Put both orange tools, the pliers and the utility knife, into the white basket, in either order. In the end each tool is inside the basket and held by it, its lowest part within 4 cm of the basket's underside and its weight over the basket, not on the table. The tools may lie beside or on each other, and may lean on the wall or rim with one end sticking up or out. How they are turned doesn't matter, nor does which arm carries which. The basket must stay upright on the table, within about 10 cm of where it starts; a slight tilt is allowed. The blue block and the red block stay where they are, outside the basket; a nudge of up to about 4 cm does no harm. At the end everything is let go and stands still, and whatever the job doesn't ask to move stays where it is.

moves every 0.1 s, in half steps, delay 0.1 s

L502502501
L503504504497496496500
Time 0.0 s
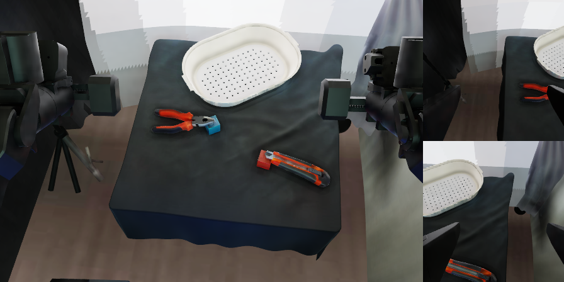C561 R562636349504566575600500495087 L437632352504564577600500495086

L506508510493492492500
L508512515489488486500
L513518520485486484500
L515522523485482481500
L519528525481478480500
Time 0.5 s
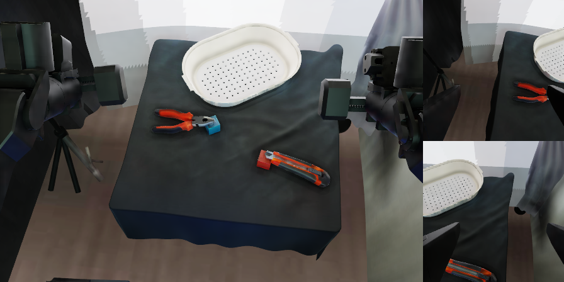C561 R562636349504566575600500495087 L439635355504569572600491503086

L522532528479472479500
L525536530477470478500
L527542531477466478500
L531546528477464480500
L531548528477462482500
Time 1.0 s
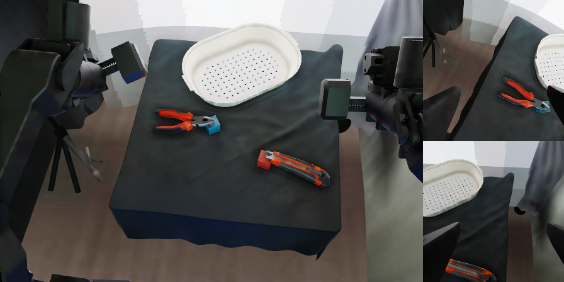C561 R562636349504566575600500495087 L445645363501582558591475533086

L535552528477460484500
L536556526476458486500
L538558523477458489500
L537560520479458492500
L537560516482456496500
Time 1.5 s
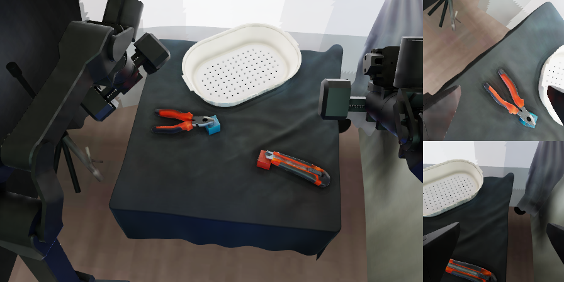C561 R562636349504566575600500495087 L455659370494592539570476567086

L539560512483458498500
L538560509487458500500
L534558508488460503500
L531556504489464504500
L528552502491468505500
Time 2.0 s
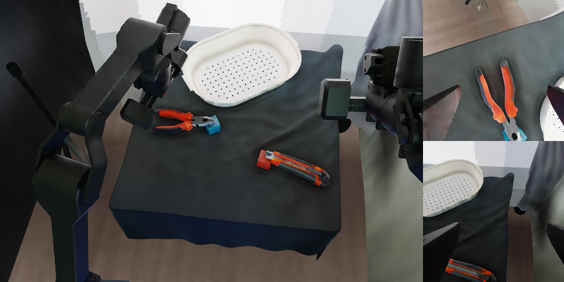C561 R562636349504566575600500495087 L464674372483596523540486590086

L524548501495470506500
L521542499497472507500
L519536498497476505500
L515528496497482505500
L510520498498488504500
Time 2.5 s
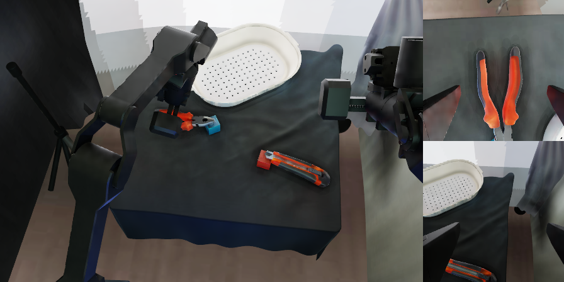C561 R562636349504566575600500495087 L470685372474596513519491598086

L505512498499494502500
L502504501
hold
hold
hold
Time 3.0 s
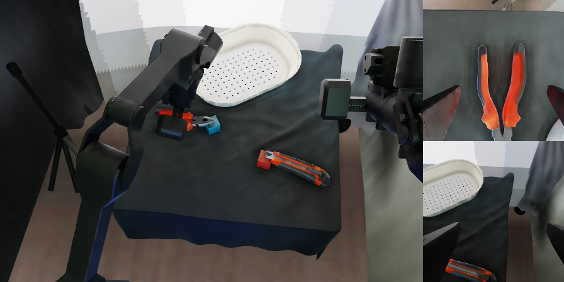C561 R562636349504566575600500495087 L471687372472595512515492599086

hold
L497510501
L495518502
L495520502
L496516503
L496514503501500503500
L496514503
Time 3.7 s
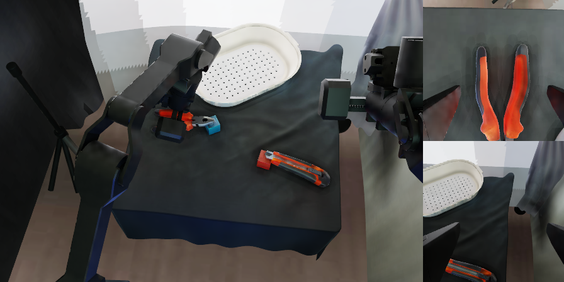C561 R562636349504566575600500495087 L470691372472595512514492599086

L497514501
L497512501
L499510502
L497510501
L499508502
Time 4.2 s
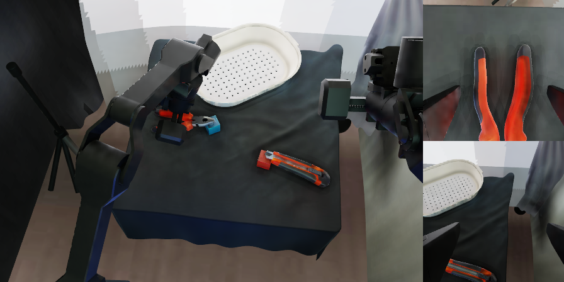C561 R562636349504566575600500495087 L469694373471595512515492599086

L497508501
L499508502
L497510501
L499508502
L497508501
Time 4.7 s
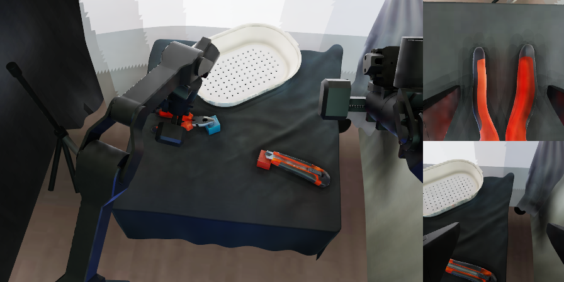C561 R562636349504566575600500495087 L469696373471595512514492599086

L499508502
L497510501
L499510502
L497506501
hold
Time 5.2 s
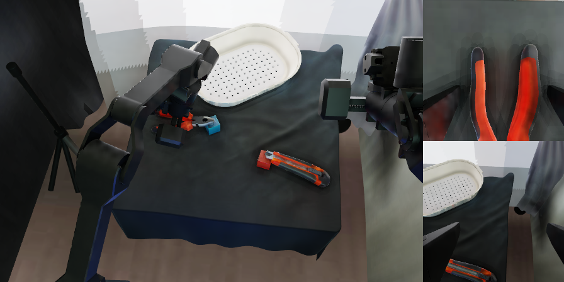C561 R562636349504566575600500495087 L469698373471595512514492599086

hold
hold
hold
L500500500500500500460
L502502501500500500460
L502500501500500500460
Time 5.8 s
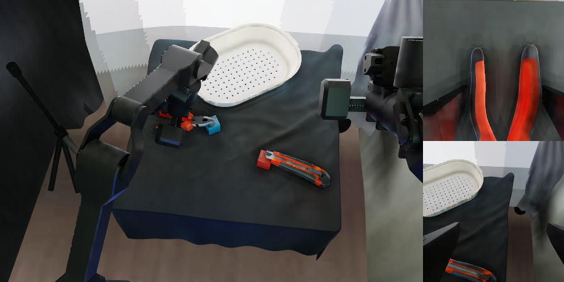C561 R562636349504566575600500495087 L468698373471595512514492599065

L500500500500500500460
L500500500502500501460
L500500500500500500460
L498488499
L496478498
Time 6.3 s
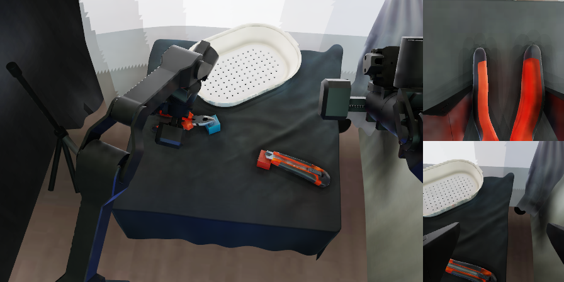C561 R562636349504566575600500495087 L468698373471595512515492599058

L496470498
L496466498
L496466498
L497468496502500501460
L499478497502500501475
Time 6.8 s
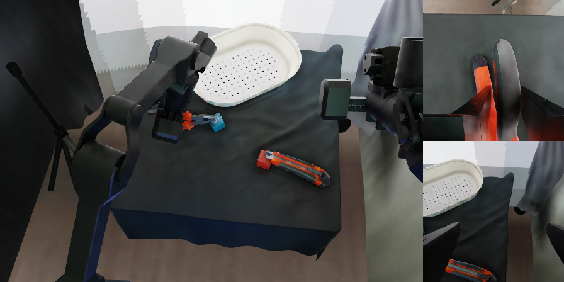C561 R562636349504566575600500495087 L467691373471595512514492599016

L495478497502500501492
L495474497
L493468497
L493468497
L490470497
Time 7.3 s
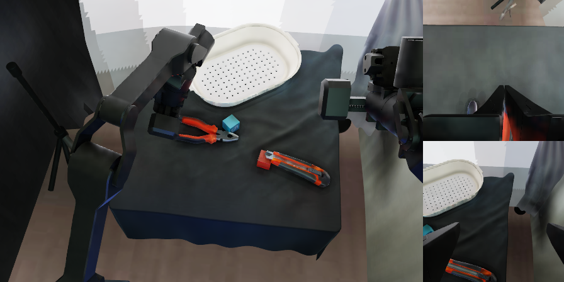C561 R562636349504566575600500495087 L466685372470595513514491599001

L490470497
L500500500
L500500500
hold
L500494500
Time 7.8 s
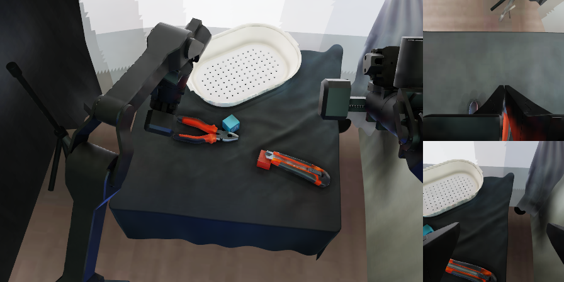C561 R562636349504566575600500495087 L465682372470595513515491599001

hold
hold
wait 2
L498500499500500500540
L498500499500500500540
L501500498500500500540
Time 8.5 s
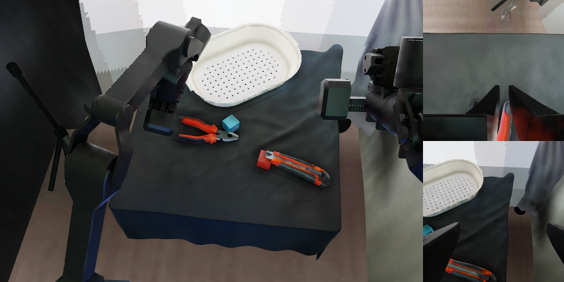C561 R562636349504566575600500495087 L465682372470595513515491599020

L501498498500500500540
L500498500500500500525
L500500500500500500513
hold
hold
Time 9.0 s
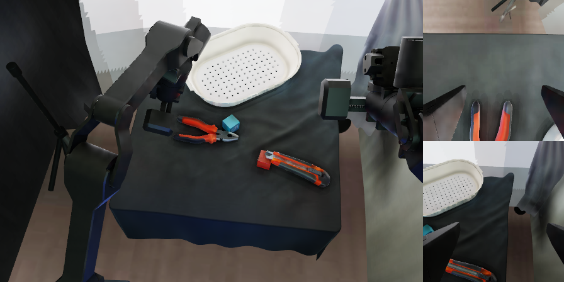C561 R562636349504566575600500495087 L465681372470595513514491599074

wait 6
L502500501498504499500
L503502499496508498500
L504502497496512500500
L504504497494514499500
L505504498492518498500
L508504497492522498500
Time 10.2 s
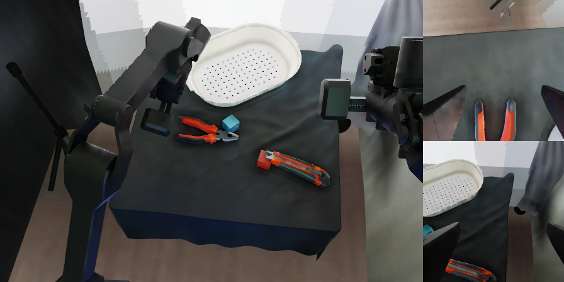C561 R562636349504566575600500495087 L465682372472595512523495597074

L508504497490526497500
L508506497488530497500
L511504496489532495500
L511506496489534495500
L511506496489538495500
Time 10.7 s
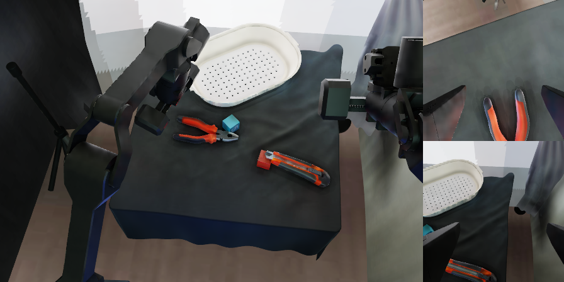C561 R562636349504566575600500495087 L467683371476597510543501590074

L511504496489540495500
L512506494489542495500
L513506495489544495500
L514506494490548493500
L513504495490548493500
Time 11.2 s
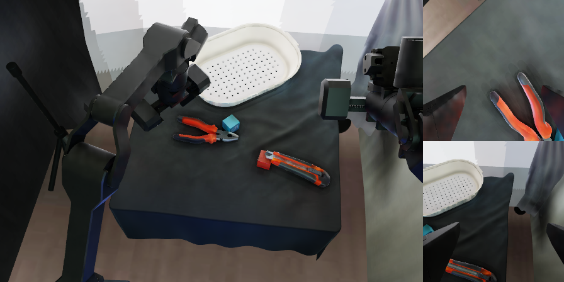C561 R562636349504566575600500495087 L470684369485599508575506566074

L513506495490550493500
L516504494491552491500
L517506493491554491500
L516504494494554490500
L515504496495556491500
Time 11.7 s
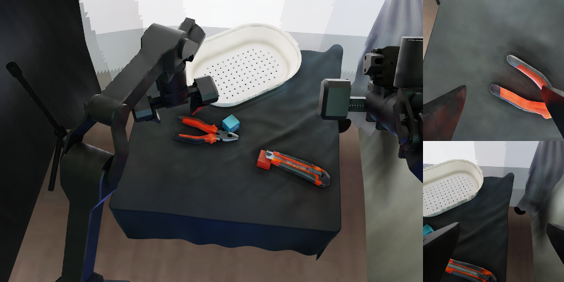C561 R562636349504566575600500495087 L473685368494600504595504532074

L515504496496556489500
L516502494496556489500
L518502495499556488500
L518502495499556488500
L516502494501556489500
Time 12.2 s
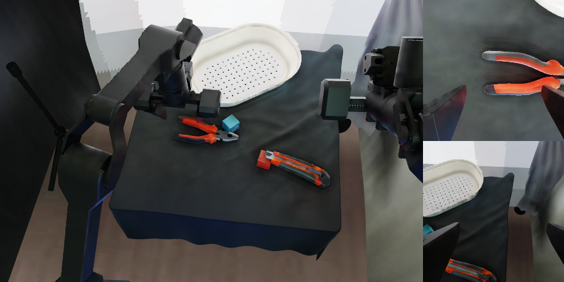C561 R562636349504566575600500495087 L477686367506600501598495479074

L516500494502556487500
L515500496503556488500
L515498496504556487500
L515500496506554487500
L516500494506552487500
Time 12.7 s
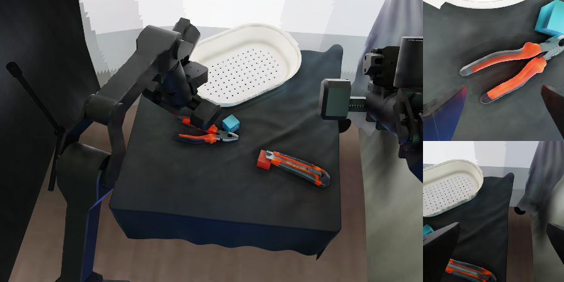C561 R562636349504566575600500495087 L481686366516599498575486435074

L515498496509550486500
L515498496509550486500
L513498495511548487500
L513496495511546487500
L512496497511542487500
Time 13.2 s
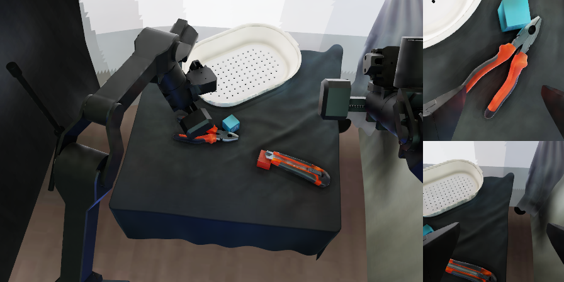C561 R562636349504566575600500495087 L484686365525597496543485411074

L512496497510540489500
L512496497510538489500
L510496498510536489500
L510496498510534489500
L508498497509530491500
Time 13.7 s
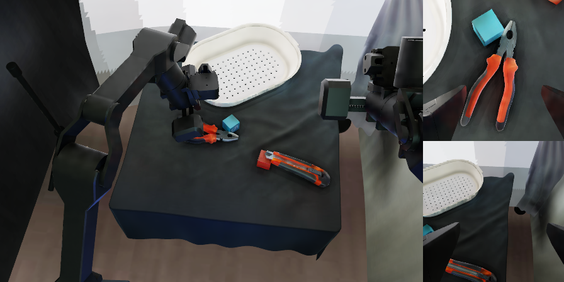C561 R562636349504566575600500495087 L487685364534594494506491401074

L508498497509526491500
L508498497508524493500
L507498499507520495500
L504496500507518495500
L505498498504514495500
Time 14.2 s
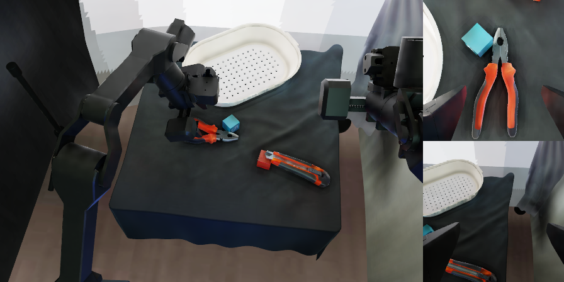C561 R562636349504566575600500495087 L489684364539592493485499401074

L503500499504510497500
L503500499504506497500
hold
hold
hold
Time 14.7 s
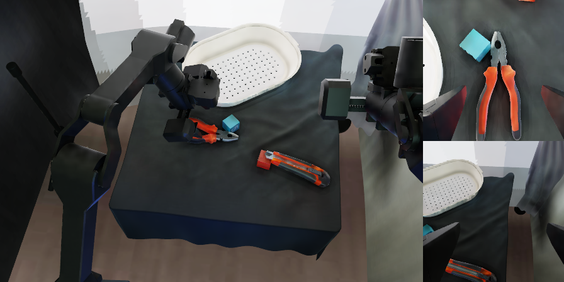C561 R562636349504566575600500495087 L490684364540591493479502402074

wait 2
L498512499500500500495
L496524498498498499495
L496526498
L498522499
L501520498
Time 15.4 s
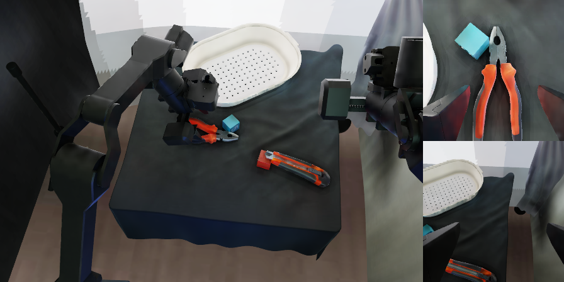C561 R562636349504566575600500495087 L489688364541591493479501402067

L503518499
L503516499
L502516501
L503516499
L503514499
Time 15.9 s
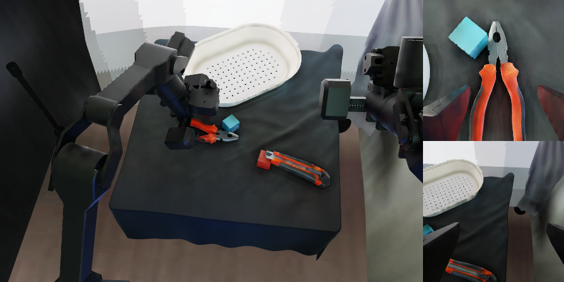C561 R562636349504566575600500495087 L490692364541591493479501402067

L502512501
L502512501
L501512498
L501508498
L503508499
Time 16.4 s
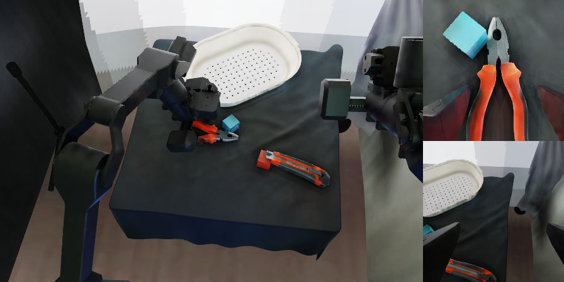C561 R562636349504566575600500495087 L490695363541591493479501402067

L502508501
L502510501
L503510499
L500510500
L500510500
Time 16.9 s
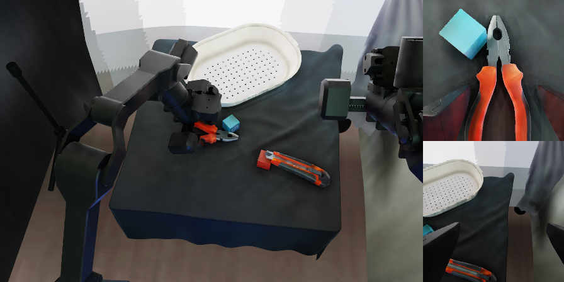C561 R562636349504566575600500495087 L491697363541591493479501402067

L501510498
L503510499
L500508500
L500506500
hold
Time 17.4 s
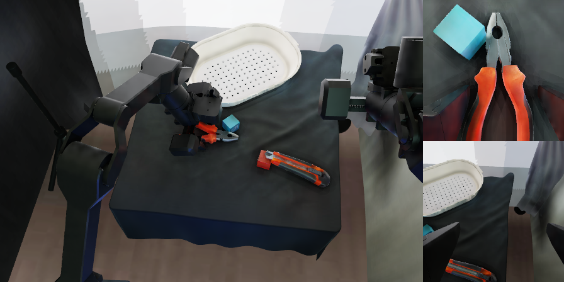C561 R562636349504566575600500495087 L491699363541591493479501402067

hold
hold
L500502500499500502460
L500500500500500500460
L498500499500500500460
L499500497500500500460
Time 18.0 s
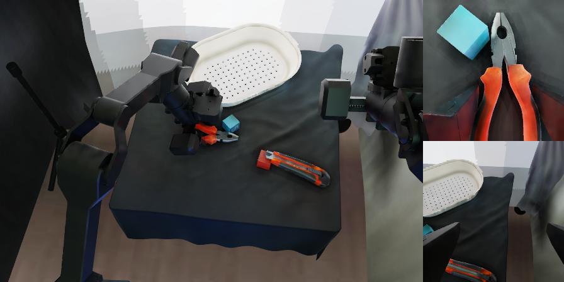C561 R562636349504566575600500495087 L491699364541591494479502402049

L500502500500500500460
L498502499499500502460
L500488500
L504476502
L504470502
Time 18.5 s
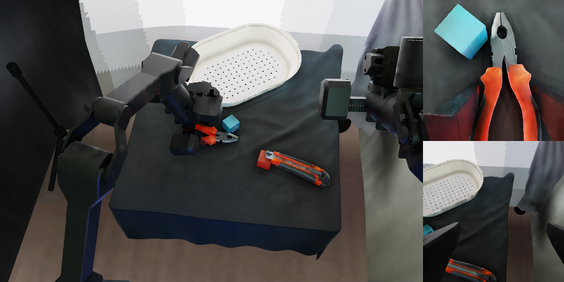C561 R562636349504566575600500495087 L491698363540591492479501402049

L504466506
L502464505
L502464505
L504466506
L504472506
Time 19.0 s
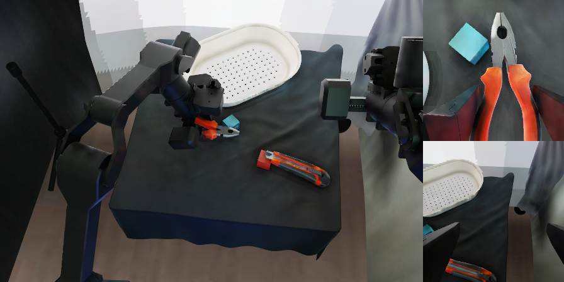C561 R562636349504566575600500495087 L492691363540591492479500402049

L505472504
L506470505
L507466508
L507468508
L507466508
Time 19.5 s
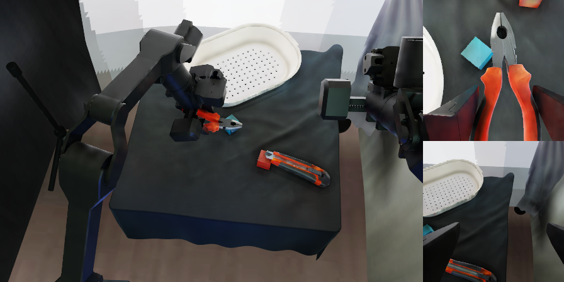C561 R562636349504566575600500495087 L493685364540591492479501402049

L505466507
L505466507
L505474507
L504484506
L500494504
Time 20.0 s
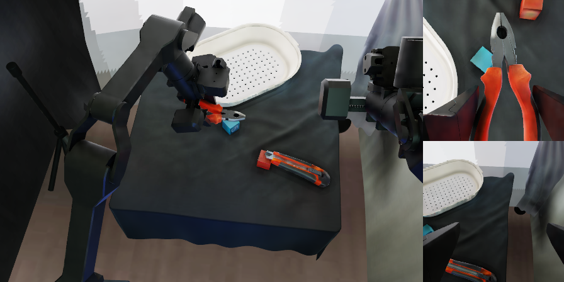C561 R562636349504566575600500495087 L494678366540591492479500402049

hold
L499496502
L502496501
hold
L499496502
L500496500
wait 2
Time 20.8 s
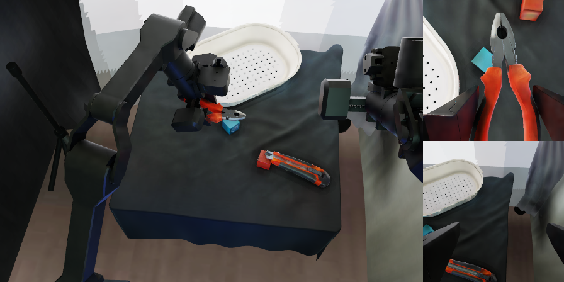C561 R562636349504566575600500495087 L495678366540591492479501402049

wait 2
L501500503500496500490
L500502509501492503490
L501506516502484505490
L504508524502478505490
L505508531505470504490
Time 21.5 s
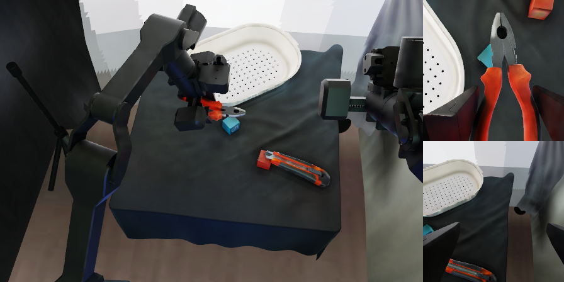C561 R562636349504566575600500495087 L494678368539592495485501401049

L503508539506464505490
L505510545506458505490
L505508549505454503490
L507506554508450502490
L506502556510446498490
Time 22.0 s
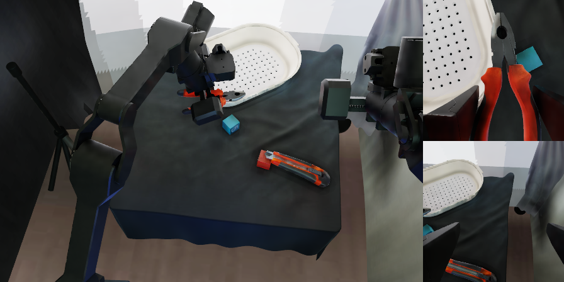C561 R562636349504566575600500495087 L496681378533593513521506403049

L508500557512444494490
L509498555511444492490
L509496555512444488490
L508494553511444486490
L509490551512448484490
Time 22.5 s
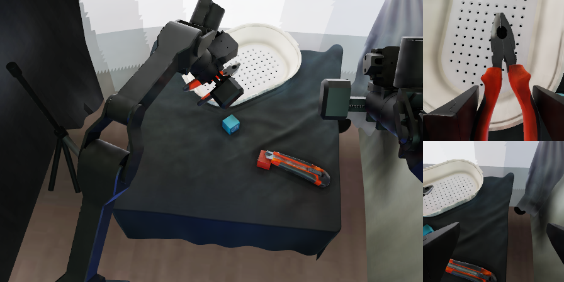C561 R562636349504566575600500495087 L498681392526589537565512425049

L509488546513450482490
L506486543511454481490
L504488538511460481490
L505488531511466483490
L504492524509472486490
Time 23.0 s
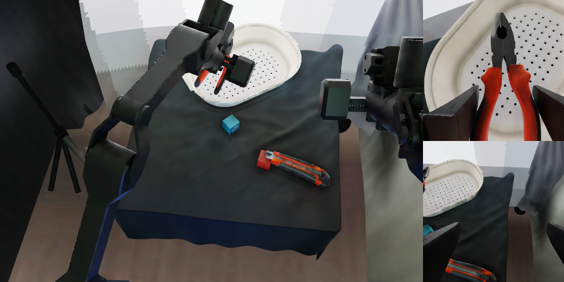C561 R562636349504566575600500495087 L500678403520581555590506457049

L503492517505480489490
L502494510503488493490
L502498505
hold
hold
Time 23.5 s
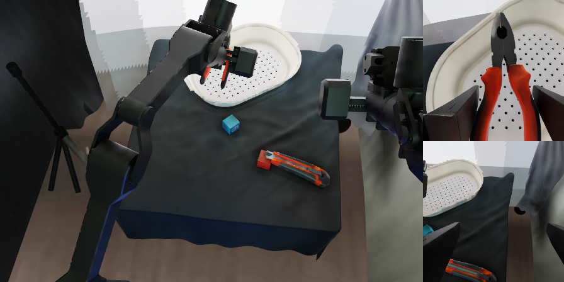C561 R562636349504566575600500495087 L500677406518578560595502469049

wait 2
L505510504
L508520506
L511524510503500499490
L509524509
L507522508
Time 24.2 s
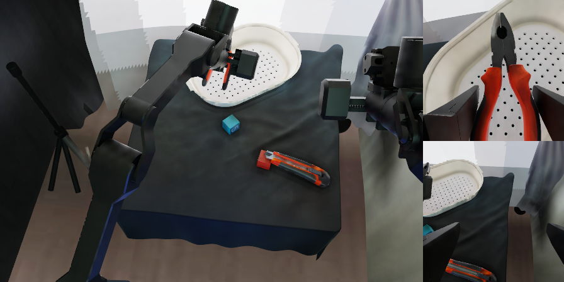C561 R562636349504566575600500495087 L501680407518577561595502470049

L505520504502498501490
L505518504
L505516504
L505514504
L503514504
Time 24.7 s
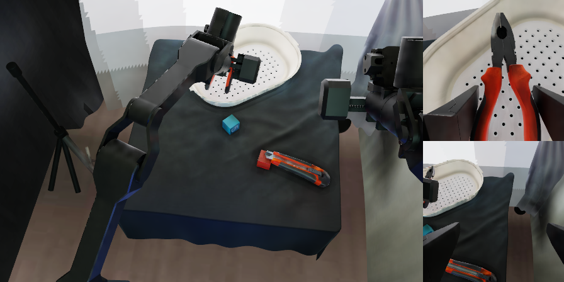C561 R562636349504566575600500495087 L503685408517577562595502470049

L504510502
L504510502
L502510501
L502510501
L502510501
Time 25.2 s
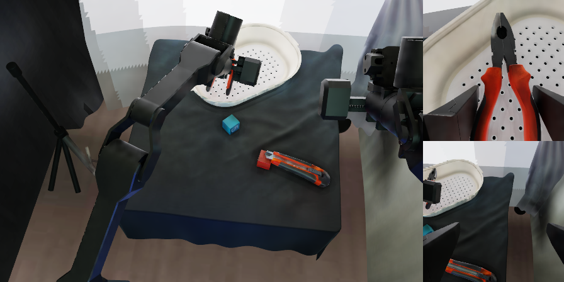C561 R562636349504566575600500495087 L504688409517577562595502470049

L500510500
L500510500
L500510500
L502508501
L502510501
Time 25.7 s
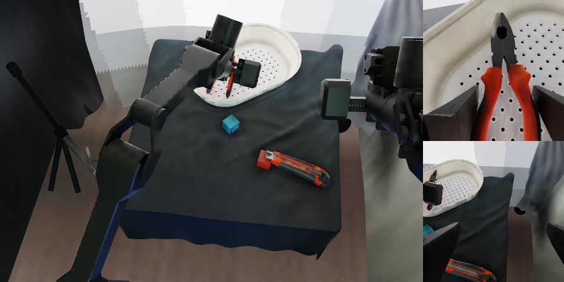C561 R562636349504566575600500495087 L504690409517577562595502470049

L502510501
L499510502
L499510502
L500506500
hold
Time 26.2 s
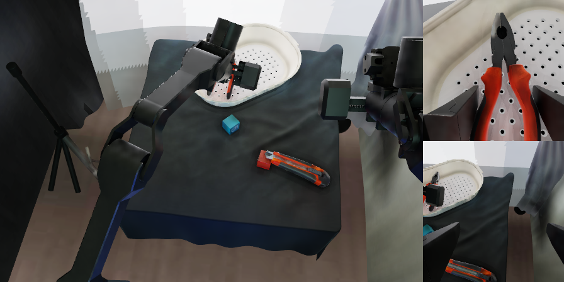C561 R562636349504566575600500495087 L504692409517577562595502470049

hold
hold
hold
L500500500500498500519
L500500500500498500519
L500498500503500499518
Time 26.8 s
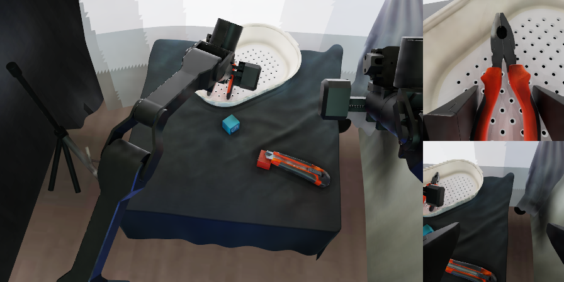C561 R562636349504566575600500495087 L504692409517576562596502471058

hold
L500504500
hold
hold
hold
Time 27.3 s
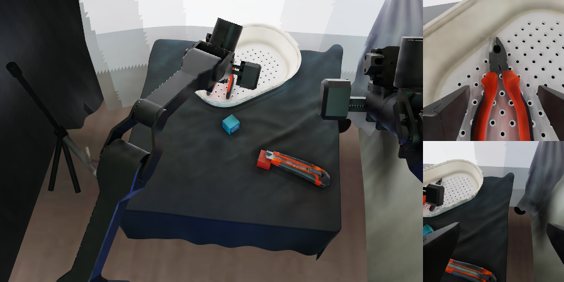C561 R562636349504566575600500495087 L504692409517576563596502471067

L500490496
L497478492
L499472488
L496472489
L496474489
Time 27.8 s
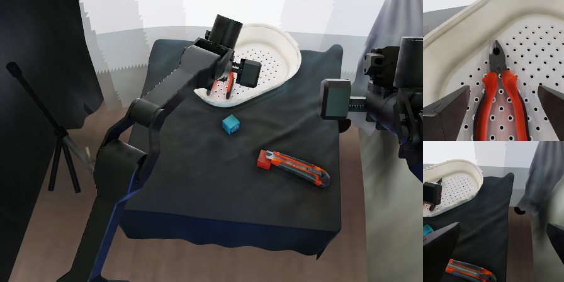C561 R562636349504566575600500495087 L504688408518576563596502471067

L496472489
L497480492
L500492496
hold
hold
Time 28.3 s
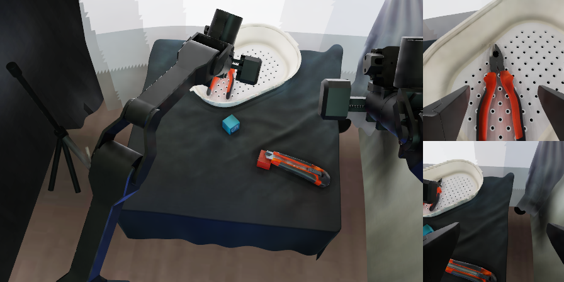C561 R562636349504566575600500495087 L503683406518576563596502471067

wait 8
L499500493497504501500
L504496473494514504500
L506494443490528506500
L505492416489540508500
L506492396488548507500
L502494385486550506500
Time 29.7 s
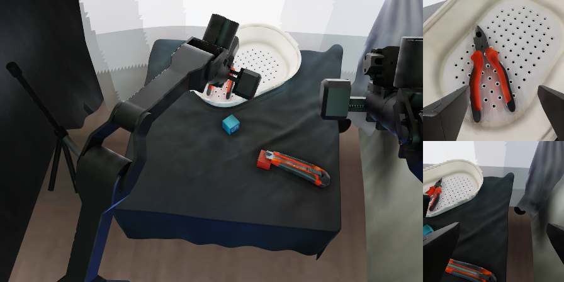C561 R562636349504566575600500495087 L504682393526581553587504452067

L497496383488548506500
L495498391490544502500
L495500413494536499500
L496500445496522500500
L498500477497508501500
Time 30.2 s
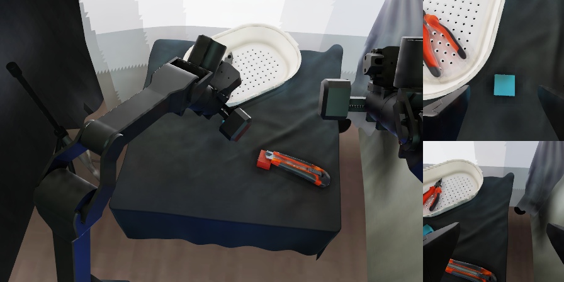C561 R562636349504566575600500495087 L503680368540585534564500423067

L500498496
hold
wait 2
L504510502501500498483
L506522505501500498483
L508530506500502500495
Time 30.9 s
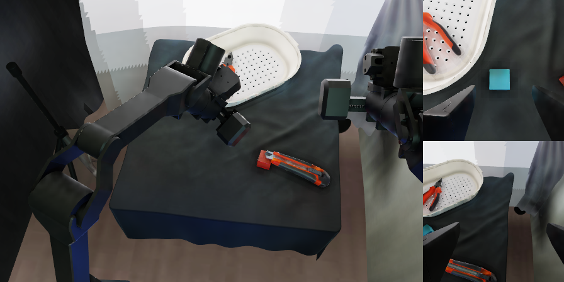C561 R562636349504566575600500495087 L503681367541585533563500422050

L505520504500500500506
L505520503
L506522505
L506524505
L505522504
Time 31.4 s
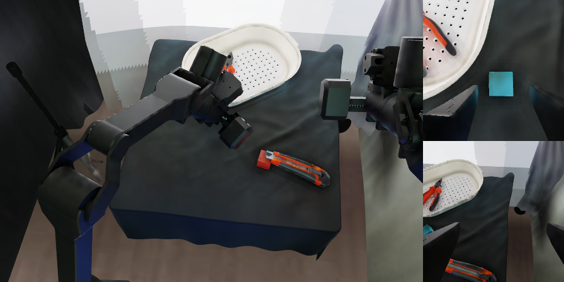C561 R562636349504566575600500495087 L504686368541585533563500422051

L505518503
L504518502
L503518504
L503516504
L504514502
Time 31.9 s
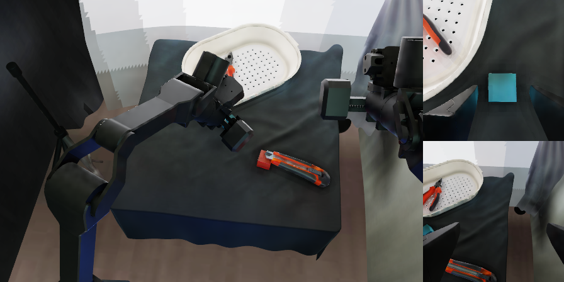C561 R562636349504566575600500495087 L505691369541585533563500422051

L502514501
L500512500
L502510501
L502510501
L502510501
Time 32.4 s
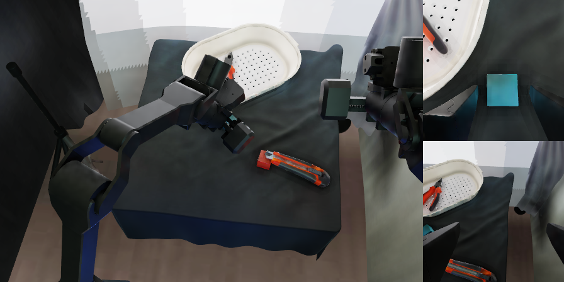C561 R562636349504566575600500495087 L506694369541585533562500422051

L502510501
L504510502
L501510503
L502510501
L502510501
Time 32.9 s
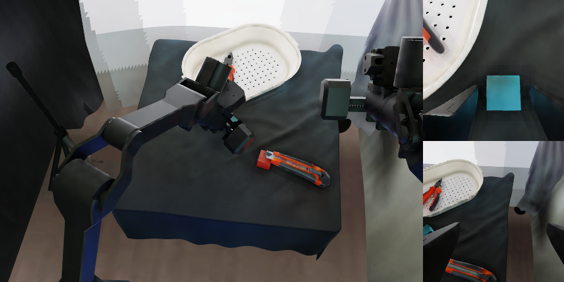C561 R562636349504566575600500495087 L506696370541585533563500422051

L502512501
L502512501
L502508501
L500504500
hold
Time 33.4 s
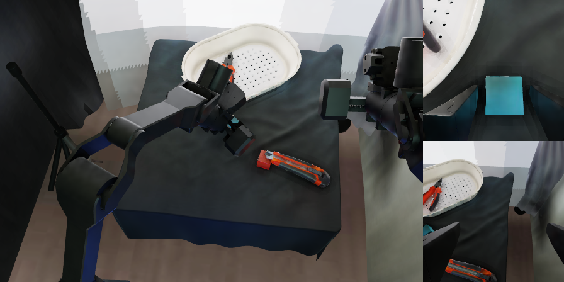C561 R562636349504566575600500495087 L507698370541585533563500422051

hold
hold
L500502500500502500460
L500502500500502500460
L500500500500500500464
L500500500500500500474
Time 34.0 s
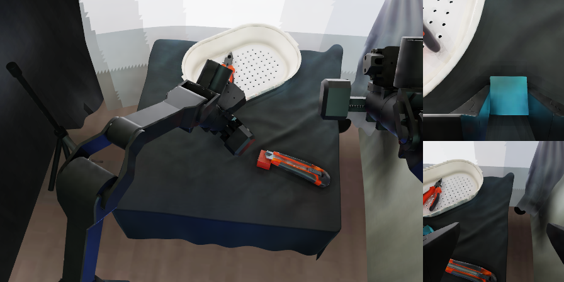C561 R562636349504566575600500495087 L507698370541585533562500422026

L500500500500500500474
L500500500500500500474
L494490499
L489480499
L491484500
L489490499
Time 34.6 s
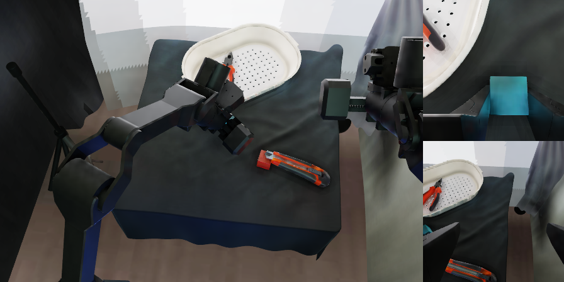C561 R562636349504566575600500495087 L505696370541585533563499422026

L483492498
L482490500
L482494500
L485498499
L485498499
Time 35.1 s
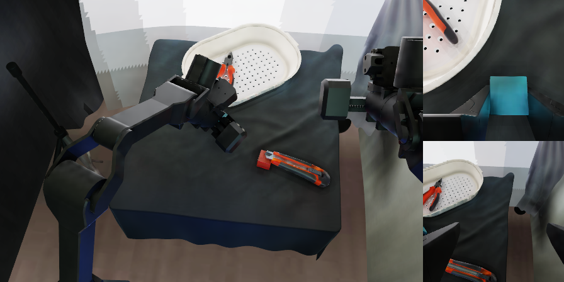C561 R562636349504566575600500495087 L501695370541585533563499422026

L485500499
L487500500
L489504499499502502490
L491502500
L491500500
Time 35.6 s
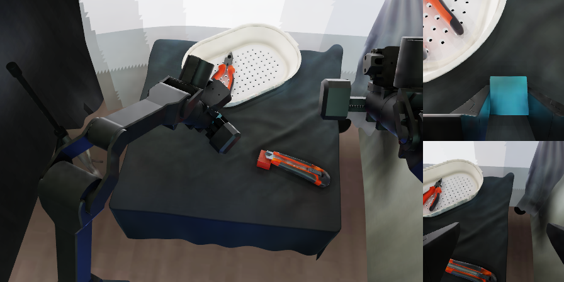C561 R562636349504566575600500495087 L498695370541585532562500422026

L491502500
L493502501
L496502500
L496504500
L496504500
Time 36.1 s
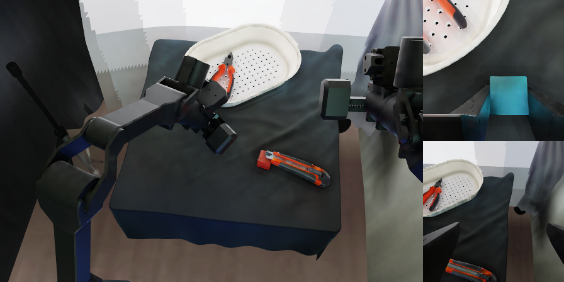C561 R562636349504566575600500495087 L497696369541586532562500422026

L496506500
L496506500
L496506500
L496506500
L497508501
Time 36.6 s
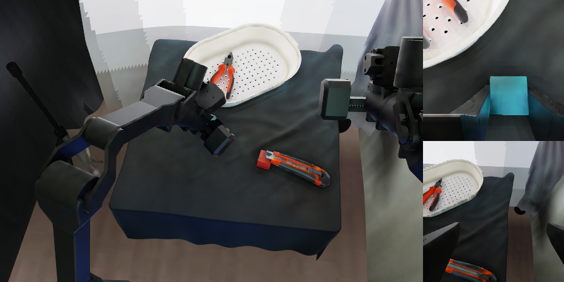C561 R562636349504566575600500495087 L495697369541586532562500422026

L497506501
hold
hold
hold
L500500500500500500528
L500500500500500500528
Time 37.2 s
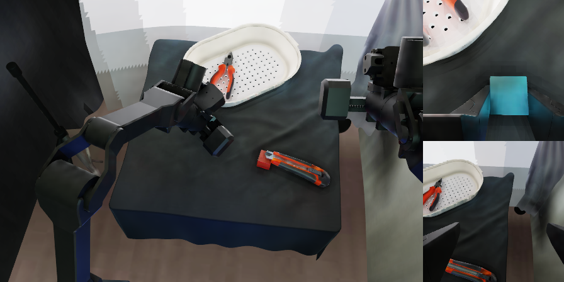C561 R562636349504566575600500495087 L495698370541585532562500422026

L501500498500500500527
L500500500500500500506
hold
hold
hold
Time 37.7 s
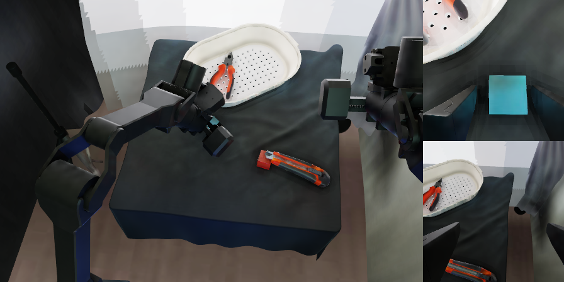C561 R562636349504566575600500495087 L495698369541586532562500422054

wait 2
L497488496
L495476496
L494470495
L494472495
L492472494
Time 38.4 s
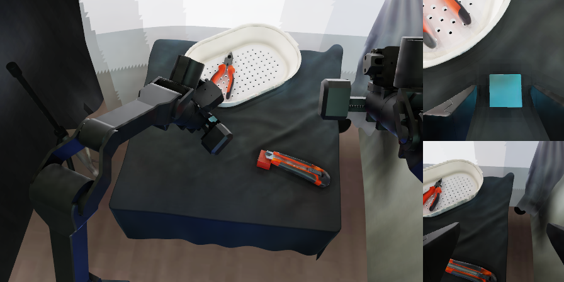C561 R562636349504566575600500495087 L494694369541585532562500422054

L495478497
L498490499
hold
hold
hold
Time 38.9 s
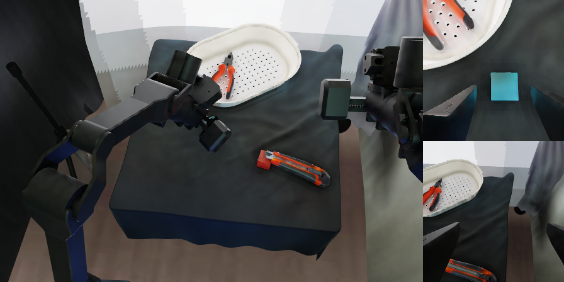C561 R562636349504566575600500495087 L493690368541585532562500422054

L489484499501498498500
L466446497505492498500
L438406490511486496500
L423388480513484495500
L425398475513486495500
L451432478508490497500
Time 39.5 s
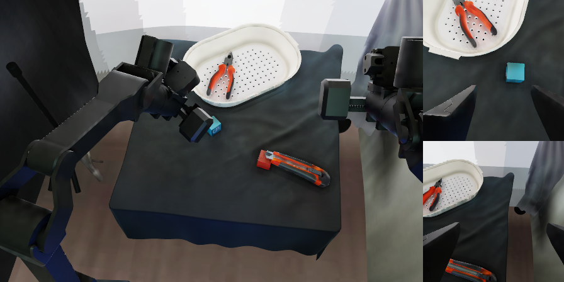C561 R562636349504566575600500495087 L481671366540581542569504428054

L479474488
L497498496
hold
hold
hold
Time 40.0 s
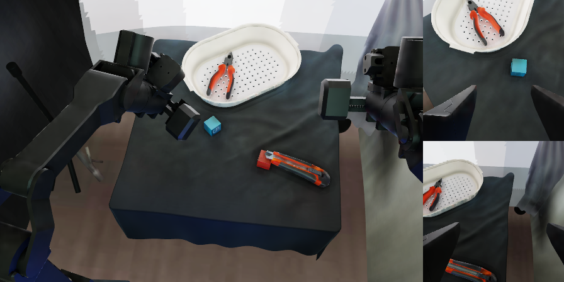C561 R562636349504566575600500495087 L477665364539580545571505430054

hold
R499504502498502504500
R496510503496506509500
R494514504492510512500
R491520505490514515500
R490526506489516519500
R490528506488520521500
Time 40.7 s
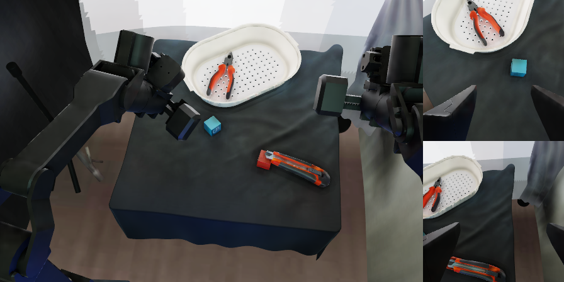C561 R561639350504570572599507488087 L477665364539580545571505430054

R488532506485522522500
R487536505482526523500
R487538505482528524500
R485540504481532526500
R483542503479536525500
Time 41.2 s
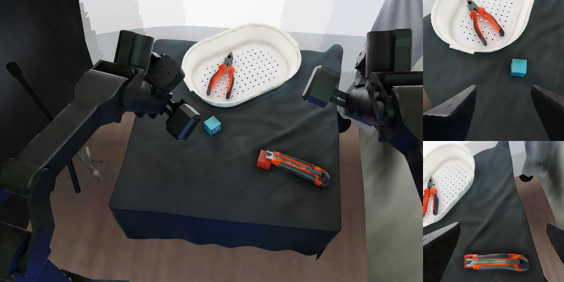C561 R558649351503581559590523463087 L477665364539580545571505430054

R482544500478538523500
R482546500477540520500
R483548498477542520500
R481546498478544518500
R480546495480544515500
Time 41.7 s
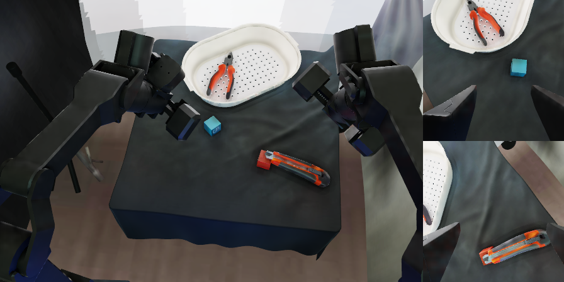C561 R553660351506591541566527430087 L477666364539580545571505430054

R481544493479544512500
R482544491480546510500
R482544491481546506500
R485542490482546505500
R486540489481544502500
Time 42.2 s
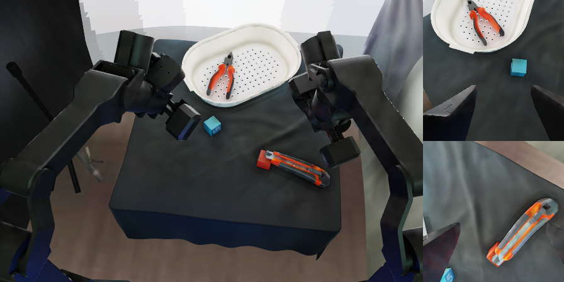C561 R549672349511597521531516406087 L477666364539580545571505430054

R486536489483544498500
R486534489487542496500
R488532488487540494500
R488530488489538495500
R490526488490534493500
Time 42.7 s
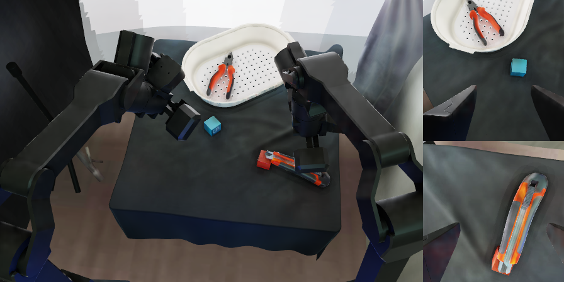C561 R545681345519598503495503400087 L477666364539580545571505430054

R493524488491530491500
R492520489493528492500
R494518490495524493500
R495514493496520494500
R495510496498516495500
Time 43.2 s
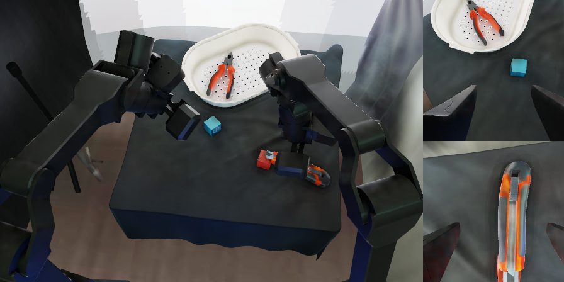C561 R544686343525596491471499404087 L477666364539580545571505430054

R495506496497512496500
R497504496499506497500
hold
hold
hold
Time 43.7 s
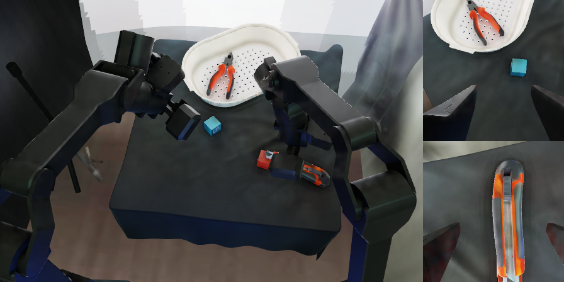C561 R543688341528595488465498406087 L477666364539580545571505430054

hold
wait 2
R502506496500500500474
R503514493500500500474
R504516491500500500488
R503512493500500500509
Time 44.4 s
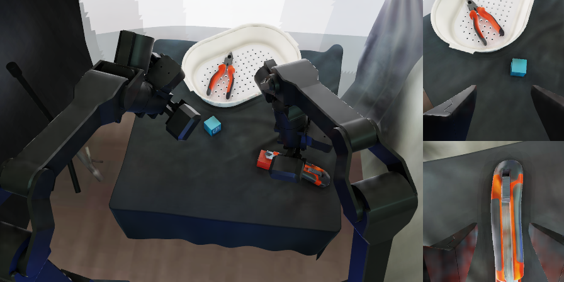C561 R543689341527595488465499406057 L477666364539580545571505430054

R503512495
R502514496
R502512496
R503510499
R503510499
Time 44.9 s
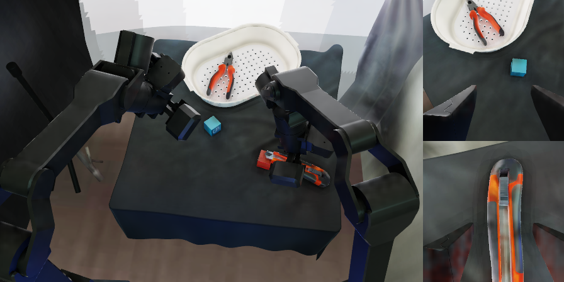C561 R544692340527595488465499406059 L477666364539580545571505430054

R501510498
R501508498
R503508499
R503510499
R501510498
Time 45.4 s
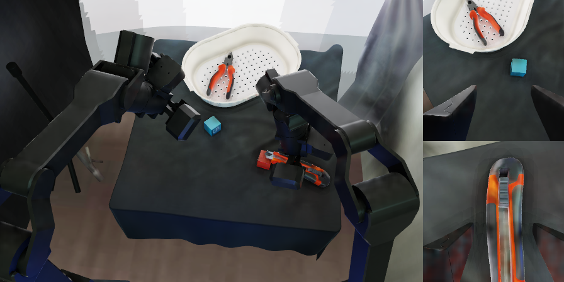C561 R544694339527595488465499407059 L477666364539580545571505430054

R500510500
R503510499
R503510499
R503510499
R501510498
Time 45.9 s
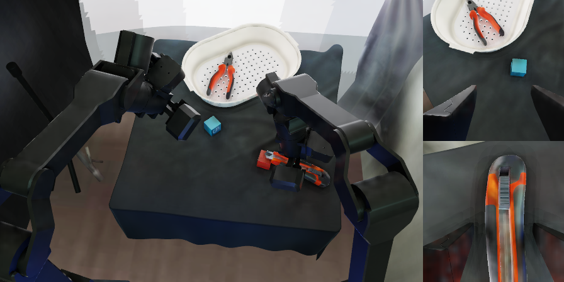C561 R544697339527596488465499407059 L477666364539580545571505430054

R501506498
hold
hold
hold
hold
R500502500500502500460
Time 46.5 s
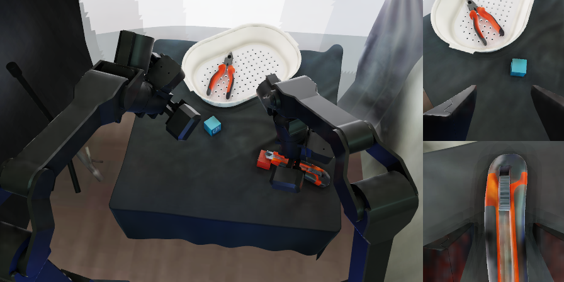C561 R545698339527596488465499407059 L477666364539580545571505430054

R500500500500502500460
R502500501500500500460
R502500501500500500469
R499500502500500500469
R500500500500500500469
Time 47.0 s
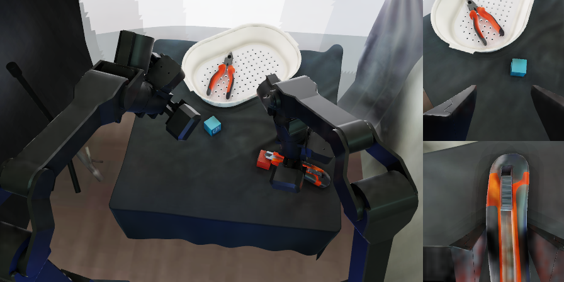C561 R545698339527595488464499407032 L477666364539580545571505430054

R503488499
R505478498
R505470498
R507470499499500497490
R504474500
R510474498
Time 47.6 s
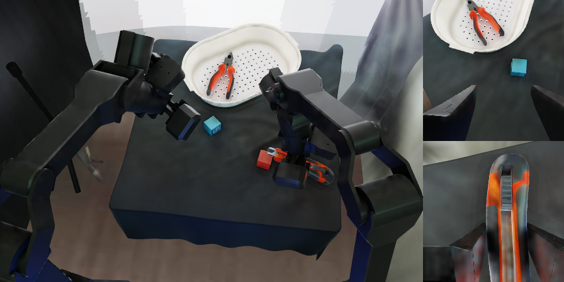C561 R546692339528595488464499407032 L477666364539580545571505430054

R512474497
R513472495
R513474495
R511476496
R505486498
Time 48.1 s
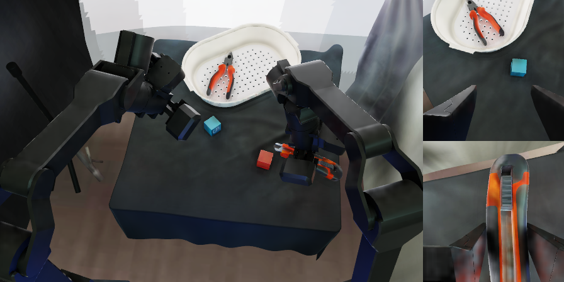C561 R549686338528595488464499407032 L477666364539580545571505430054

R503496499
hold
hold
hold
hold
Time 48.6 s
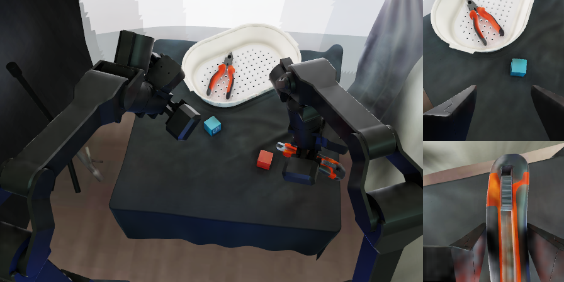C561 R549685338528595488464499407032 L477666364539580545571505430054

R499500502
R497500505502496501490
R494500513503492504490
R494500517500486504490
R490500524502480505490
R488502530504476506490
R486502533504472506490
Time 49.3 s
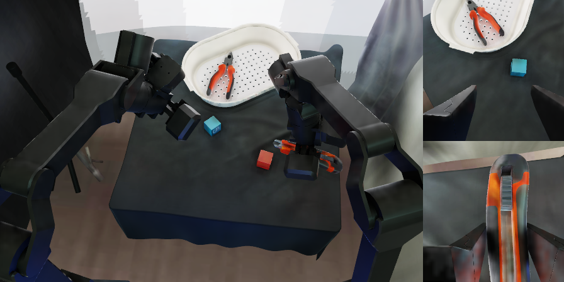C561 R548685342526596492475499403032 L477666364539580545571505430054

R485502540504468506490
R484500543504464506490
R482498547506460505490
R480498550508458506490
R478498554509456504490
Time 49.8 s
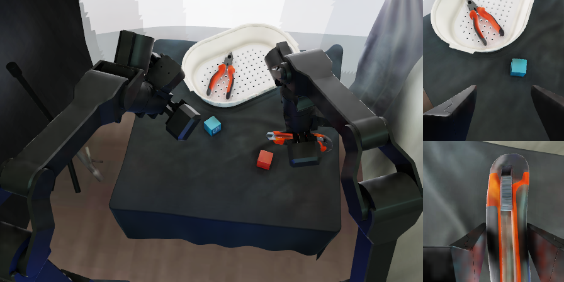C561 R544685352522598503505502400032 L477666364539580545571505430054

R477496556509454504490
R478494558511450501490
R478494558511448501490
R476492559512448499490
R476490559512448497490
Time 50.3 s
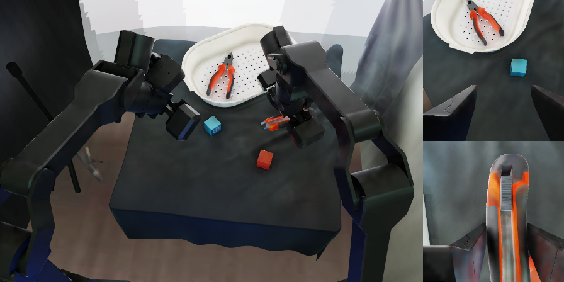C561 R538685366514597518546510412032 L477666364539580545571505430054

R475490561514448494490
R477488562515446492490
R476486559515446492490
R477484558516448490490
R479484557519450489490
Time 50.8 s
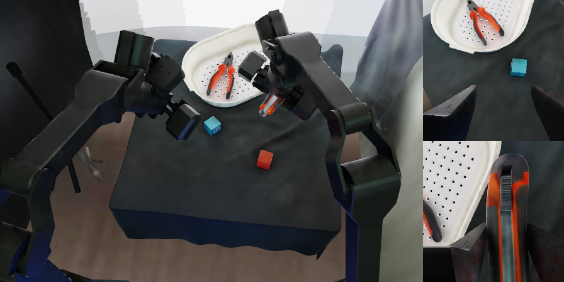C561 R533683380507594533579515440032 L477666364539580545571505430054

R479482557520452487490
R478482554519454485490
R480482550517456484490
R480480546519458483490
R482480542519460485490
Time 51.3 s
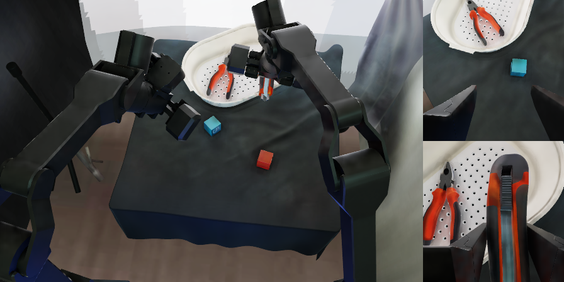C561 R527679395499587549598510483032 L477666364539580545571505430054

R484482541517464484490
R484482537517466484490
R484484532516470485490
R488484530513474486490
R490486526513478486490
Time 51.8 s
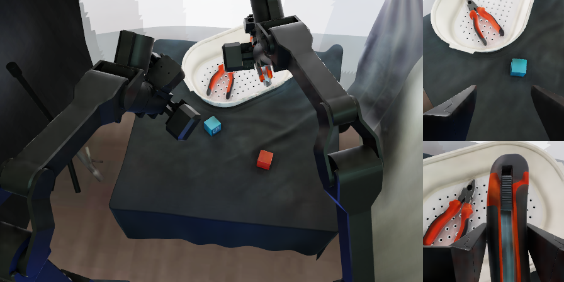C561 R523675404493580559599498514032 L477666364539580545571505430054

R490488520511480487490
R492492516509486491490
R495494511505490494490
R499496506504494497490
R498498504
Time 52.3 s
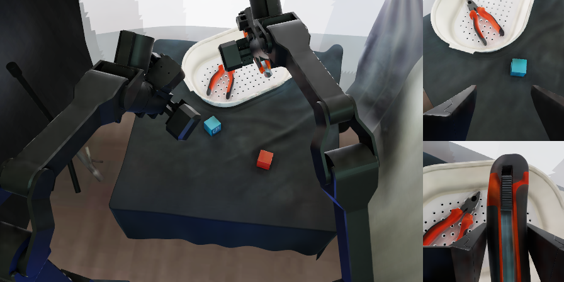C561 R521673409491577564596489527032 L477666364539580545571505430054

hold
hold
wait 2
R499508506
R499518515500498500490
R499524520
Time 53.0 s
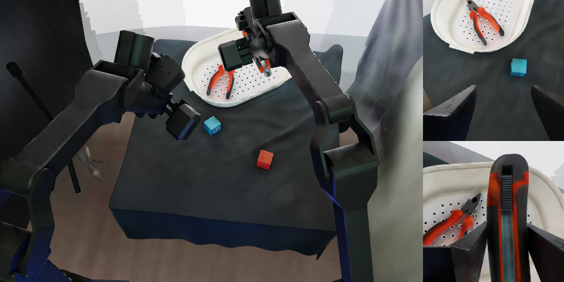C561 R521673409490576564595488528032 L477666364539580545571505430054

R499520515500498500490
R499518515500498500490
R499522515501496498490
R498524517
R498522513
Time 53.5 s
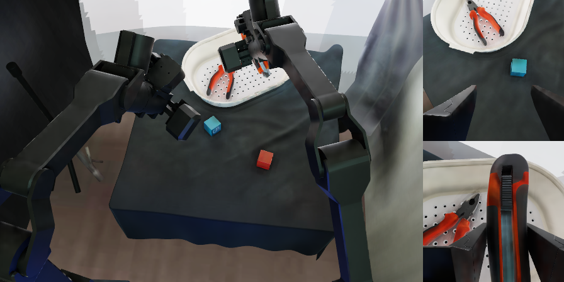C561 R520679413489576564595488530032 L477666364539580545571505430054

R498522513500498500490
R498524513
R500524513500498500490
R499522511
R498520508
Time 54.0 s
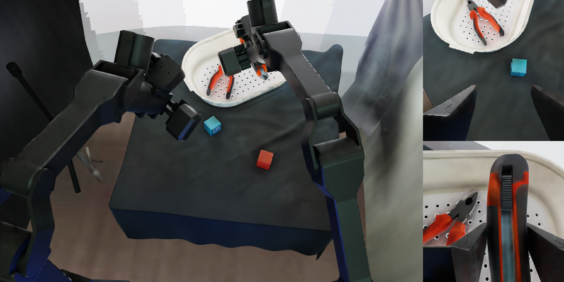C561 R520686416488577563594488532032 L477666364539580545571505430054

R499518506
R499516506500498500490
R500516504
R500514504
R500514504
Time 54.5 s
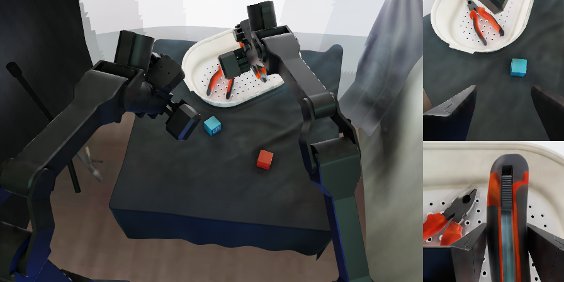C561 R520690418488577563594488533032 L477666364539580545571505430054

R501510503
R501508503
R499510502
R499510502
R500510500
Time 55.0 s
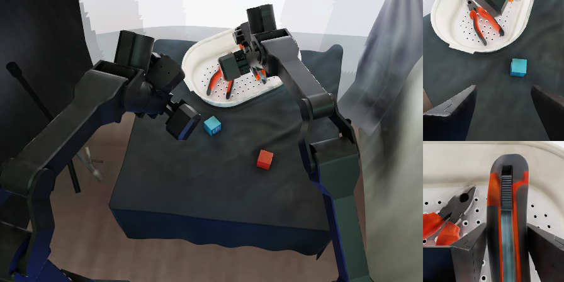C561 R520693418488577563594488533032 L477666364539580545571505430054

R498510499
R499508502
R500510500
R502510501
R499510502
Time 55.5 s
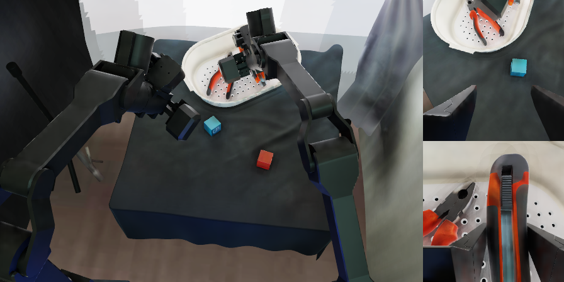C561 R520695419488577563594488533032 L477666364539580545571505430054

R499510502
R500508500
R500508500
R500504500
hold
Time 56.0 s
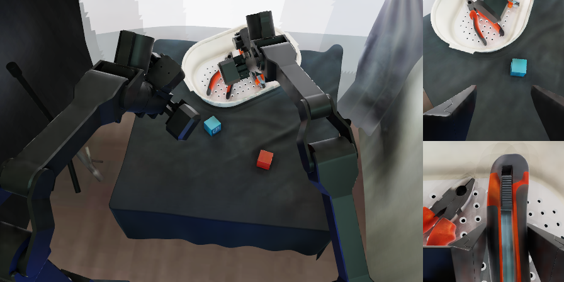C561 R520697419488577563594488533032 L477666364539580545571505430054

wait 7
R500500500500500500519
R500500500500498500519
R500500500500500500518
hold
hold
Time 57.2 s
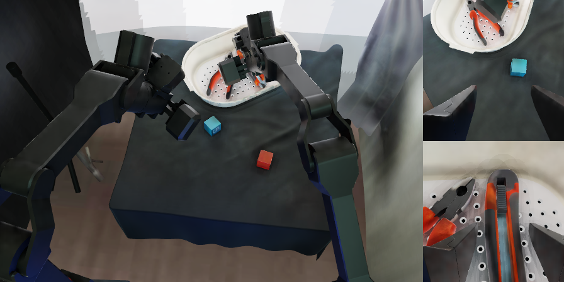C561 R520697419487577563593488533050 L477666364539580545571505430054

hold
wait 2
R502488496
R502478492
R501472489
R503470490
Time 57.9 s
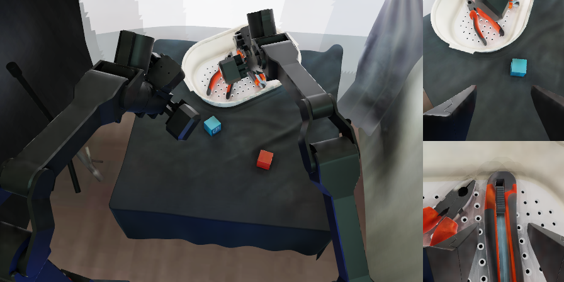C561 R520694418488577563594488533048 L477666364539580545571505430054

R502472487
R501482494
R499496497
hold
hold
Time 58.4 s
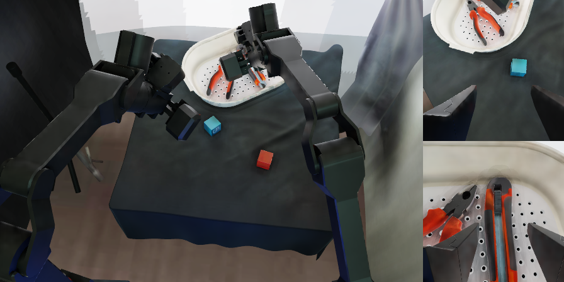C561 R521690416487577563594488533048 L477666364539580545571505430054

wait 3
R504488491
R513456464494500499500
R522420428488500497500
R528400400486500497500
R532402389486502497500
R526422395487502496500
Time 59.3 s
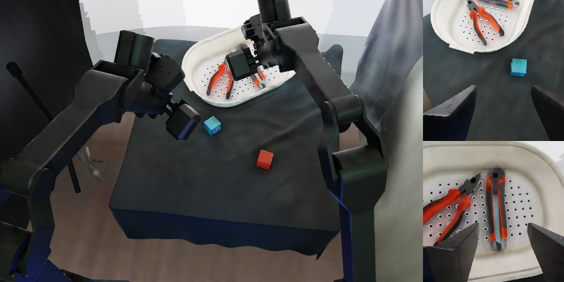C561 R524676404489581558593489534048 L477666364539580545571505430054

R518450426490500497500
R509480469
R503496493
hold
hold
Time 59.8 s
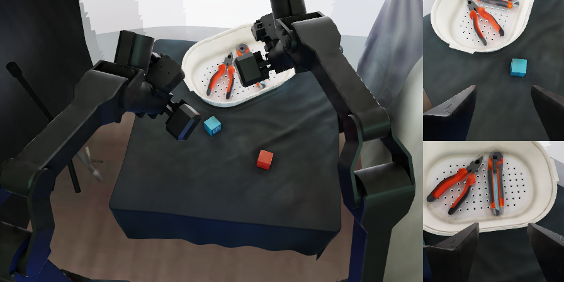C561 R528665389491585552594489534048 L477666364539580545571505430054

hold
hold
hold
hold
hold
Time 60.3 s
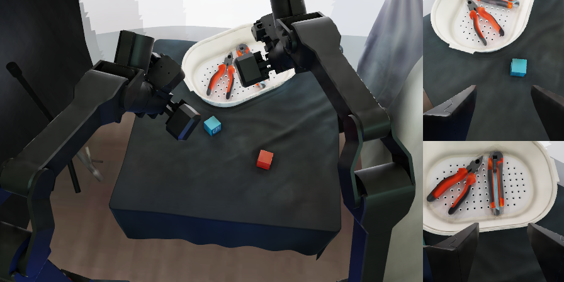C561 R528665389491585552594489534048 L477666364539580545571505430054

hold
hold
hold
hold
hold
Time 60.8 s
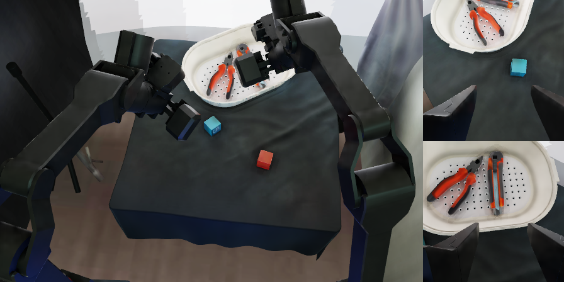C561 R528665389491585552594489534048 L477666364539580545571505430054

hold
hold
hold
hold
hold
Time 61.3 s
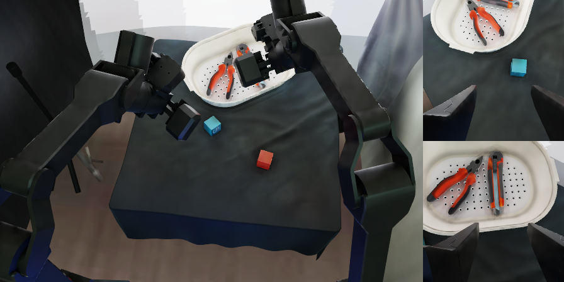C561 R528665389491585552594489534048 L477666364539580545571505430054

done
